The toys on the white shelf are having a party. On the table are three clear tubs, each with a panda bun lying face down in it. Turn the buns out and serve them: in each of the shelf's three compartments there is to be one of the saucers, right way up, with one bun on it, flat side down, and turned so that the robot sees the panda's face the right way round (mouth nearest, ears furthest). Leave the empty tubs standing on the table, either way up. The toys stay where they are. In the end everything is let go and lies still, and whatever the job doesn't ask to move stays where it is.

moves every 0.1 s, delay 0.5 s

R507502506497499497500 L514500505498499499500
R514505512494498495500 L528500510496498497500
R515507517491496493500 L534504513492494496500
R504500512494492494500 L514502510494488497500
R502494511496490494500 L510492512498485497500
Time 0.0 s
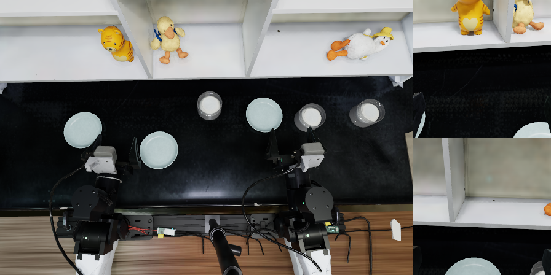C575 R555645295495499600600499505092 L440657292507513599600504493092

R506487512498490494500 L516485515501486495500
R512490515496491493500 L528487517499488495500
R505490512498491494500 L518490514499489496500
R506491512499490495500 L520489514501489495500
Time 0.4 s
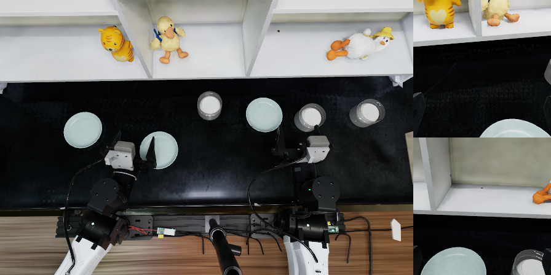C575 R562651299500510600600496501092 L453661294515521597599502485092

R511493512499490495500 L526488516503490494500
R517497514497491495500 L536490518502492495500
R510494511499491496500 L526492514502493495500
R510494510501491496500 L527492514504493495500
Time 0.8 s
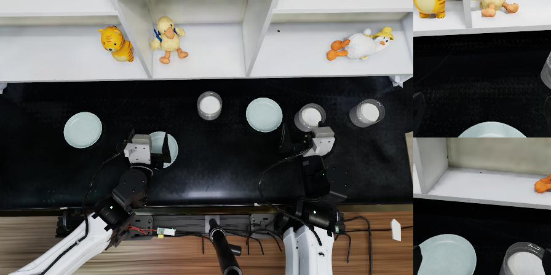C575 R567654302496520598600493506092 L461663297507527596600502492092

R515497510501491497500 L532495515504493495500
R520501511500491498500 L539499517503493497500
R513499509501492498500 L529496513503494497500
R512499507503491498500 L528496513504494496500
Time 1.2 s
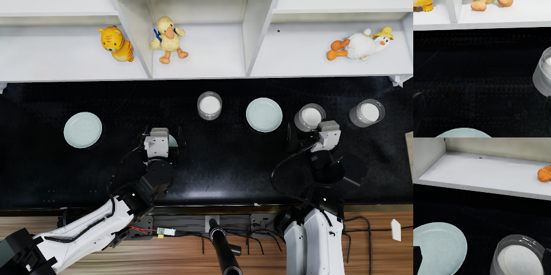C575 R572659304491529595599493512092 L470665301502530596600502498092

R516501507504491499500 L532500514505494497500
R519507506503492501500 L538504515505495498500
R513503505504493500500 L529502512504496498500
R510500503505493500500 L524500510505496498500
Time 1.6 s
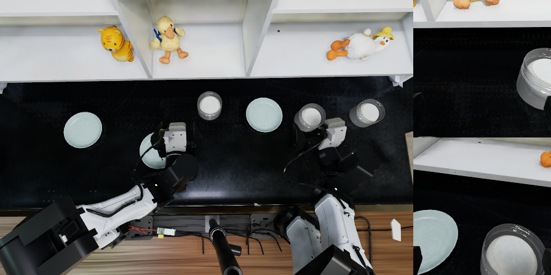C575 R578664306486534593599495517092 L481667305498530595600502502092

R511499503506494500500 L522499509505496498500
R511500503506495500500 L523502508504497499500
R509499503505495500500 L519501507504497499500
R508498503504496500500 L517499507504497498500
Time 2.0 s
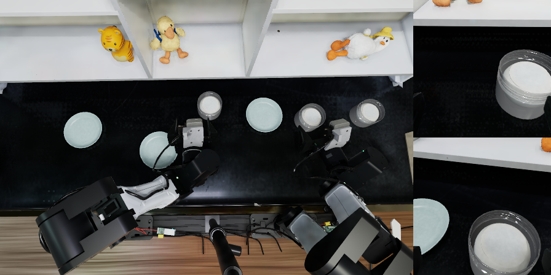C575 R583670306481535591598499521092 L491670309495528596600502505092

R508496503505496499500 L515498505504497498500
R508495504505497499500 L514498504503498498500
R508496504504497499500 L513498504503498498500
R508496504504497499500 L513498505503498498500
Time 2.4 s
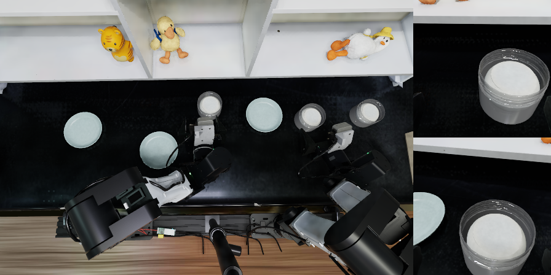C575 R586674305477533591597502524092 L497673312493526596600503507092

R509496504504497499500 L513499504503498498500
R507495504504498499500 L511497503503499498500
R506493504504498498500 L509496502503499498500
R505493504503498498500 L507495502502499499500
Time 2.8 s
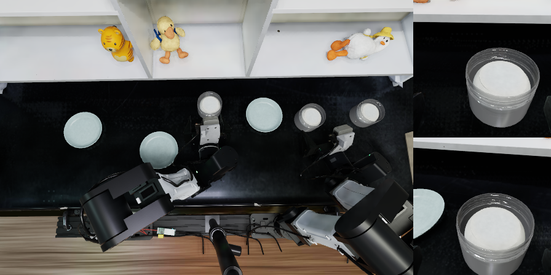C575 R587676305475532591597503526092 L500674313491524597600503508092

R505493504503498499500 L507496502
R505493504503498499500 L507496502
R506494504503499499500 L506497501
R504495503 L504498500
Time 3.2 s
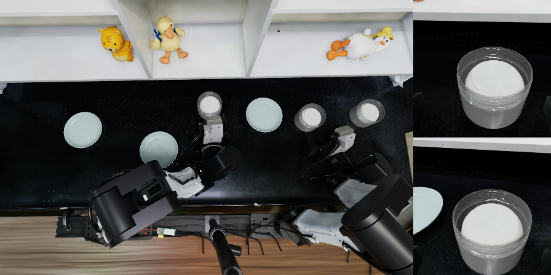C575 R588677305474531591596504526092 L502675314491523597600502509092

R502497502
R501498502
R501499501
hold
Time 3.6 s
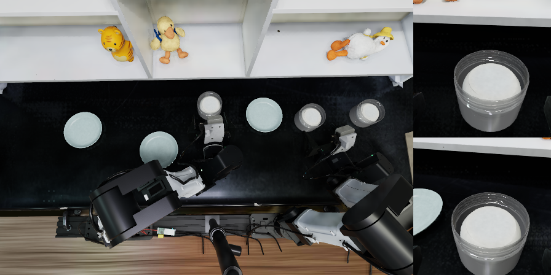C575 R588676305473530592596503527092 L503674314491522597600501509092

hold
hold
R497510508499499501500 L499511509
R493521516497498502500 L498521518500499501500
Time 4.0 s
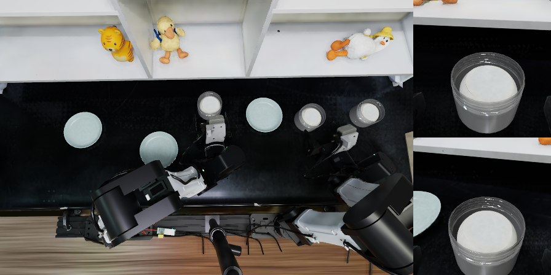C575 R589675306473528592596502528092 L504674314490522597599501510092

R492524519496499504500 L498524522
R495519519497501503500 L496519524499500502500
R498512517498503502500 L498510522
R498511516497503502500 L499506521
R497510515496503502500 L499506519
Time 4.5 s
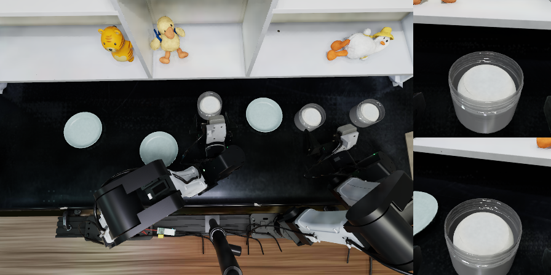C575 R589676307472527592596500529092 L505675315490521597599500510092

R498509515497503501500 L498506519
R500507514498504500500 L499505518
R501508513498505501500 L500504516500503500500
R501506508498504501500 L500502512
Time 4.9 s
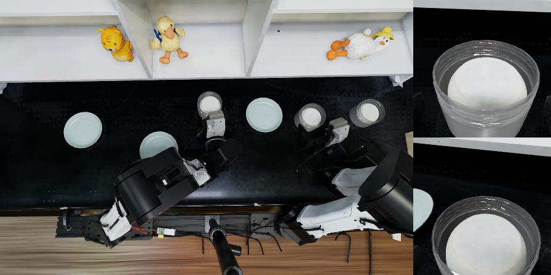C575 R587681313470527591595500531092 L504682321488521597599501512092

R501505504497503501500 L499501508
R501503502498503501500 L499500505
R500503502 L499500505
R499503501 L498500505
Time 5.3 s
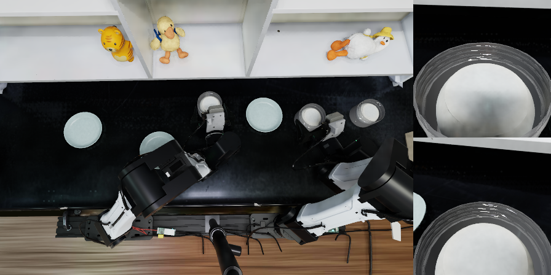C575 R586683318470528591595500531092 L504684326488521597599501512092

R499504501 L498499505
R499503500498501500481 L498500504499501500481
R499502500499501500481 L499500502500501500481
R499502500499500500491 L500500501500501500491
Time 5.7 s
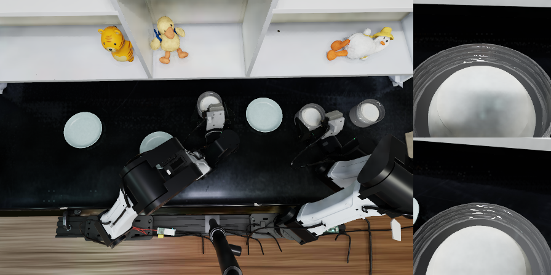C575 R587683319472528592596501529092 L504684327490521597599501510092

R499502499499500500492 L500500500500500500493
R500501499499500500492 L499501499500500500493
L499500499500499500493
R498491499499499499490 L494490498499498499490
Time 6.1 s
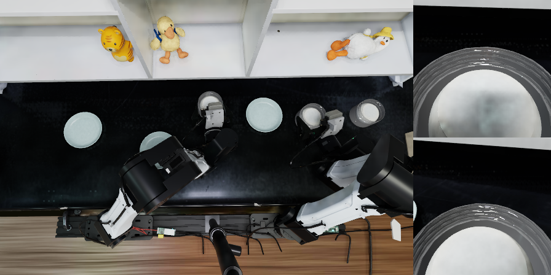C575 R587684319473529592596501528082 L504684328490521597600501510082

R497480499498498498490 L489479497498498498490
R493474500497496494490 L477473494495495495490
R491470502498493489490 L466468491495493491490
R495470506503493486490 L470469492498493487490
R498471508504492483490 L469474491497492485490
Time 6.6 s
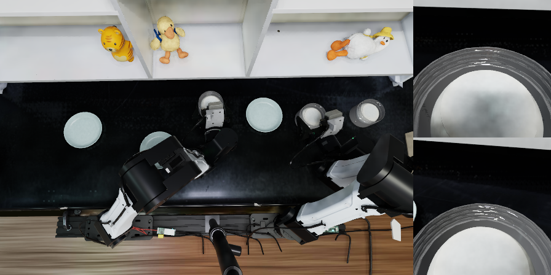C575 R586684319473529592596502528082 L504684329491521597600501509081

R495477507501491484490 L465483488494492486490
R492477506500490483490 L459484487494491485490
R498476509505492485490 L472483492498493485490
R499477509505492485490 L472485491498493486490
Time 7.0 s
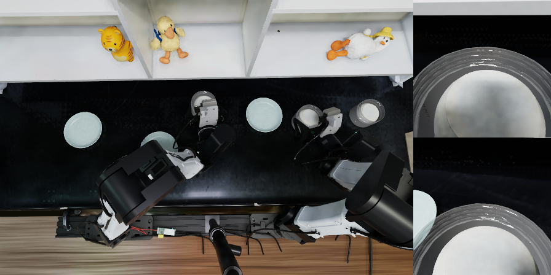C575 R582681317469540586595507531082 L497680327486529595599504513081

R496481506501491486490 L468490487495493487490
R492479506500489484490 L458490485493491487490
R498478509504491486490 L472488490497493488490
R498479510504492486490 L473489490497493487490
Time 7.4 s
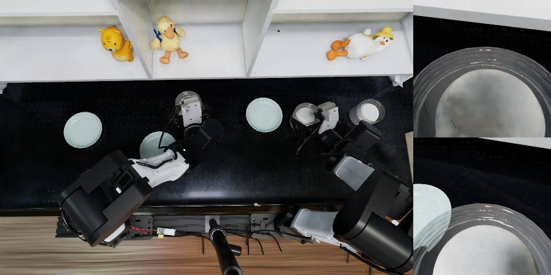C575 R579678317466549581592501538082 L485675324481539590598498521081

R495482507501491487490 L469494487494493488490
R492480507500490486490 L459493485493491488490
R498479510504492487490 L473492490497493489490
R498480510504492487490 L474494489496494489490
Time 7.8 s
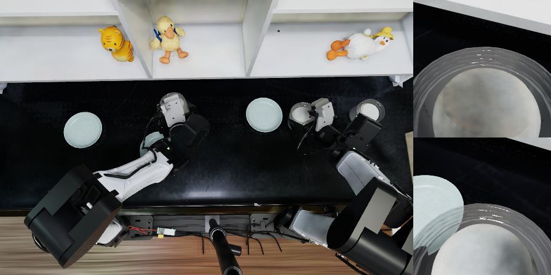C575 R576676316464557574589496546082 L474673321478547585595491529081

R495483507501492488490 L469498485493494490490
R492482507500490487490 L460496484492492488490
R497481509503492489490 L475495489496494490490
R498482510503492489490 L476498488496495490490
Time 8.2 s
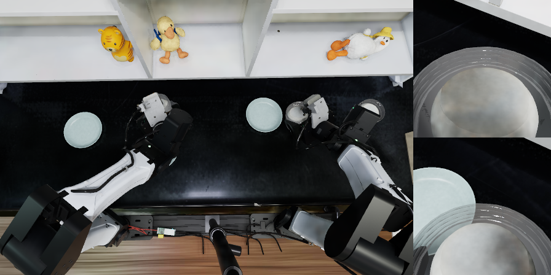C575 R572675316464565566584491554082 L463671319476556579591486538081

R496484508501492488490 L472501485493494490490
R492484508500490487490 L462498484492492489490
R496485509502493490490 L476497489496495491490
R497486509501493490490 L479495491496496491490
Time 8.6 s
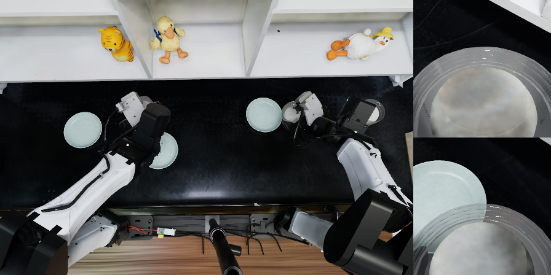C575 R569674316465573559578487562082 L451669316474564572586482547081

R495488507499492490490 L475496489494496491490
R492489508498490489490 L465493489494494490490
R496491509500493492490 L480487498499498492490
R496494508499493491490 L481486500500499492490
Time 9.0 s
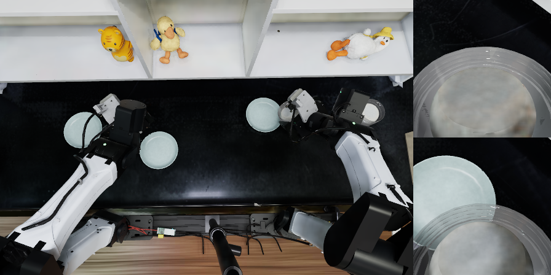C575 R566673316467579552570484569082 L440670312474573564580480557081

R494496507498493491490 L476489497497498492490
R492496508497491490490 L468490494496496492490
R495495508499493492490 L479490499498499494490
R497495508500494493490 L485494500498500494490
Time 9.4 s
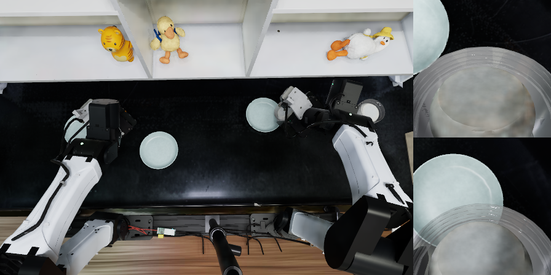C575 R563671316471585544563482576082 L428673307475581553572480566081

R497496507500495494490 L487496499497500495490
R497496508499495495490 L485496498497499495490
R497496508500496495490 L487495500498500496490
R498495508501496496490 L490495501499500497490
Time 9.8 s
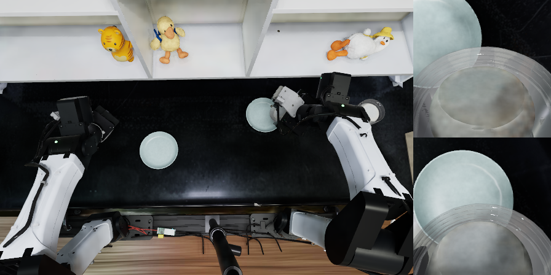C575 R560672316476590537555482581082 L418671304478586546565478572081

R498495507501497497490 L492495501
R498495508501497498490 L493495501500500498490
R498495508501497498490 L493494501499500498490
R498495508501497498490 L493494502
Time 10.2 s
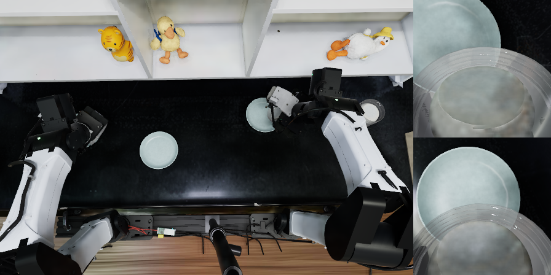C575 R559673315480593532550482585082 L412672302482589541562478576081

R498495507501497498490 L493494502500500498490
R498495507502497499490 L496494502
R499495507503498500490 L498494502
R499494507503498500490 L500494503
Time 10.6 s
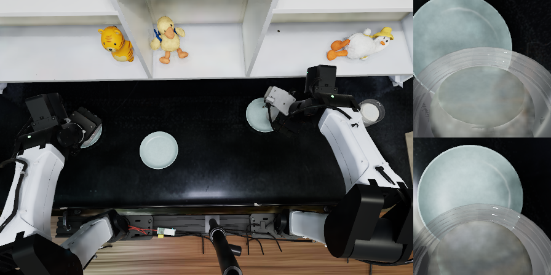C575 R558673316483594529547482586082 L409673301483591538560479577081

R499494507503498501490 L500494502
R499494507503498501490 L500494502
R499495507 L500494502
R499497505 L500494502
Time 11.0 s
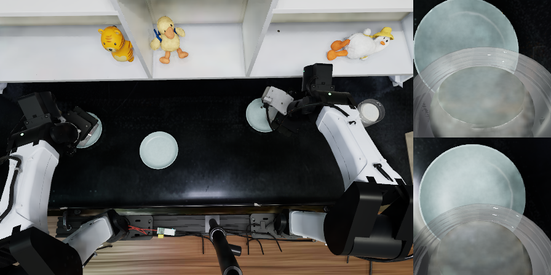C575 R557673316485595527545482587082 L407673301484592536559479578081

R499498503 L500496502
R499499502 L500497501
R499499502 L500498500
hold
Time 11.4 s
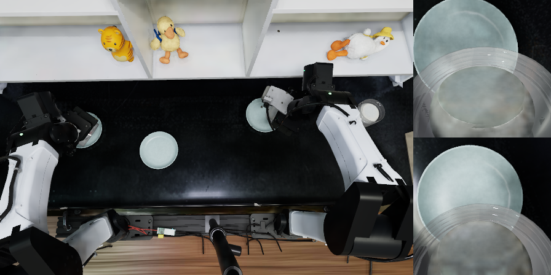C575 R557673316485595528544481588082 L407672301485592537559479578081

hold
hold
hold
hold
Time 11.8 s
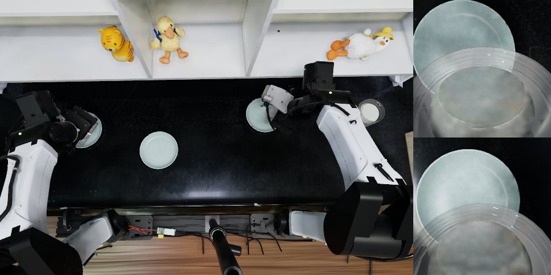C575 R557672317484594529544481588082 L407672302485592537559478578081

hold
R500503501497501492490 L500502500497500494490
R501506502495501485490 L499506500493500487490
R502509501493501479490 L499510503490500482490
R506511498491503476490 L501515504489501479490
R509511499491504474490 L503516504490501478490
R511510500492504472490 L503515505491501478490
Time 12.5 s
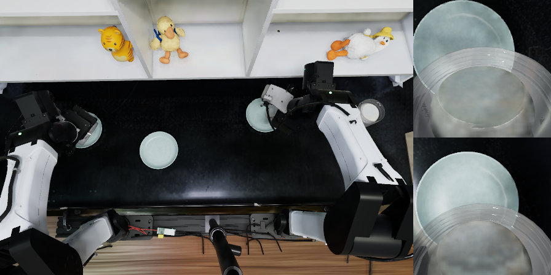C575 R557672317484594529543480588082 L407671301486592537559478578081

R512509500493504472490 L504514505491502478490
R513507500494505471490 L504515505490502478490
R512506500494504471490 L503515505491502478490
R511505501495504472490 L502515506491501478490
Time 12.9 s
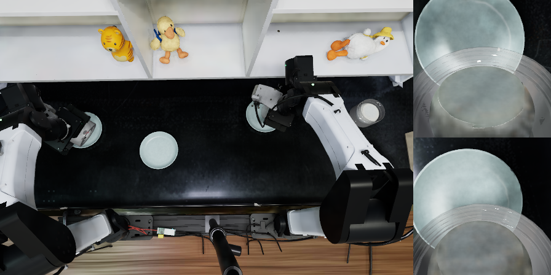C575 R554675319499597522537480591082 L405673301501597525553478582081

R511502501498504479490 L503512504494501484490
R510500501499503480490 L503511505495501486490
R509498500497503479490 L503510503494501485490
R506499500497502480490 L501511504494500484490
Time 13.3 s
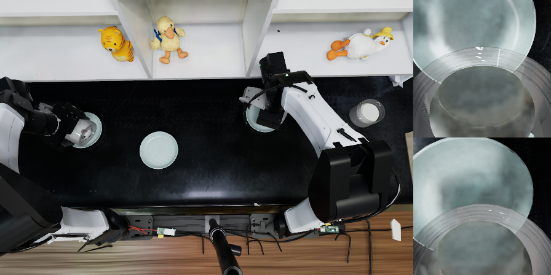C575 R554679319523597513531480593082 L404675301523596514548477585081

R506499500498502481490 L501512503494500485490
R507496500499502483490 L502509502494500487490
R507495501499501483490 L502508503495500488490
R506495501499501484490 L502508502495500488490
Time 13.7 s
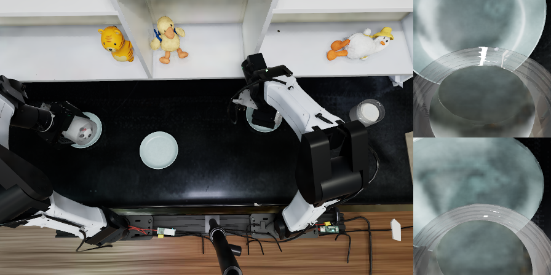C575 R554681320541591508528480594082 L404677302539592506545476586081

R505496500499500484490 L502510502494500487490
R505496501499500484490 L502510501494500487490
R505495501499500484490 L501510502494500488490
R505495501500500487490 L502509501496499491490
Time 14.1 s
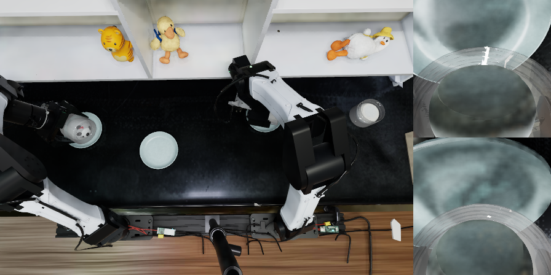C575 R554682320554584503525481595082 L403678303550587500542476588081

R506495501502500490490 L503510501498499494490
R506495500502500493490 L504509500498499495490
R506495500501499494490 L504509499498499495490
R505495499501499494490 L504509499497499496490
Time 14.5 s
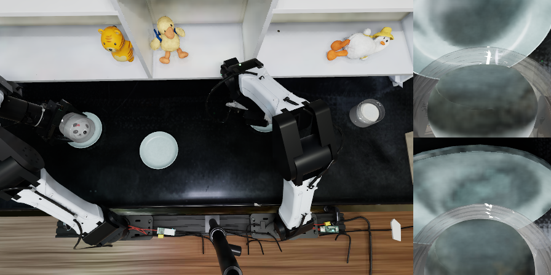C575 R553682320563578500523482596082 L403678303559581495540477589081

R505495499500499494490 L504509499497499496490
R504497499500499495490 L504508498497499496490
R503499500500499497490 L503505499498500498490
L502502499
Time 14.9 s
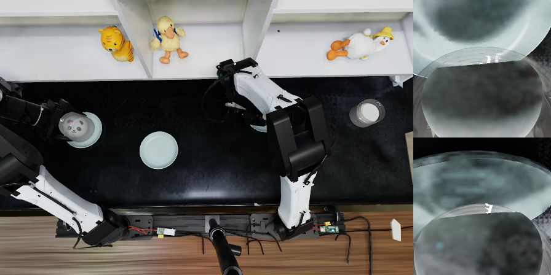C575 R553682321566575499523481595082 L402678304561579495539476589081

hold
hold
R500501498
R500501498
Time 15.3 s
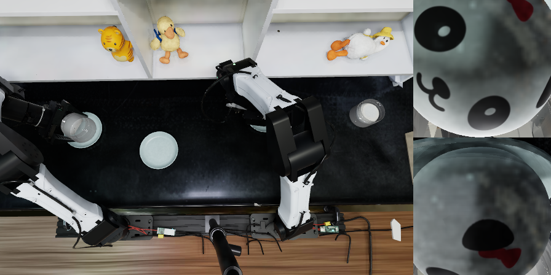C575 R554681321569572500521479595082 L403680304564577494538476590081

R500501498
R500501498
R500501498
R500501498
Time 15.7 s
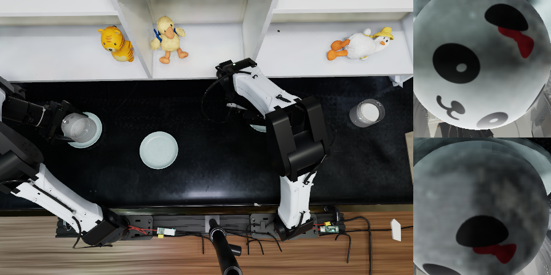C575 R555680321570571501521478595082 L403680304564577493538476590081

R500501498
R500501498
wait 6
R507498497 L507499496
R514495495501500501490 L513496492
R520490495502500504490 L516492491501499502490
R523483495504501507490 L516486494505500505490
R524477496505501510490 L518482495506500509490
R521472497506500513490 L518477495508500511490
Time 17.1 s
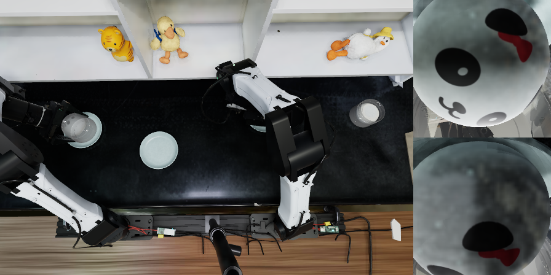C575 R555681320571571500520479596082 L403680303564576493537477590081

R518468498507499516490 L517470496510499515490
R516467498508499518490 L515465495512499518490
R514471498509499520490 L510464494512499522490
R511475499510499521490 L506464492512499524490
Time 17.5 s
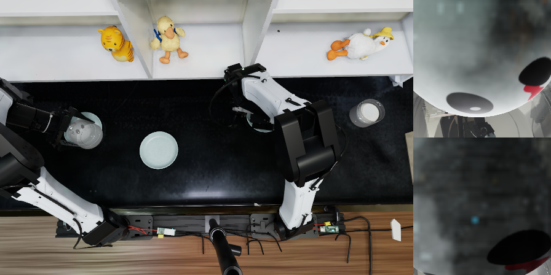C575 R560680317569573500522480596082 L409681299565575491537478590081

R508483499511500521490 L499473487510499526490
R506489500513501521490 L492480484508499527490
R504495501514503521490 L485488482506499527490
R504498501514504521490 L481493481505500528490
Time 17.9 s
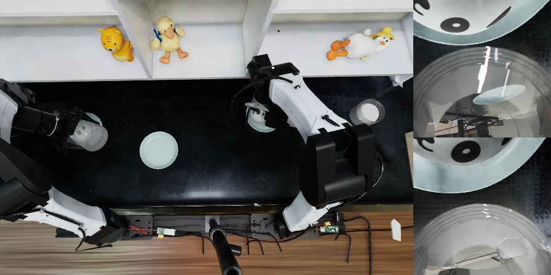C575 R567672316557582504527477593082 L415673296555584498541475588081

R503499502515504521490 L478496482505499529490
R502499503516504520490 L476496482505499530490
R502498503516504520490 L474495483506497530490
R501498503516504520490 L473495483505497530490
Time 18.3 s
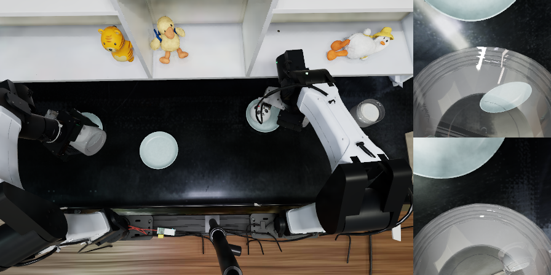C575 R571668315539591513535472589082 L417665291533594507548477585081

R501498503516505521490 L472495484505495530490
R501497504517505521490 L471496485505494530490
R501496505518505521490 L470496485505493530490
R500495505518505521490 L470495485505492530490
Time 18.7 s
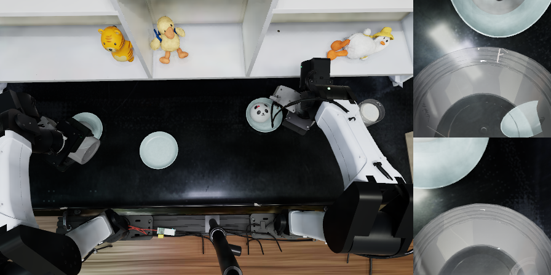C575 R574670315523594525547467582082 L412666285508599513553485583081

R500494504517505522490 L469495485506491530490
R500494504518505522490 L469495485506490530490
R500493505518506522490 L468494485506489529490
R499493505518505522490 L468494485505488529490
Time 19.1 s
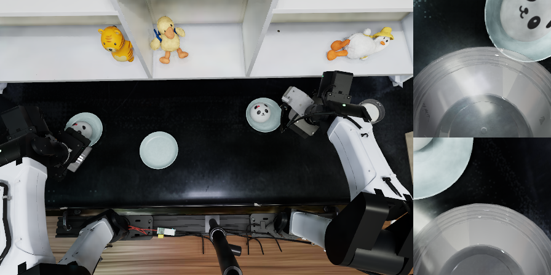C575 R577673315509592538559465572082 L406667280481597517554496584081

R499492505518505522490 L468494486506486529490
R500492504518505522490 L468495485506485528490
R500493503517505523490 L468494485506484527490
R500494503517505523490 L469494484506484527490
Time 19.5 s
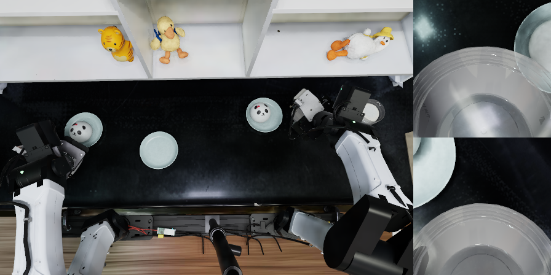C575 R580675316496586552571466562082 L398669276454587521548505588081

R499497502516505524490 L468495483505483526490
R499500501515505525490 L469499481503482524490
R499500500514504525490 L469501480502481523490
R500500499513504525490 L469502480502480522490
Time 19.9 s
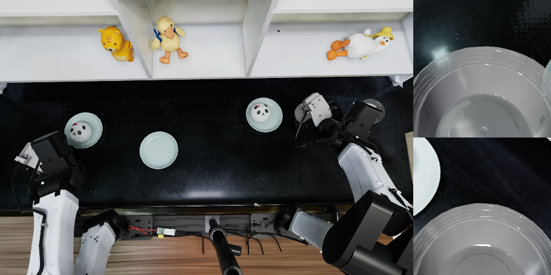C575 R582676317486573567581470550082 L390672274432570520537509593081

R499501498513504525490 L470505480501479520490
R499502498511503523490 L473507480499480517490
R497502497506502520490 L481505482497485512490
R497503497504501517490 L487505484496488509490
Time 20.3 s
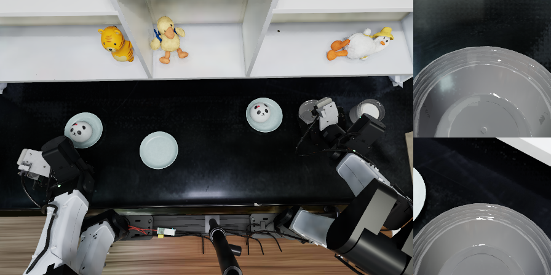C575 R585677318480556580589476538082 L381673273414549516521505598081

R500501499505501513490 L489503489498490508490
R501504498504501511490 L490505491499491506490
R500503497502500509490 L492501492499493505490
R500502498502500507490 L493498495500494505490
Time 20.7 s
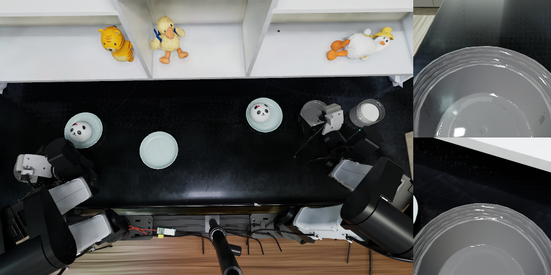C575 R586678319477539589595488530082 L371677271405531503503500600081

R501501499502500505490 L494498497501495504490
R501504499501500504490 L495500498501496504490
R501504499501500503490 L494499499502496504490
R502503499502499502490 L494500499501496504490
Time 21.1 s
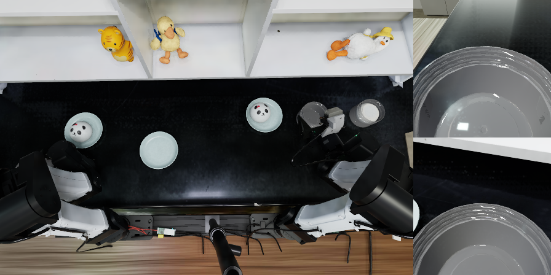C575 R586680319475533591596496528082 L368681268403525495495501600081

R502501499502499502490 L494497499502496504490
R502499499 L495496500501497503490
R502499499 L496496500501498502490
R502499499 L496496500
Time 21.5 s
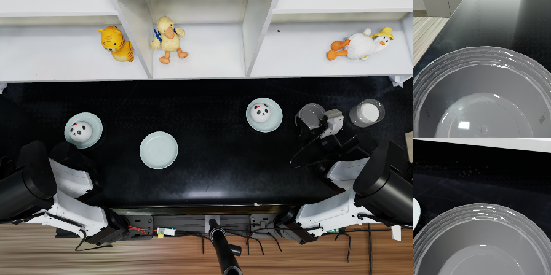C575 R586683319474532591596500527082 L368683267403524494494502600081

R502499499 L496496500
R502499499 L496496500
R502499500 L496496501
L497496501
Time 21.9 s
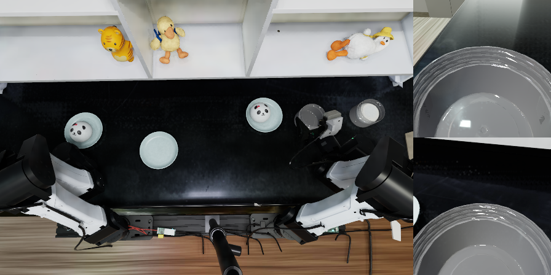C575 R586683319474530592596500528082 L368684267403522492492501600081

R501499501 L498496501
R501499501 L499497501
R501499501 L499497500
R501499501 L499498500
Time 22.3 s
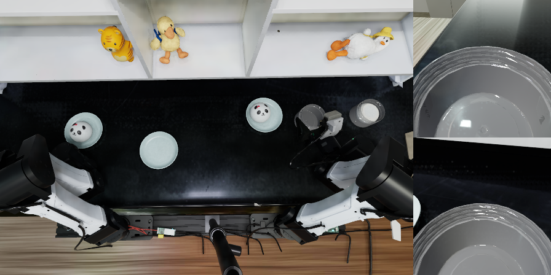C575 R586683318473530592596501528082 L367684267403522492492501600081

R501499501
R501499501
R501499501
R501499501
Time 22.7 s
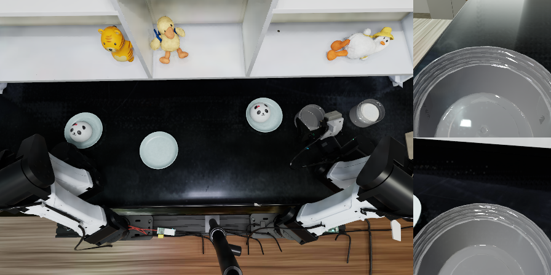C575 R586683318473530592596501528082 L367684267403521491491501600081

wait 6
R504497499501501499514 L501495504502501501514
R506494497501502499511 L502490507504502502512
R508489490502502498508 L508482508505502502509
R508484483503501497500 L513476508505501502500
R507475478504500495500 L517470509507501503500
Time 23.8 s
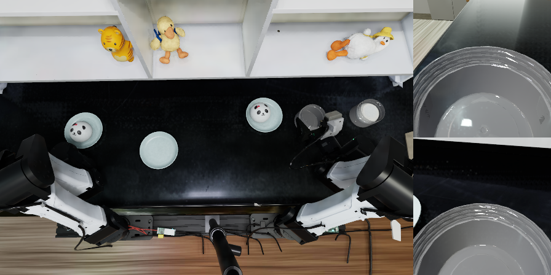C575 R586683318473530592596502528082 L366683267403521491491500600081

R502471475505497494500 L519468506509500503500
R492475475502493494500 L519468503510500501500
R483483474499490496500 L518468503511501500500
R477477480501487489500 L516477504511503496500
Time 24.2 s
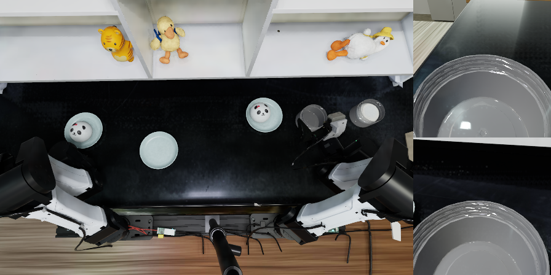C575 R589683317476529593597502525091 L367681268403521491491501600092

R478467487504485481500 L515488505508506491500
R479462494507482474460 L513491510511510488460
R481461500508481469460 L512488518516513486460
R480468501508480468460 L512488523518515484460
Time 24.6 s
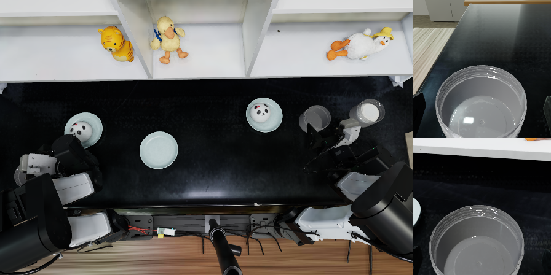C575 R592676309476531592597504524091 L373673268403522493493503600092

R478474501507480468470 L512492523518516482470
R479481501506481468482 L513497522517517481482
R480485501506481468500 L513499522515518480500
R480490500505481469500 L514501523514519480500
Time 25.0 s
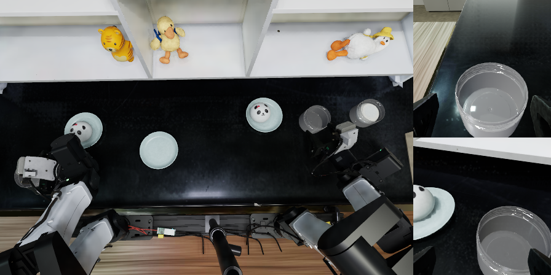C575 R585669303468537587594499535061 L378669267405532497498503600062

R480494499505482470500 L516502524514519480500
R480498499504482470500 L517504523513520480500
R481500498503482471500 L518504523513521480500
R482504498503482472500 L519505523513522481500
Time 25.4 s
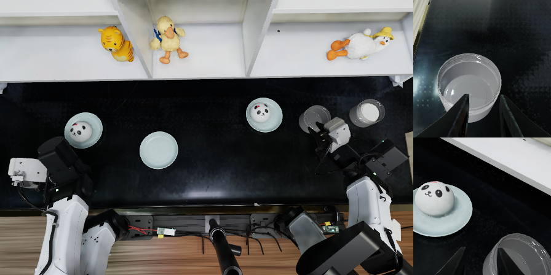C575 R577663303461544581582476552023 L381666270413546515510488599023

R482507498503483472500 L520506524513523481500
R481512498503483472500 L522508524513523481500
R480517496501483473500 L523511524513523481500
R481526494500484475500 L523514523513523481500
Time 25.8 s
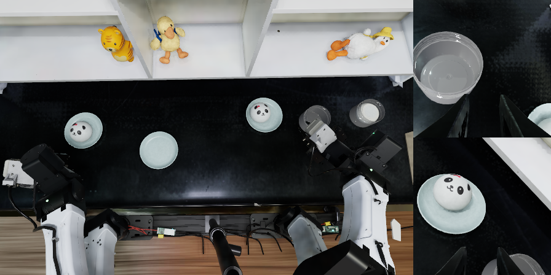C575 R570662302458553574562457566023 L383668273426559532519473594023

R484531492499486477500 L523515521512522482500
R488529491499490481500 L523514517510519485500
R491527491499492484500 L522513514508516488500
R493524492499493487500 L520513511507514490500
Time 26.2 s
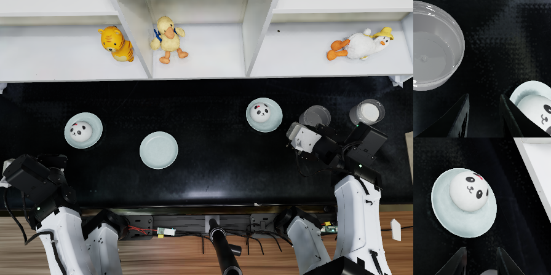C575 R563664302459562567535443574023 L385671277443566548526459587023

R493522492498494489500 L518515507505511490500
R494520492498495491500 L518515505504510491500
R494519491497496493500 L517512504503509492500
R494519491497496494500 L516511503503508493500
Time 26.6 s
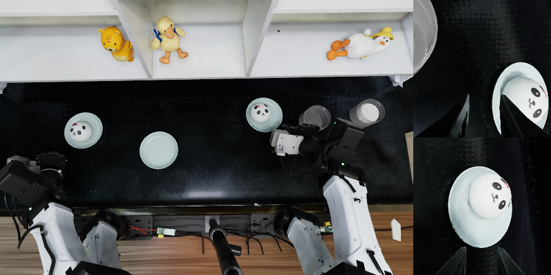C575 R557670302463569563512437577023 L388675281461568562532446578023

R494518492498495494500 L515511503503507493500
R494518492498495494500 L514511503503507494500
R495516491498496494500 L514511502503506494500
R496513491498497496500 L514510500502505495500
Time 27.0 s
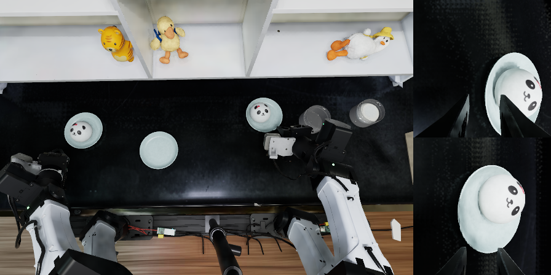C575 R556674302467572561502436577023 L389677283470567568534441573023

R497510492498497497500 L513508500501504495500
R497509493498497498500 L512507500501504496500
R496508493499497498500 L511506500501504496500
R496507493499498498500 L511506500501503496500
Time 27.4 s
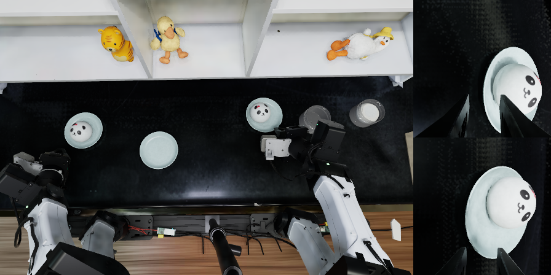C575 R555677302469574560497436577023 L390678284475567570535438571023

R497506494 L509505500501503497500
R499502497 L507504500
L504501500
hold
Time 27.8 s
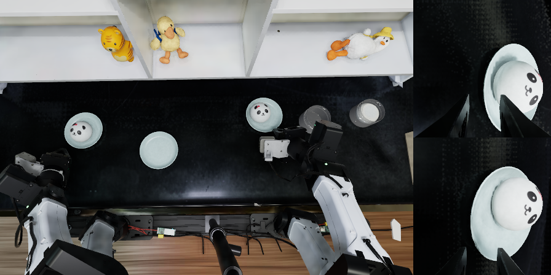C575 R555679301469575559495437578023 L391679284477566571535437570023

hold
hold
hold
R496509502499499501500 L500510504498500499500
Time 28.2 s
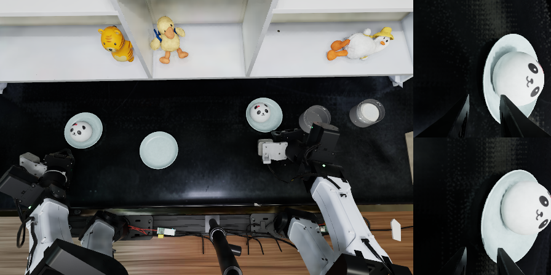C575 R554680300469576557493438578023 L393681284481566572535436568023

R492516503498499501500 L500518508498500498500
R492521501495499501500 L501521508497500496500
R494520501495501502500 L501519508497499496500
R496515505497502501500 L498514510498498498500
R497512504497502502500 L497510508498497499500
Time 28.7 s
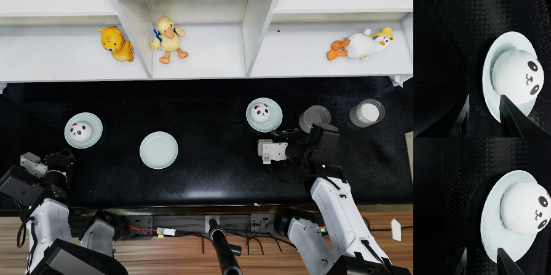C575 R554680300470575558493437577023 L393681285481566573535436568023

R498511502497503502500 L498509506498497499500
R498510503497503502500 L496507506499497499500
R498510503497502501500 L497508507499497499500
R499509501497502501500 L498507505498498499500
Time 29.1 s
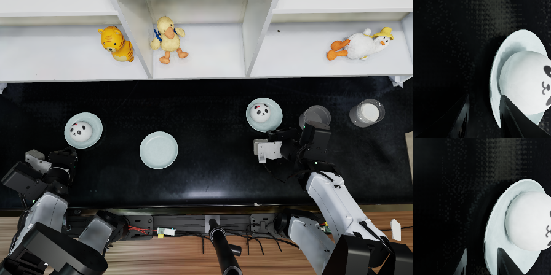C575 R551685302468575557490437577023 L393686288483567572536436568023

R500506503498502501500 L498506505498498499500
R500505505499503501500 L496506505499497500500
R499506505499503501500 L496507506499497500500
R500505503499503502500 L497507503498497499500
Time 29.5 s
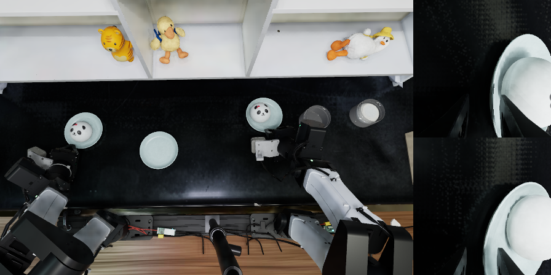C575 R550687303468575557490437577023 L392688290483567572535436568023

R501505500498502502500 L499507501497497498500
R501505498497502502500 L500506500497497498500
R501504498497502502500 L500507500497497498500
R501504499497502501500 L500507500497497498500
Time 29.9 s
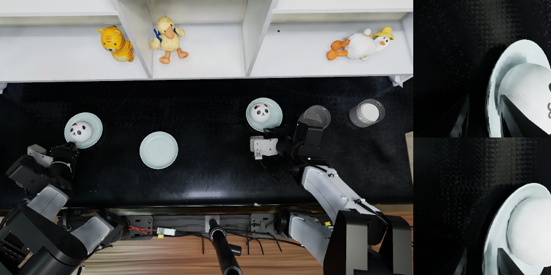C575 R550688305469575558490436577023 L391688292482565574537435566023

R501504499497502502500 L500507499497498498500
R501504499497502501500 L500506499496498498500
R500504499 L500507499496498498500
R500503499 L499506499497498498500
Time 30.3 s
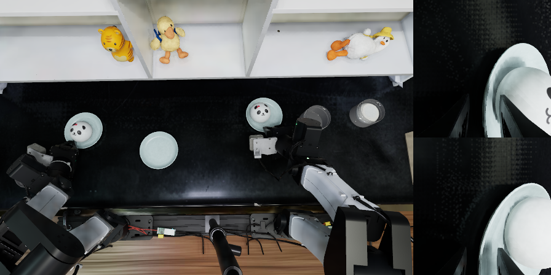C575 R550688306469574559491436576023 L391688293482564574537434566023

R501503499 L500506499497498498500
R501504499 L500506499497498498500
R500505501498500500491 L500506502497498498491
R499506502498500500491 L500506505497498498491
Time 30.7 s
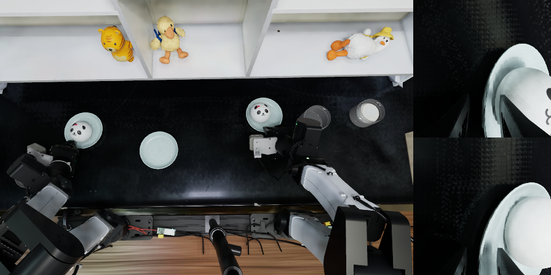C575 R550688306469575559492436576022 L391688293481564574536434566023

R499504503499500500490 L500505505497498498490
R500502502499501500494 L500504504498498499494
R500501502 L499502502
L498501502
L498501502
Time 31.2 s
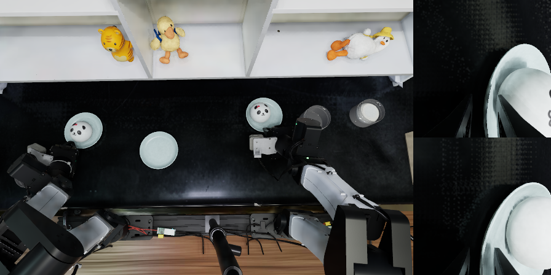C575 R549689306469575559492437577016 L391689293481565573536435567016

L498501502
R500498502500500499494 L498499502499499499494
R500497502500500499494 L498498501499499499494
R501488499 L499488500
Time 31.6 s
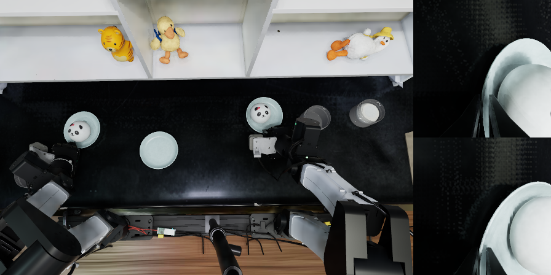C575 R549690306468575558493437577006 L391690294481566573535435568006

R501478497 L500478499
R504462495502502499500 L502462499500497502500
R507448497505503499497 L500446503503495504497
R512432505509506499497 L497429512506491507497
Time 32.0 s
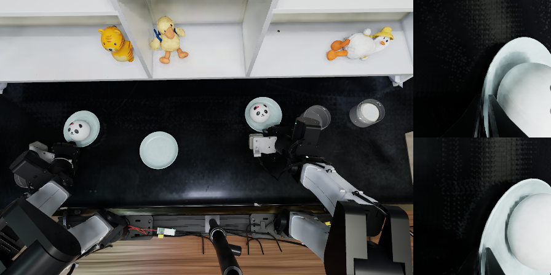C575 R549689306468575559493437577004 L391690294481566573535435568005

R517425510510508499497 L495419519507487507497
R521428524509511499497 L493422529507482506497
R522433537508512499497 L490427536506478505497
R520450545506512499497 L485443539505477504497
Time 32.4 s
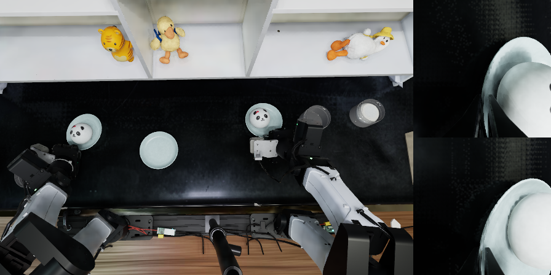C575 R549686300469580552494444583004 L395687291484572567530439573005

R517466545504511499497 L481458538504477503497
R516476544503510500497 L480470535503477502497
R511480532504507500497 L484477523503483502497
R509481535505506499497 L483478526505485502497
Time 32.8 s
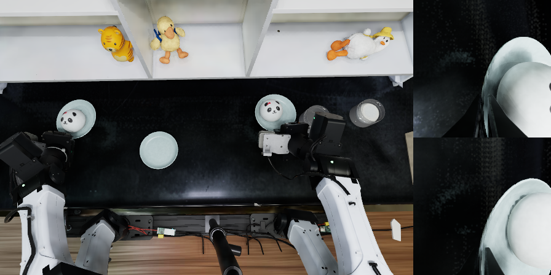C575 R553667302474578557500441581004 L398667297477571567527439574005

R508483540505505499497 L482480531505486502497
R508484549505505499497 L482482541504486502497
R506485536505504499497 L486482531505489503497
R504487536506503500497 L484484531505489503497
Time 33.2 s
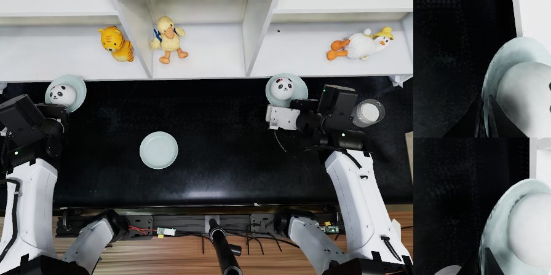C575 R558659315480579559508442581004 L396657310465570562515439578005

R503488540506502500497 L482486534505489503497
R503490547505502500497 L481489543505489503497
R502490534504501499497 L485489531505492502497
R501490534505501499497 L485491531506492503497
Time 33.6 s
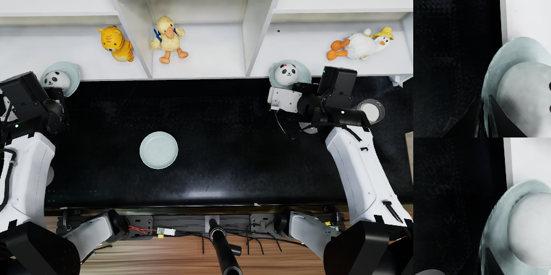C575 R560659326484579559512442580004 L392657320458571557506440580005

R501489536506500499497 L483491534506492503497
R501491539506500500497 L483494537506493503497
R500491529505500500497 L487494527505494502497
R500492524505500500497 L489494521505495502497
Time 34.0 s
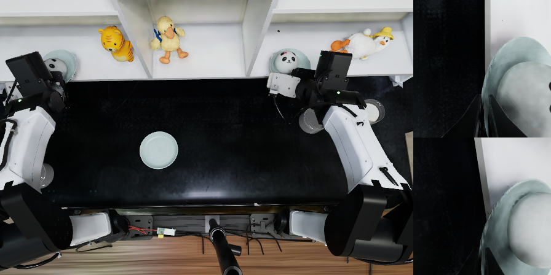C575 R561661337485579560514442580004 L389658330453571552500441581005

R499491522505500499497 L490492520505496503497
R500492522505500499497 L490493519505497503497
R500492519505500500497 L491494517505497502497
R501490516505500500497 L493491513505497502497
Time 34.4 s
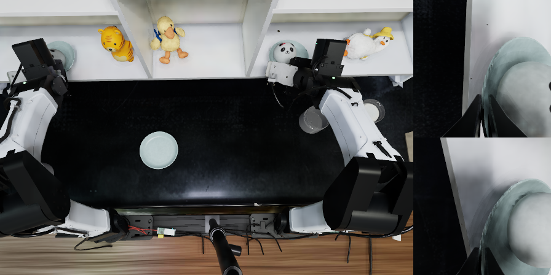C575 R561663346486579560514441580004 L385662340450571550495440580005

R501491513505500500497 L494490511505498502497
R500493511505500500497 L495492509504498502497
R500496510504500500497 L495495508504498502497
R500499507503500500497 L495497507504499502497
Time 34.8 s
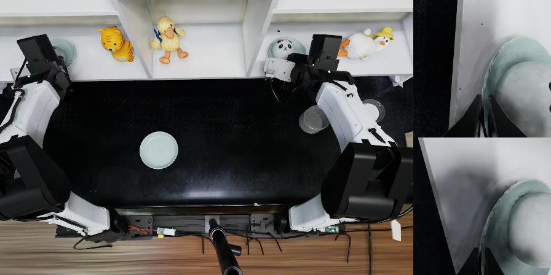C575 R561665350486579560514441580004 L383665344448570549493440580005

R500501506 L496500506503499502497
R500501504 L497500503
R500500503 L498500501
L498499500
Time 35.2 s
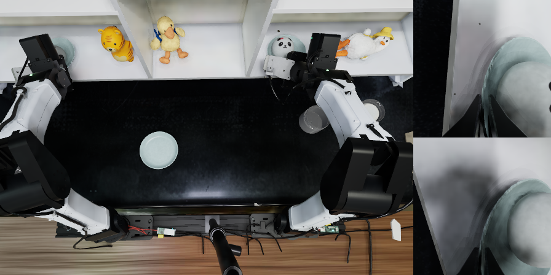C575 R561666353486577562515440579004 L383666345447570549493439579005

L498499500
L498499500
L498499501
hold
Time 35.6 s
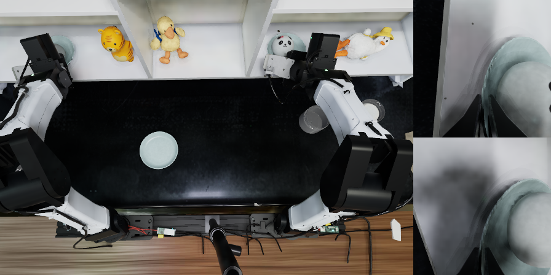C575 R561666354487576563515439578004 L382666347447568550493437577005

hold
hold
hold
hold
hold
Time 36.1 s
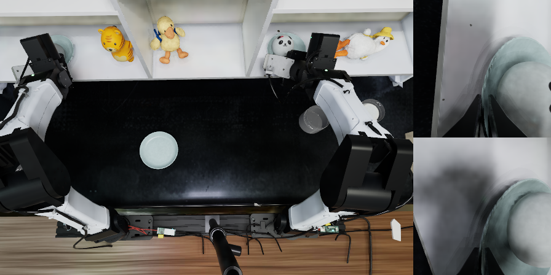C575 R561666354487576563515438577004 L382666347446567551493437577005

R499497501501499499514 L500499500500500500514
R499493501502499499509 L500497500501500500509
R499486499502499499517 L500495499501500500517
R499478496502499499510 L500492498500500500510
R502471491502500499506 L500490497500500500506
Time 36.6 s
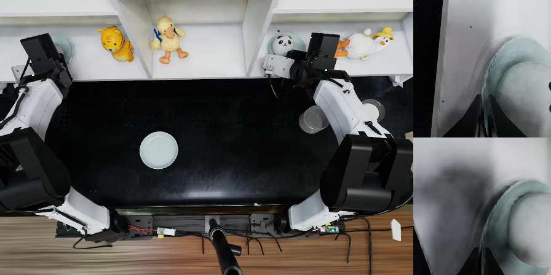C575 R561666354487576564515438577004 L382666347445567550493437577005

R506464489502501499500 L500487496
R516458488504503501500 L501484495
R525456487506505503500 L501481494
R528456490508505508500 L501478495
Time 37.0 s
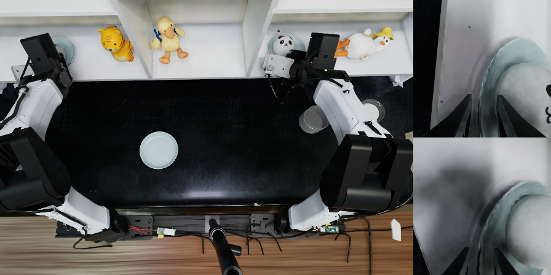C575 R561666354486576564515438577020 L381666347445567551493436577021

R525461490508504513500 L501475496
R526470489508505517540 L501473496503500500500
R531477488508506520540 L501470497504500500500
R525482488507505517540 L501470498505500501500
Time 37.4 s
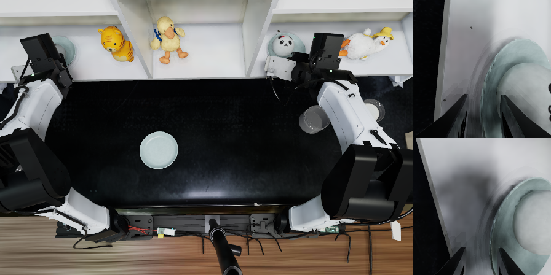C575 R562663349487578561516441579023 L382666346445567550493437578024

R524486486506506517529 L500467498506500501500
R525487484507506519517 L500467495506500501500
R521486486507505516500 L501469495505500501500
R525487484507506517500 L501471492504500501500
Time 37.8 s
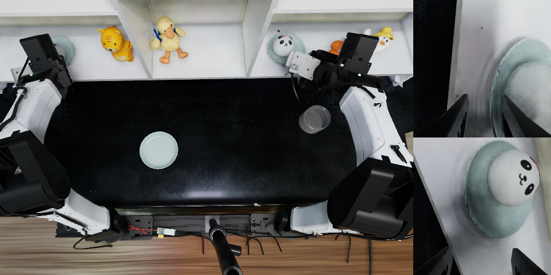C575 R574655347484573566529439574054 L382666344446570547492440580024

R525489483508506518500 L500475489503500500500
R521490484507505516500 L500477490503500500500
R522493481506506518500 L499478486503500500500
R524495481506506519500 L498481483
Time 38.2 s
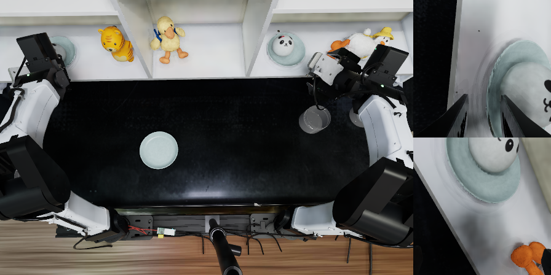C575 R585655344479567571546442568091 L383662343446569548492439579024

R521497482505505517500 L499483484
R522502482505505518500 L498483485
R523508480505505520500 L496484484
R521509481504505519500 L496485484
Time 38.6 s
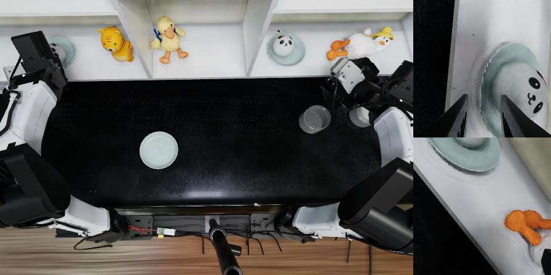C575 R596655339477559577560446559091 L383659342445568549493438578024

R522510479504505520500 L496484482
R522509478505505520500 L495484480
R520509479504505518500 L495484481
R520511478504505519500 L494484480
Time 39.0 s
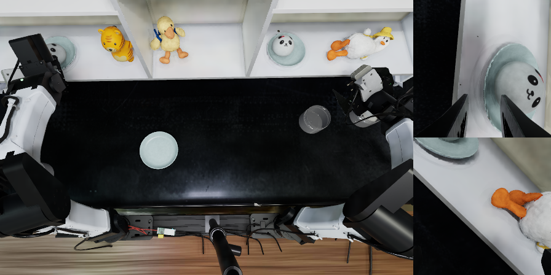C575 R605655335476551583572452550091 L384657339445568549492437578024

R521511477505505519500 L495485479
R521511477505505519500 L495486479
R520514475505506519500 L494486479
R519514475505505519500 L494487479501503500500
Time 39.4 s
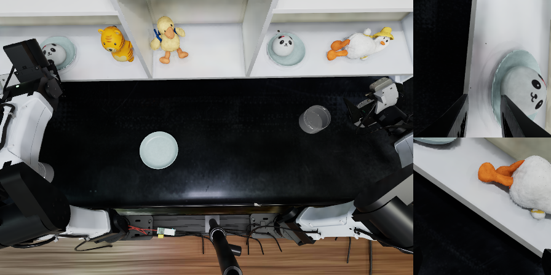C575 R615659328476543587583463542091 L383656335445568549491437577024

R518515475505505519500 L494488479500503500500
R511509482504503515500 L496489485501503500500
R506507484503502513500 L498489487501503500500
R505505486503501511500 L498490488
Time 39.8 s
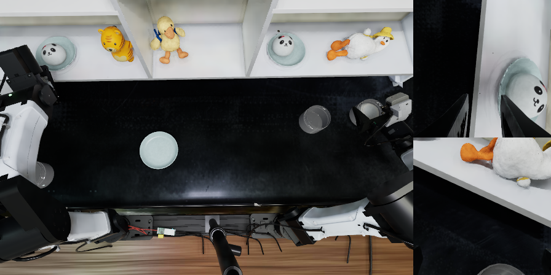C575 R624664322477536591591475533091 L381654330445568549491437577024

R508507485504502510500 L497489488
R508507486504502509500 L497488488
R505505488503502508500 L498489489
R503504489502501508500 L499490490
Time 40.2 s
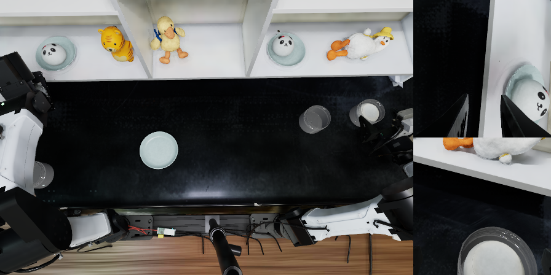C575 R631669315479530593596488525091 L379653325445568549491437577024

R502504490502501507500 L499490491
R503504490502501506500 L499490491
R503503491502501506500 L498490490
R503503491502501506500 L499490490
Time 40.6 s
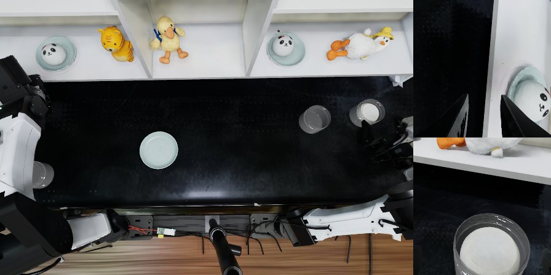C575 R634672312480526595597493522091 L378653323445568549492437577024

R502501493502500505500 L499491491
R500500494502500504500 L500491493
R500499495502499503500 L500491493
R500498496502499503500 L500491494
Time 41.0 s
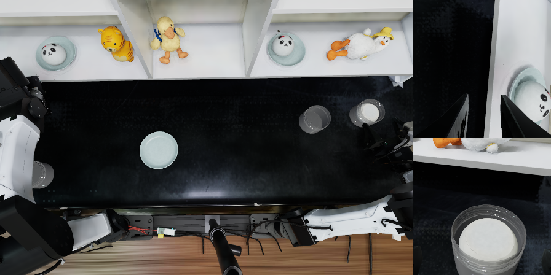C575 R636673310481524595598498520091 L378653322446568549492437577024

R500498496 L500491494
R500498496 L500492495
R500498497 L500496497
R500499498
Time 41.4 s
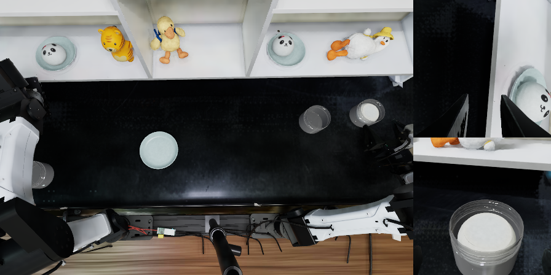C575 R637674309481523595598500519091 L378652321446568549492437577024

hold
hold
hold
hold
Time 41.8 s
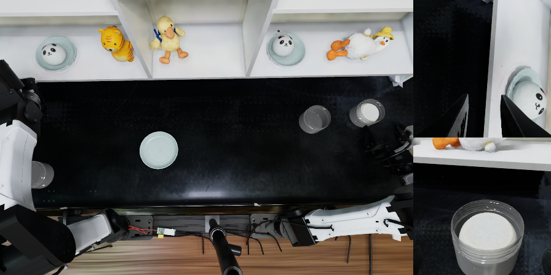C575 R636674308480522596598501520091 L378650320446567551493436577024

hold
hold
hold
hold
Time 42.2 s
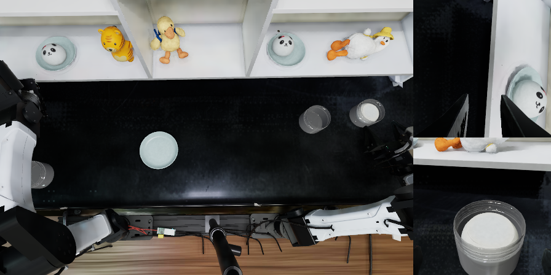C575 R636674308480521596598503520091 L378650320446567551493436577024

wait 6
R499509511
R497518520499500500500
R495520517497500504500
R492520519496500507500
R497514520497502503500
R498509516498502502500
R497509515497502503500
R498508515498502502500
R498506513
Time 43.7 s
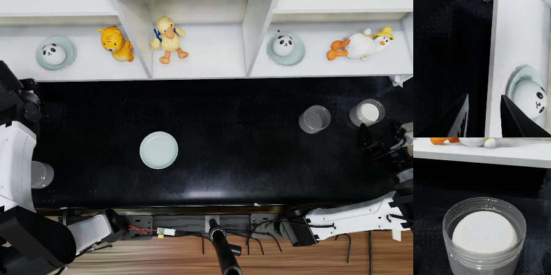C575 R637678312480521596598500521091 L378650320446567551493436577024

R498506513498501502500
R499504512
R499504513
R498503511
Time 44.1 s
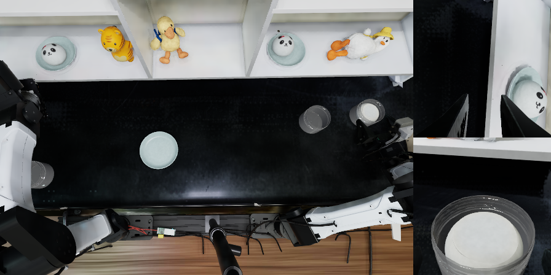C575 R636681316480521596598500520091 L378650320446567551493436577024

R498503511
R499502512
R500502512499502500500
R499502509
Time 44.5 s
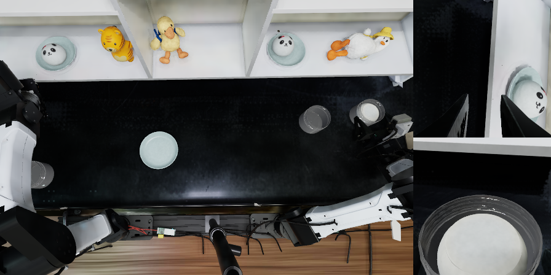C575 R636683319480522596598501520091 L378650320446567551493436577024

R499502507
R499502505
R499501505
R498501504
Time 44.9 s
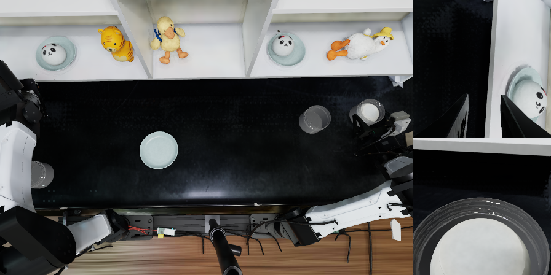C575 R636683322480522596598501520091 L378650320446567551493436577024

R499501504
R498501504500501501481
R499501502500501501481
R499502500499501501491
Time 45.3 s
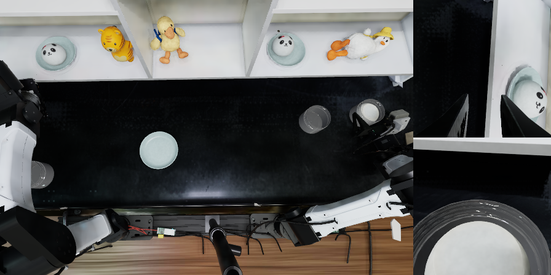C575 R636684323481522596598501519091 L378650320446567551493436577024

R499502499499500501491
R499502499500500501491
R499501499
R499502499
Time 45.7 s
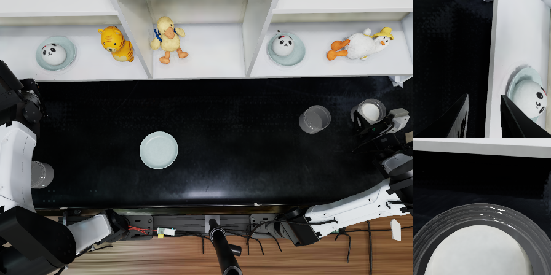C575 R636683324482522596598500519082 L378650320446567551493436577024

R499502499
R499501499
R499501499
R499502499
R499501499
R499502499
R499502499
R499501499
R499501499
R498502499
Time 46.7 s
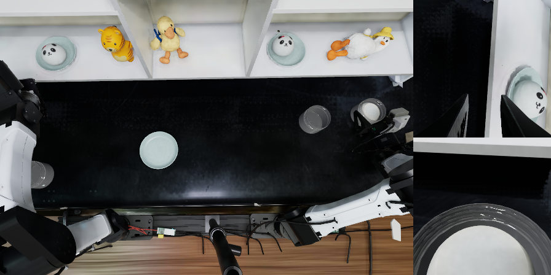C575 R636683324482522596598501518082 L378650320446567551493436577024

R499501499
R499501499
R499501499
R499501499
R498501499
R498501500
R498501500
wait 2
R496487500499499499490
R491474500499498498490
R480457501500494495490
R473443504502490490490
R465430508505486482490
R459421510509482476490
R452424508510479475490
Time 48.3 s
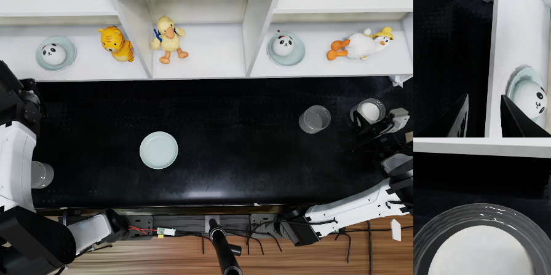C575 R635683323481523595598503519082 L378650320446567551493436577024

R449429506511478474490
R456436506513479474490
R465439507515481473490
R469443507515482475490
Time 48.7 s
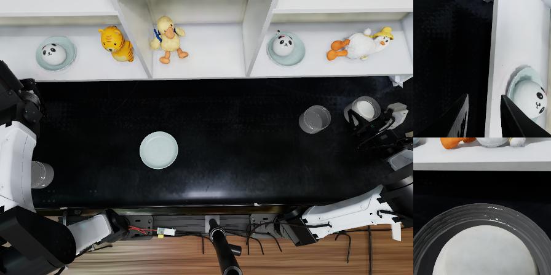C575 R624674322471529591596510527082 L378650320446567551493436577024

R480451507514487478490
R479453507514487479490
R474454505512486481490
R467452505512484480490
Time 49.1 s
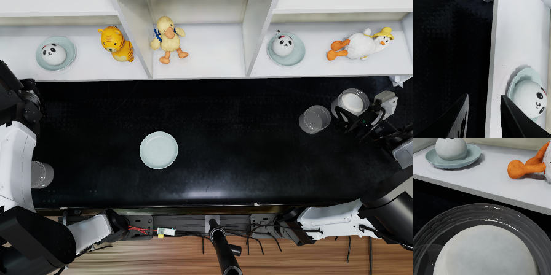C575 R605661322456533583589503546082 L378650320446567551493436577024

R478456507513488480490
R478458506514488480490
R473461503511487482490
R465460502511485482490
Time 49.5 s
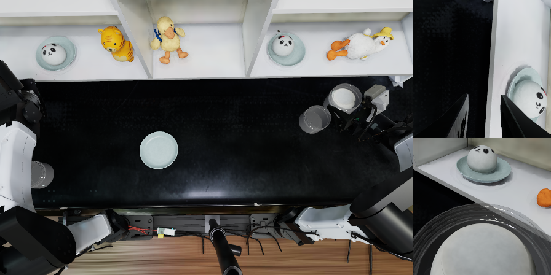C575 R595655321447535577581493559082 L378650320446567551493436577024

R477462504513489483490
R476463503513488483490
R471465501511487484490
R463464501511485483490
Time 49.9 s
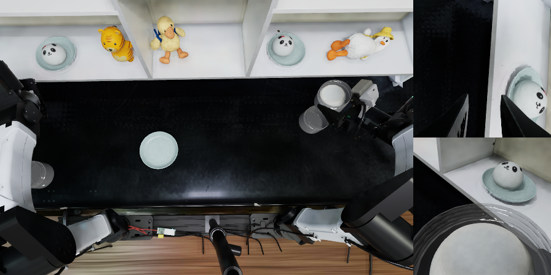C575 R584649321440539570571485569082 L378650320446567551493436577024

R462464501512484483490
R462465500512484483490
R463468499512485484490
R462471498512485484490
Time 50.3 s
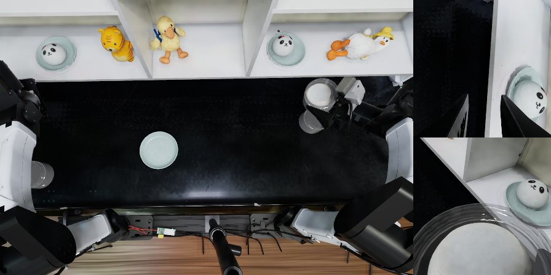C575 R573646320434543562559479578082 L378650320446567551493436577024

R461472498511485485490
R462473498511485485490
R462475498511485486490
R462476497511485486490
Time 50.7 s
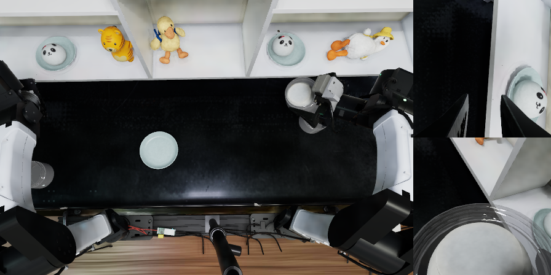C575 R559642318429550550542474587082 L378650320446567551493436577024

R463477497511485487490
R463478497511486488490
R462480497511486488490
R462483497510486489490
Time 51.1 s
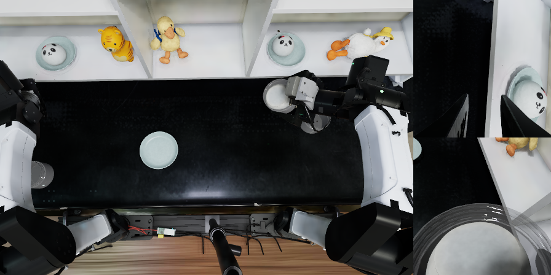C575 R544642316427557537523470593082 L378650320446567551493436577024

R463485498509486490490
R463489499508487490490
R462493499508487490490
R462494498508487491490
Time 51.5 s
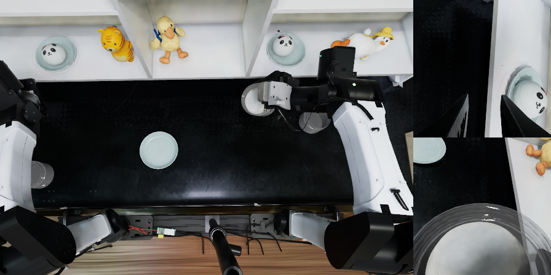C575 R530642313428565524502467594082 L378650320446567551493436577024

R463495499508487492490
R462495500508487492490
R474491504508491495490
R474492503508491495490
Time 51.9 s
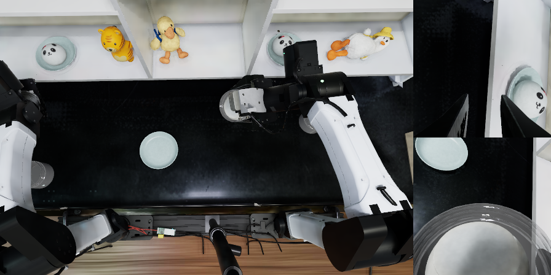C575 R516644309432572512481467593082 L378650320446567551493436577024

R470494502508490495490
R462498499508487494490
R471495501507490496490
R473496502507491496490
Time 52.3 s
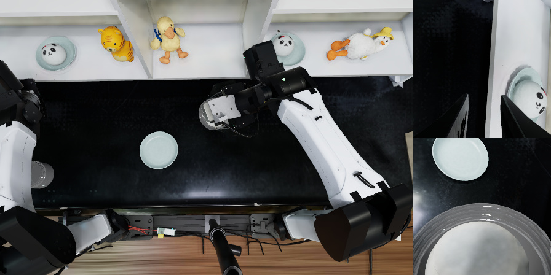C575 R504649305438578501463470588082 L378650320446567551493436577024

R470497503508490496490
R463502500508487496490
R471498501507490498490
R473500502507490498490
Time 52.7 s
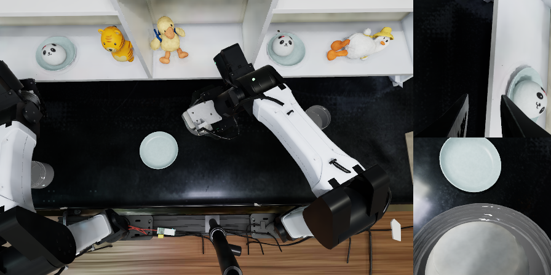C575 R494654302444583494451473583082 L378650320446567551493436577024

R470501502508490498490
R466505500508488498490
R472502500507490499490
R476499504507492500490
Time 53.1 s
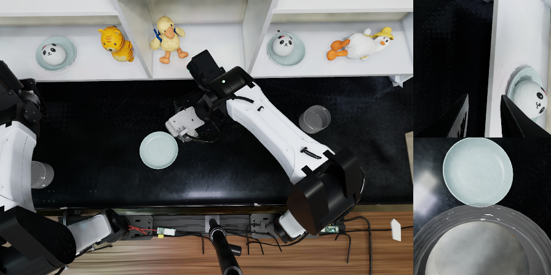C575 R485660299452587487440478577082 L378650320446567551493436577024

R477496506508493501490
R477495506507493501490
R479495505507493502490
R481492507507494503490
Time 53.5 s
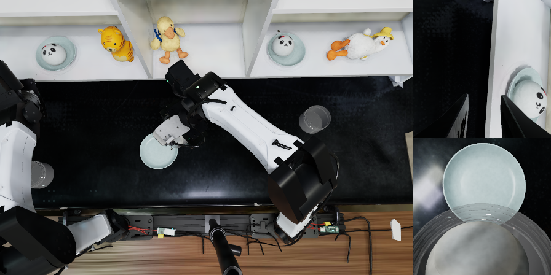C575 R477667296459590482431483571082 L378650320446567551493436577024

R484490507507495503490
R483488508507496503490
R483488507506496503490
R483489507506496504490
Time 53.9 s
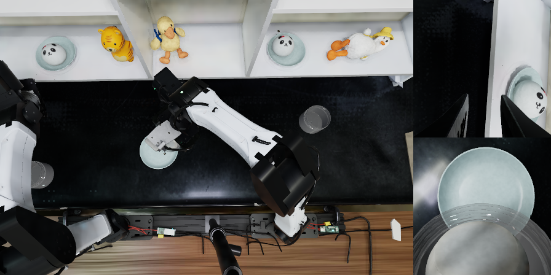C575 R473672294464591480426485566082 L378650320446567551493436577024

R484489507506496504490
R486487507506496504490
R487485508506496504490
R488483509506497505490
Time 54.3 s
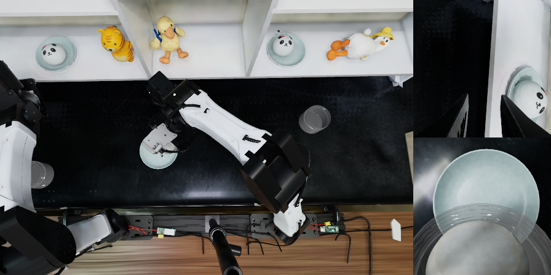C575 R471675294467592479424487563082 L378650320446567551493436577024

R488482509507497505490
R489483509506498505490
R489483508506498504490
R491485507505498504490
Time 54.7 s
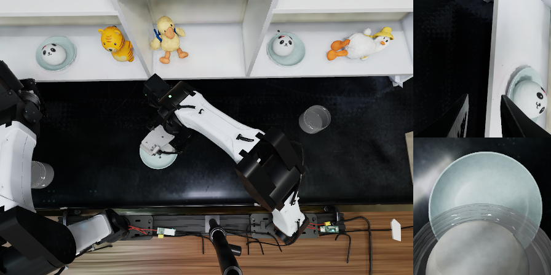C575 R469677293468592478423488562082 L378650320446567551493436577024

R495490504503499503490
R498494502
R499495501
R499495501
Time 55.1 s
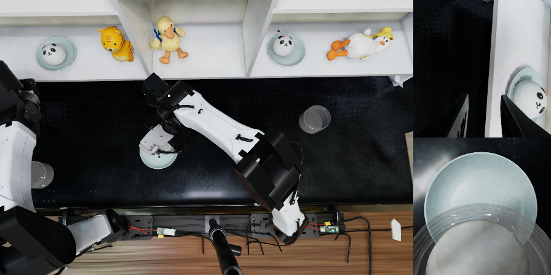C575 R468676294467592480422486561082 L378650320446567551493436577024

R499495501
R499495501
R499495501
R499495501
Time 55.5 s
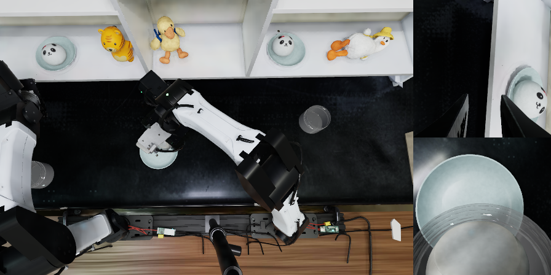C575 R466674295465592481422483560082 L378650320446567551493436577024

R499495501
R499496501
R499496501
R499497500
R500498500
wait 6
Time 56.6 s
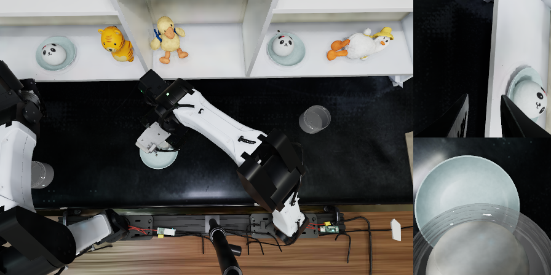C575 R466673295465592482422481559082 L378650320446567551493436577024

R500504499506500495490
R500507499513499492490
R500509499518499488490
R504511498520501485490
R508515501521503484490
R511517503522504483490
R512516504522504483490
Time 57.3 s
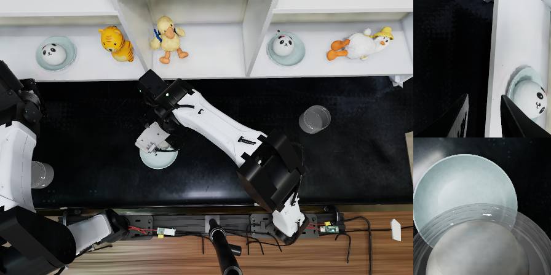C575 R465673296465593485421479558082 L378650320446567551493436577024

R512515505523504483490
R511514504523504483490
R511513504524504483490
R511513504522504484490
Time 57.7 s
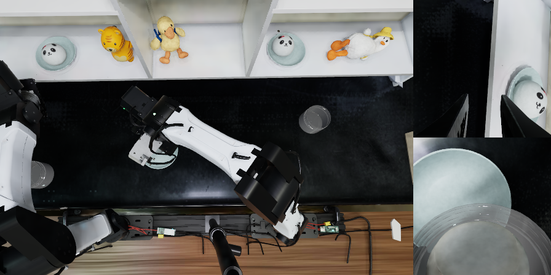C575 R462674294474596504417475550082 L378650320446567551493436577024

R513515504521504485490
R513516505518505486490
R514517504516505486490
R513517504514504487490
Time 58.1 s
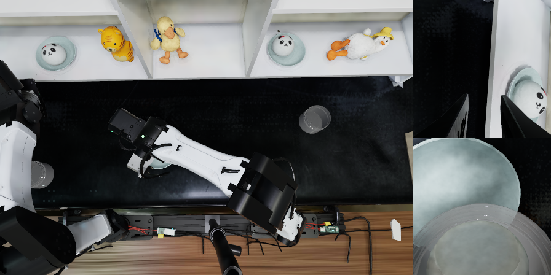C575 R461676293485596525414475544082 L378650320446567551493436577024

R512520503513504487490
R512522502512503486490
R512522502512503486490
R511520501512503487490
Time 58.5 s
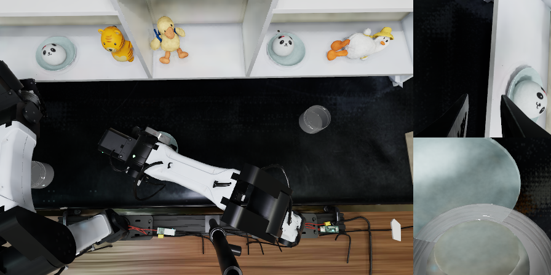C575 R461676293493590544412473540082 L378650320446567551493436577024

R511518502512503487490
R511518502509503489490
R511517503506503490490
R511516503504502492490
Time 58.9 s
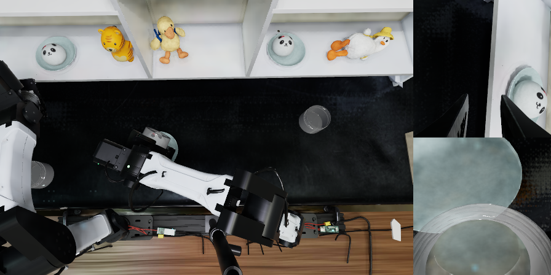C575 R461675292498584554411474537082 L378650320446567551493436577024

R510516503503502493490
R510517502503502492490
R510517502502502492490
R509515501502501493490
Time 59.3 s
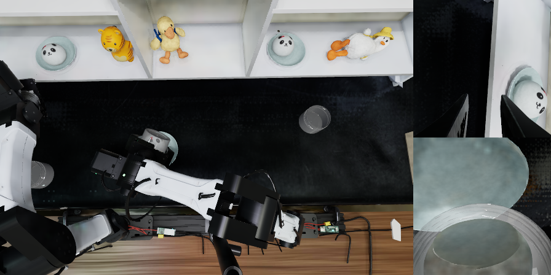C575 R461676292503579561410475536082 L378650320446567551493436577024

R505509500501501496490
R504503499
R502503499
R501503499
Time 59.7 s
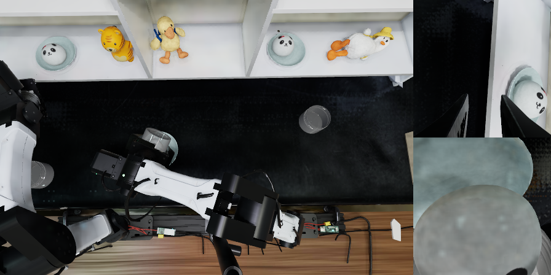C575 R462677293505578563410476536082 L378650320446567551493436577024

R501502499
hold
hold
hold
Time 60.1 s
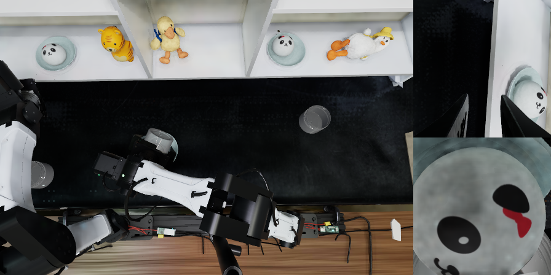C575 R463679293508576564409479537082 L378650319446567551493436577024

hold
R504498507
R508496513
R511493519498499501490
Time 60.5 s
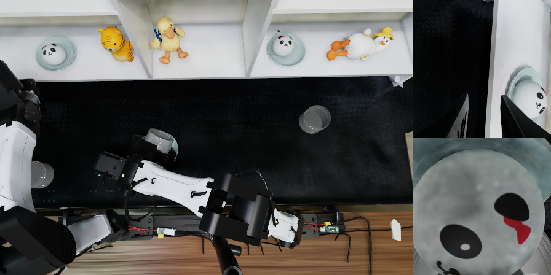C575 R463680293509576564409480537082 L378650319446567551493436577024

R512487525496499503490
R511479527492499506490
R510472525489499509490
R506462521486498512490
R501453518484498516490
R495450517484499521490
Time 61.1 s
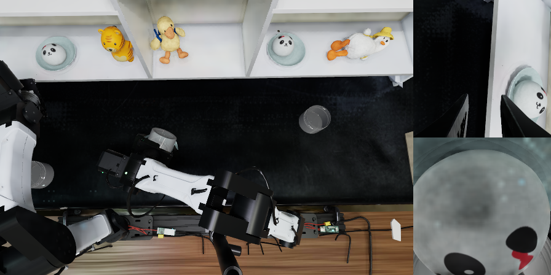C575 R466681295511577563409482537082 L378650319446567551493436577024

R492451515484500525490
R494461511486502527490
R495470508487504528490
R498478504488506528490
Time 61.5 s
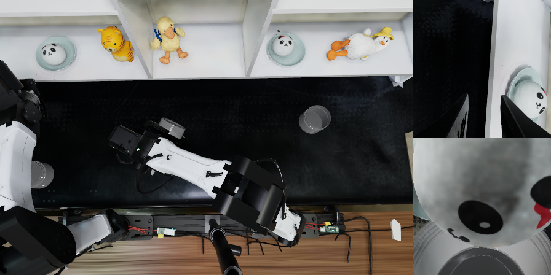C575 R473679302512584552411486542082 L378650319446567551493436577024

R501485502489507527490
R502489501488509527490
R502489501488510527490
R502487501488510528490
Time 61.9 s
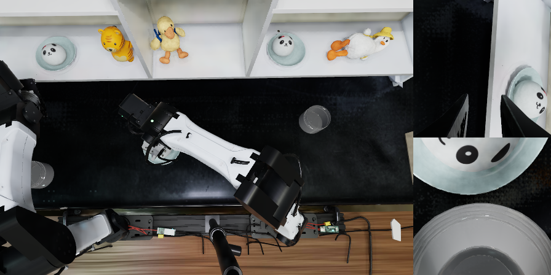C575 R475672307499593537416479550082 L378650319446567551493436577024

R503485502489510528490
R502484502489510529490
R502484501489510529490
R502484501488510528490
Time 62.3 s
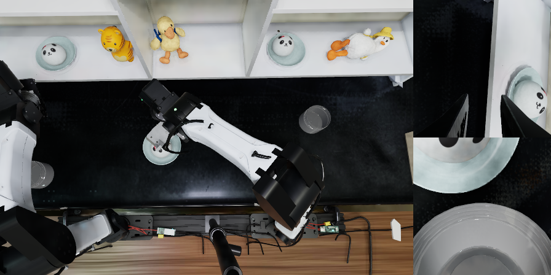C575 R477673310482594528428468561082 L378650319446567551493436577024

R502483501488510528490
R501482502489510528490
R502482501489510528490
R502481501489510528490
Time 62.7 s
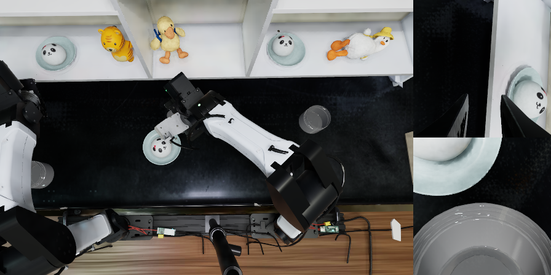C575 R481675312464591521445461574082 L378650319446567551493436577024

R503481501489509528490
R503481502489509528490
R504481502488509528490
R504481501488509528490
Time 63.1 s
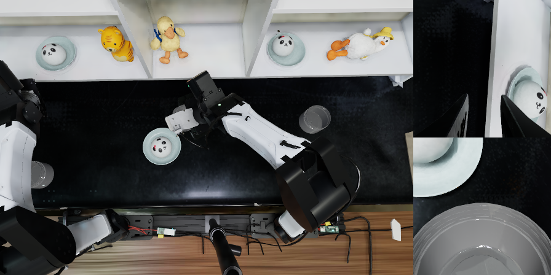C575 R484678313448583518465460585082 L378650319446567551493436577024

R505483500487509528490
R506486499486508527490
R507489499485508526490
R508494499484508525490
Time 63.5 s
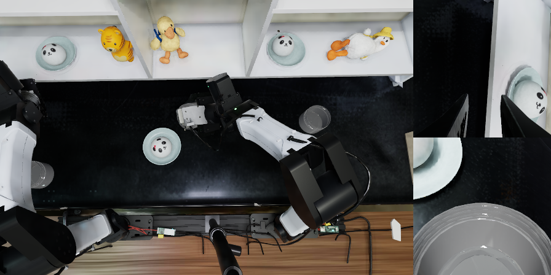C575 R487679315432571519486463592082 L378650319446567551493436577024

R509499498482508525490
R510500498481507524490
R510501498481507523490
R508503498483505520490
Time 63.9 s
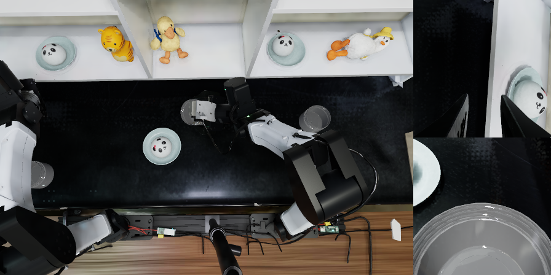C575 R490677318419553524507468595082 L378650319446567551493436577024

R507506497485504516490
R505505497488502511490
R504503497492500507490
R502500499496499505490
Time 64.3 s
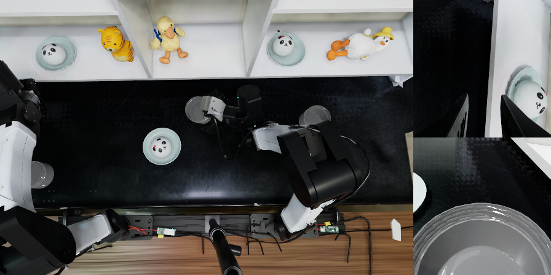C575 R493678320411535530525481595082 L378650319446567551493436577024

R502501500499498504490
R502502500500498504490
R502502500500498504490
R502501500
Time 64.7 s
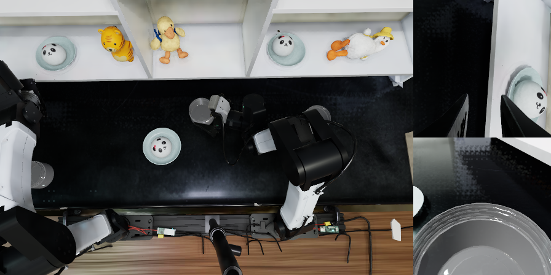C575 R494681320409527532533497594082 L378650319446567551493436577024

R503500500
R503500500
R502500500
R503500500
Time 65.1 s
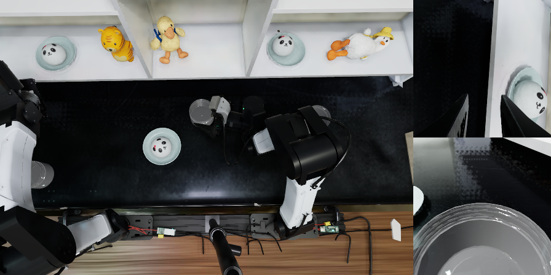C575 R494683320408525532533500594082 L378650319446567551493436577024

R503500500
hold
hold
hold
hold
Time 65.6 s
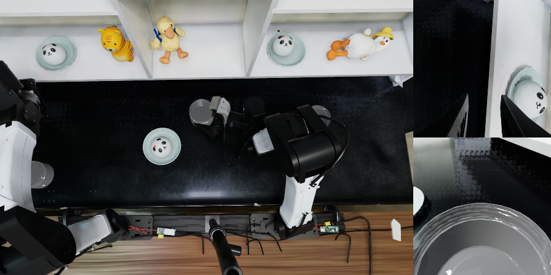C575 R494683320408523532533500595082 L378650319446567551493436577024

hold
R503499502500501500514
R505498502501502499511
R513493500501502500508
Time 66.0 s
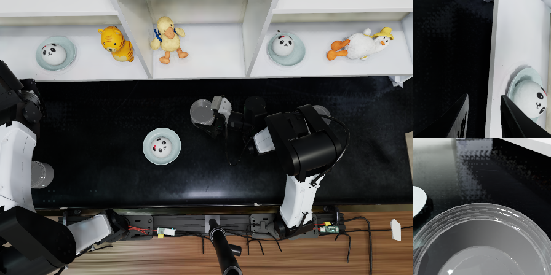C575 R495683319407523530531501595082 L378650319446567551493436577024

R519485497504502500500
R522474493506500500500
R520460491510498501500
R513456488513495500500
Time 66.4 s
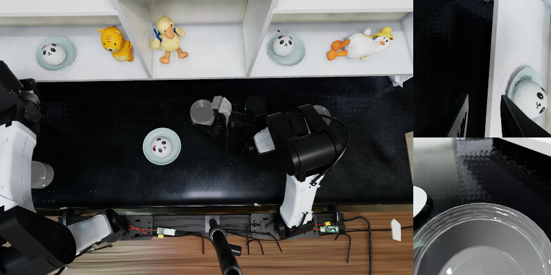C575 R496684320407523530532503595088 L378650319446567551493436577024

R510464482511493497500
R501462477514491492500
R495453476521490489500
R487447478529488487460
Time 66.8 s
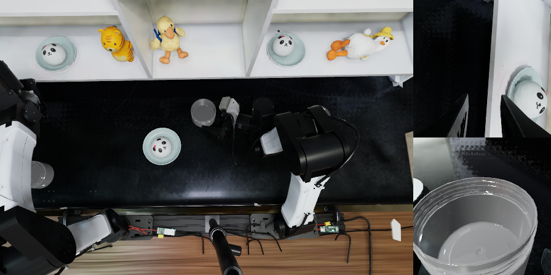C575 R503684319409526533536508593091 L378650319446567551493436577024

R482453478532487485460
R481464479532487483460
R482467484533487483470
R482470488534486484482
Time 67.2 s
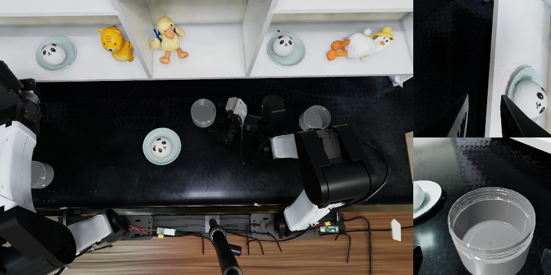C575 R507677313410531529533509594091 L378650319446567551493436577024

R482472490534486484500
R482478489532485484500
R483481489532485485500
R484484490531484486500
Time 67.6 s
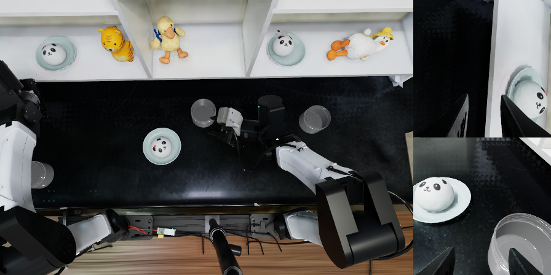C575 R502668303411541522520491598034 L378650319446567551493436577024

R484487490530484486500
R484490491530483486500
R484492491529482487500
R484495491528482487500
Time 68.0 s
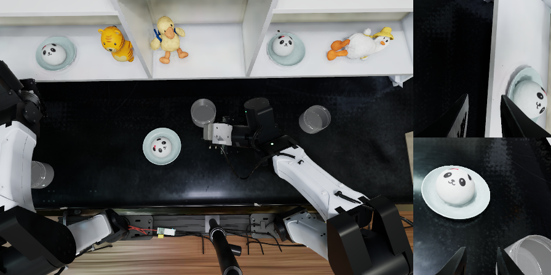C575 R497666296417552517501470595023 L378650319446567551493436577024

R484498491528481488500
R485503491526482488500
R487507493523483489500
R490507495519486491500
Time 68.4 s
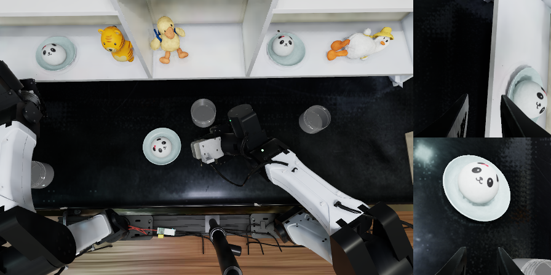C575 R493669289423563514479455587023 L378650319446567551493436577024

R492505497517488494500
R492503498515490496500
R493503497512491496500
R495505495510492496500
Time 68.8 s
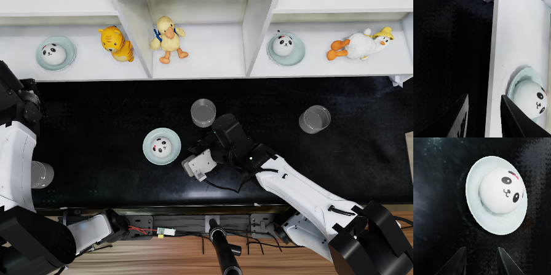C575 R489673284430570513457444571023 L378650319446567551493436577024

R496504496509492497500
R495502496509493498500
R496503495509493498500
R496503494508493498500
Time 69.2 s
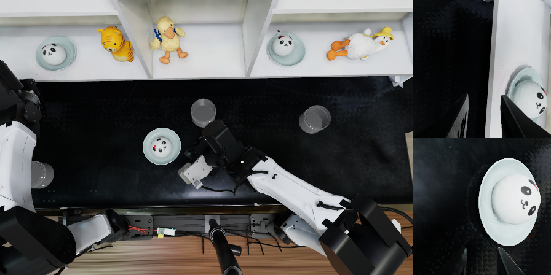C575 R487677282434574514446441560023 L378650319446567551493436577024

R498502495507494498500
R498499497506495499500
R498497498506496501500
R498497497505496501500
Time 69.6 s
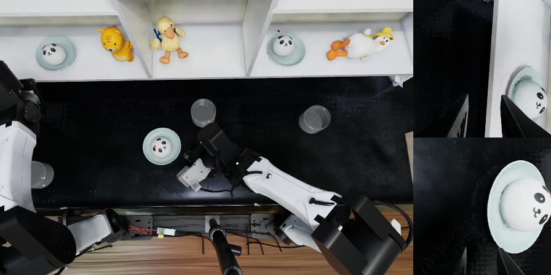C575 R486680281437576514441441554023 L378650319446567551493436577024

R498497497504496501500
R499497497504496500500
R498496497504497501500
R499496498503498501500
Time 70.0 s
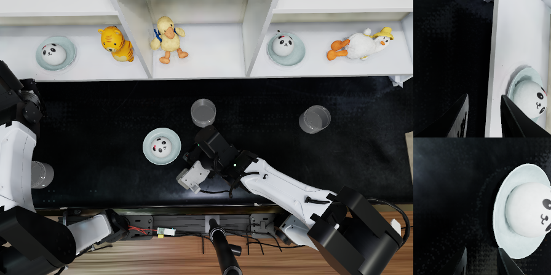C575 R486681281438577514438441551023 L378650319446567551493436577024

R499495500
R499494501
R499495501
R499497501
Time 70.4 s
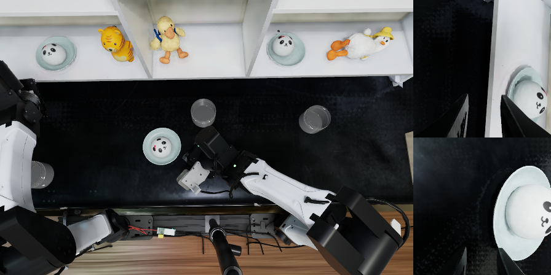C575 R485682280438577514437440549023 L378650319446567551493436577024

hold
hold
hold
R492506501
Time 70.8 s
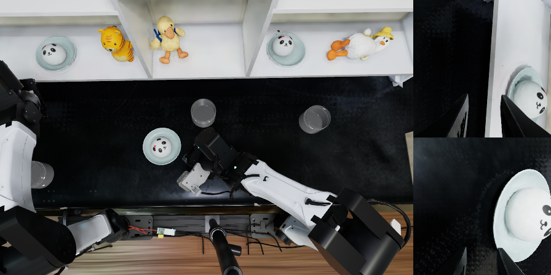C575 R485681280437577515436439547023 L378650319446567551493436577024

R486512501499500500500
R487516500497500498500
R488517502497502497500
R485510506
R485506508
R487505508
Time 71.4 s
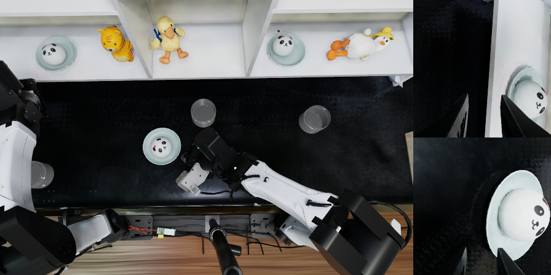C575 R484680280436575516437436545023 L378650319446567551493436577024

R488504508
R488504508
R489503507
R489503507499502502500
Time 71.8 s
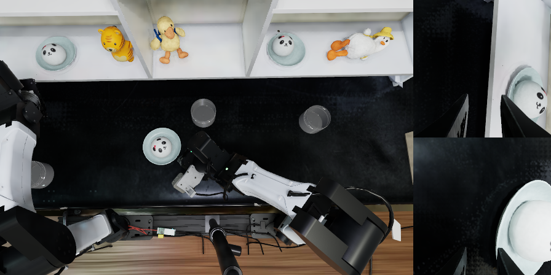C575 R481686279438577514435439545023 L378650319446567551493436577024

R488503508500502502500
R489503507
R491502505
R494502505
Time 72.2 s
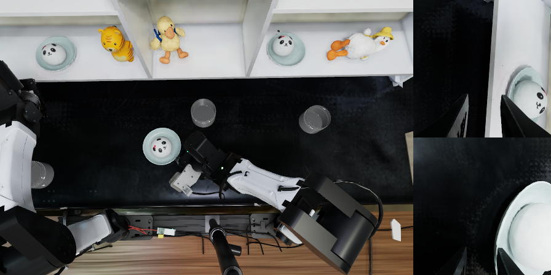C575 R479688280438577515435439546023 L378650319446567551493436577024

R494502505
R494502505
R495502505
R497502503
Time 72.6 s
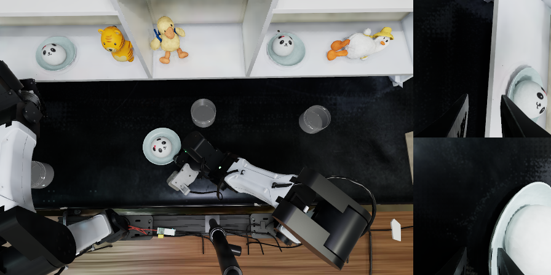C575 R477688281437576516436437545023 L378650319446567551493436577024

R499502501
hold
hold
hold
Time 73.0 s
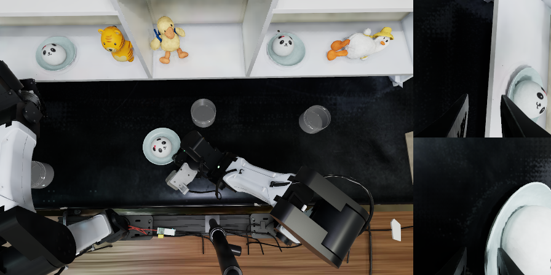C575 R476688282437576516437437545023 L378650319446567551493436577024

hold
hold
hold
hold
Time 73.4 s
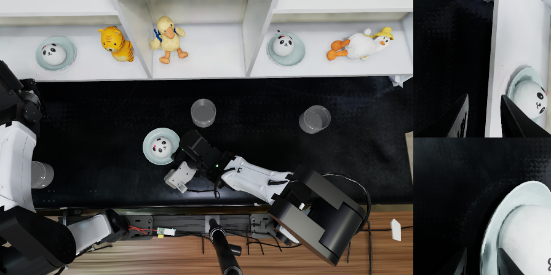C575 R475688282437576516437437546023 L378650319446567551493436577024

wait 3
R499502500500500500490
R497503501499500500490
R497502501500500500490
R498500500500500500494
hold
R499498500
R499498500
R499498500
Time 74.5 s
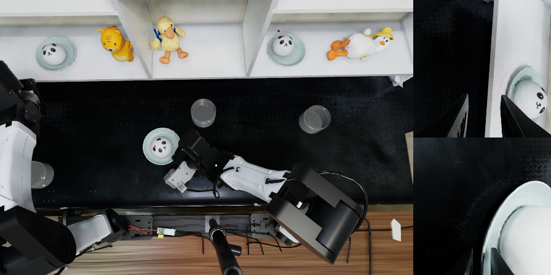C575 R475689282437576516437438547011 L378650319446567551493436577024

R499497500500500501495
R499495500500500501495
R501486500
R502476500500501500500
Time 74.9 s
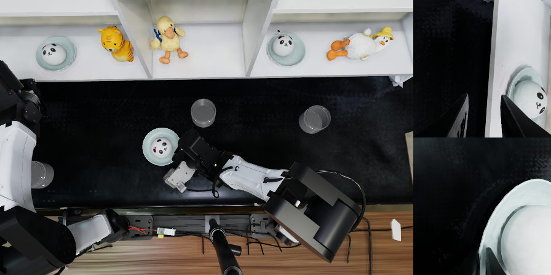C575 R475690283437576516437438547005 L378650319446567551493436577024

R507460504501504501500
R509447510502508503497
R512432521505514506497
R516425529506519507497
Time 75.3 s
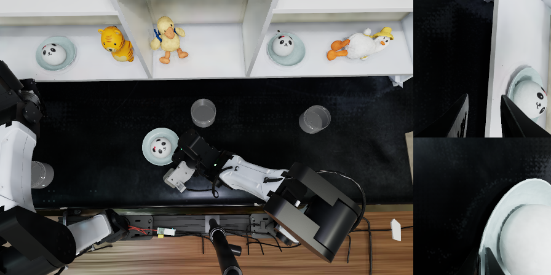C575 R474689283437576516437438547004 L378650319446567551493436577024

R523428537506524507497
R526434541505526506497
R527442543505527505497
R527447544505528505497
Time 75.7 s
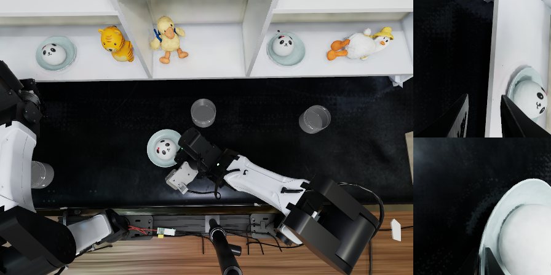C575 R479683281443581515435444552004 L378650319446567551493436577024

R525454544505527505497
R524459543505527504497
R519467533504520504497
R518474534504520503497
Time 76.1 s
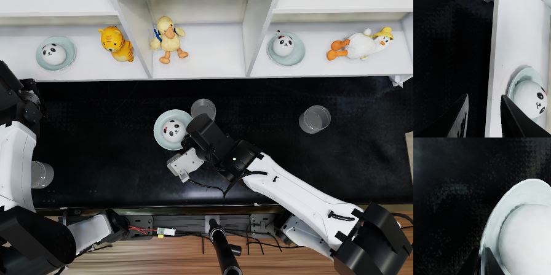C575 R486665290447579530449442564004 L378650319446567551493436577024

R520481538502522502497
R517485532502519502497
R517487535503520502497
R518489539503521502497
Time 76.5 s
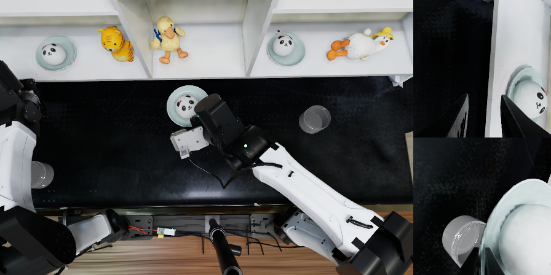C575 R493654302456578544468440573004 L378650319446567551493436577024

R516489535503519502497
R515494536503519502497
R513497539503519502497
R513498539503518502497
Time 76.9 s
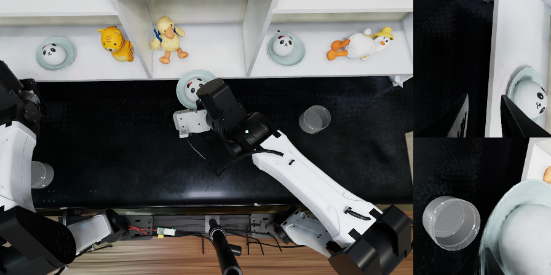C575 R497652312465578552482440578004 L378650319446567551493436577024

R512500542504516502497
R509499544505513502497
R507498543505511503497
R507499542504508502497
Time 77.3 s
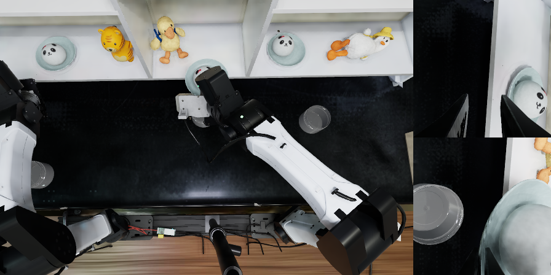C575 R501653322475578557496440580004 L378650319446567551493436577024

R506496541504505502497
R504494539504504502497
R504491527504502502497
R502493521504500502497
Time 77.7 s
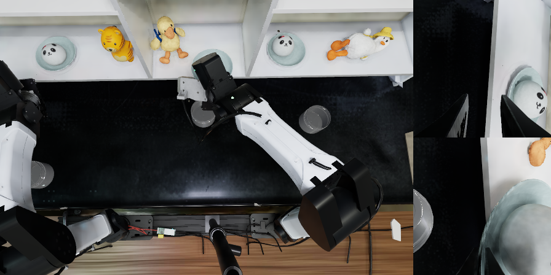C575 R502658334484578560507440580004 L378650319446567551493436577024

R501494519504500502497
R501495520504499502497
R502496517503499501497
R502495514503499501497
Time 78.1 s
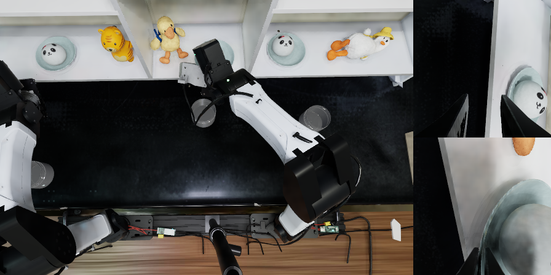C575 R503662345488578561512440579004 L378650319446567551493436577024

R501494511504499502497
R501495509504499502497
R503498507503499501497
R504502505
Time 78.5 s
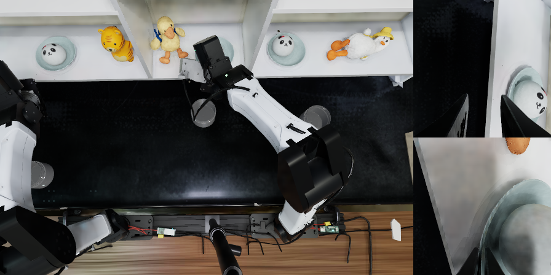C575 R504665349489578562513440579004 L378650319446567551493436577024

R505503503
R505502502
R506501502
R505500502
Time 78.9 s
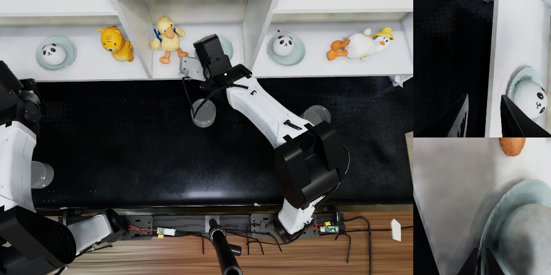C575 R503665351488576563513438577004 L378650319446567551493436577024

R506500502
R506501501
R505501501
R502501499
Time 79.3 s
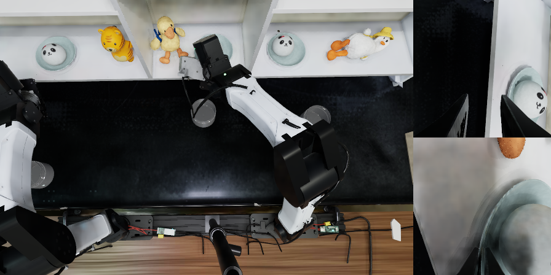C575 R503666352488576564513438577004 L378650319446567551493436577024

hold
hold
hold
R500498500
R500498500
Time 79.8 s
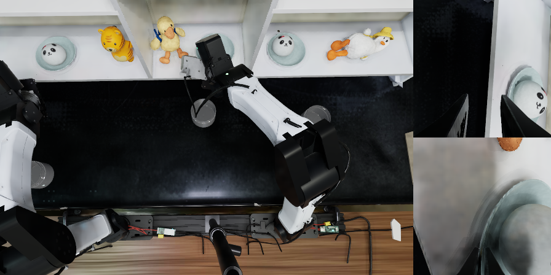C575 R504666352488576564513437577004 L378650319446567551493436577024

R500498500
R500498500
R500498500
R500498500
R500498500
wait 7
R499495500501500501514
R498491501502500501509
R498484498502500501517
R498476495502500501510
R498469489501500501506
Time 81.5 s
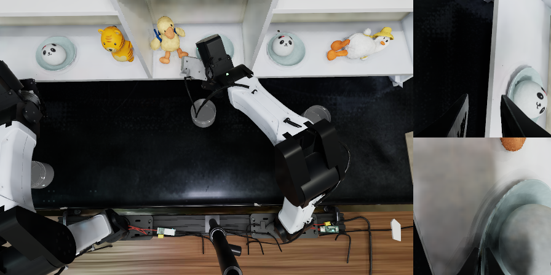C575 R504666352488576564513438577004 L378650319446567551493436577024

R498465485
R497465477502499502500
R496466469502499502500
R497477472
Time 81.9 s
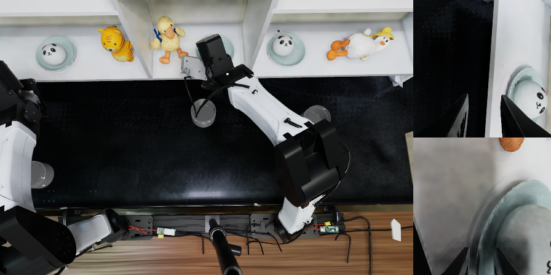C575 R504665352488576564513437577021 L378650319446567551493436577024

R501487469
R505495467499503499500
R506499471498503499500
R504495475500503500500
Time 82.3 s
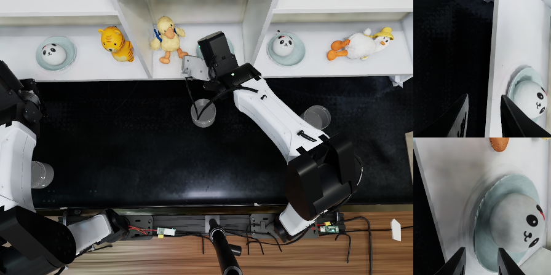C575 R505657346487576564512437577024 L378650319446567551493436577024

R504496478500503500500
R503497477
R502497480
R502498484
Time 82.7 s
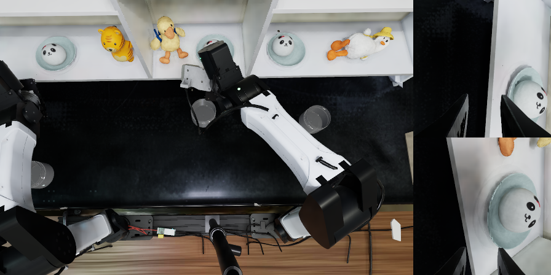C575 R505651336485576564511437577024 L378650319446567551493436577024

R502500486
R502501488
R502500488
R502500488
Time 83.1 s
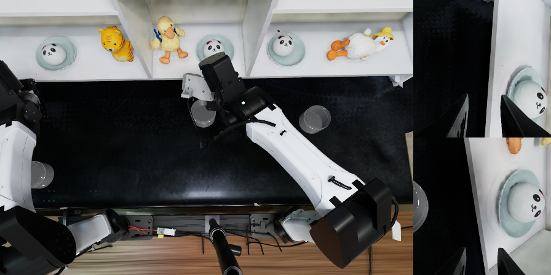C575 R506650329485575564512437577024 L378650319446567551493436577024

R502499488
R502500491
R502501495
R501502496
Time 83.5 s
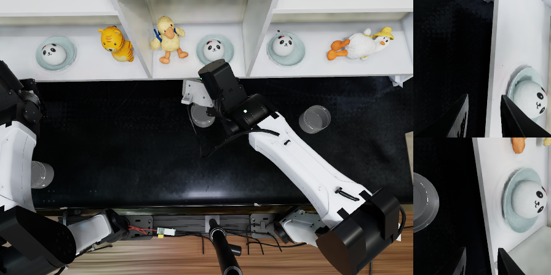C575 R507649325485575564513437577024 L378650319446567551493436577024

R501503496
R501502497
R501502497
R501502498
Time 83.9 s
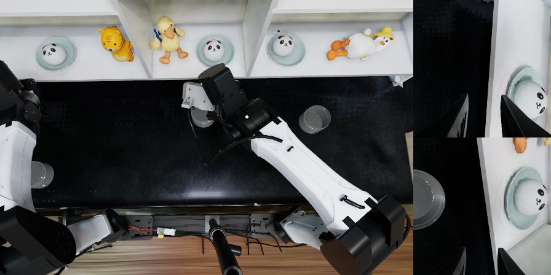C575 R507648323485575564513437577024 L378650319446567551493436577024

hold
hold
hold
hold
hold
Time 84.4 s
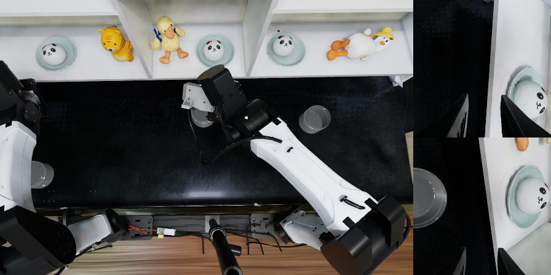C575 R507648322486576564513437577024 L378650319446567551493436577024

hold
hold
hold
hold
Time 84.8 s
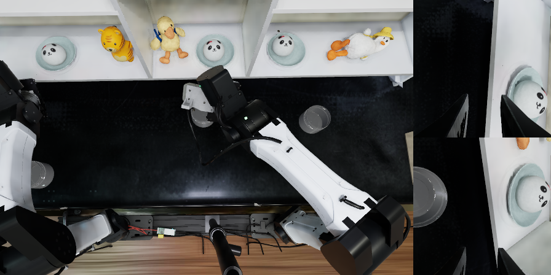C575 R507649322487576564514437577024 L378650319446567551493436577024

hold
hold
hold
hold
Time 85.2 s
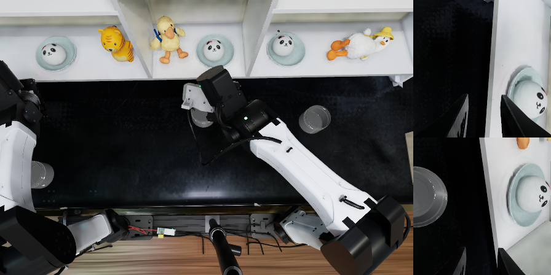C575 R507649322487576564514437577024 L378650319446567551493436577024

hold
hold
hold
hold
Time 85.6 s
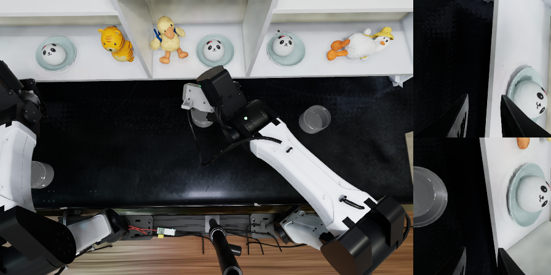C575 R507649322487576564514437577024 L378650319446567551493436577024

done
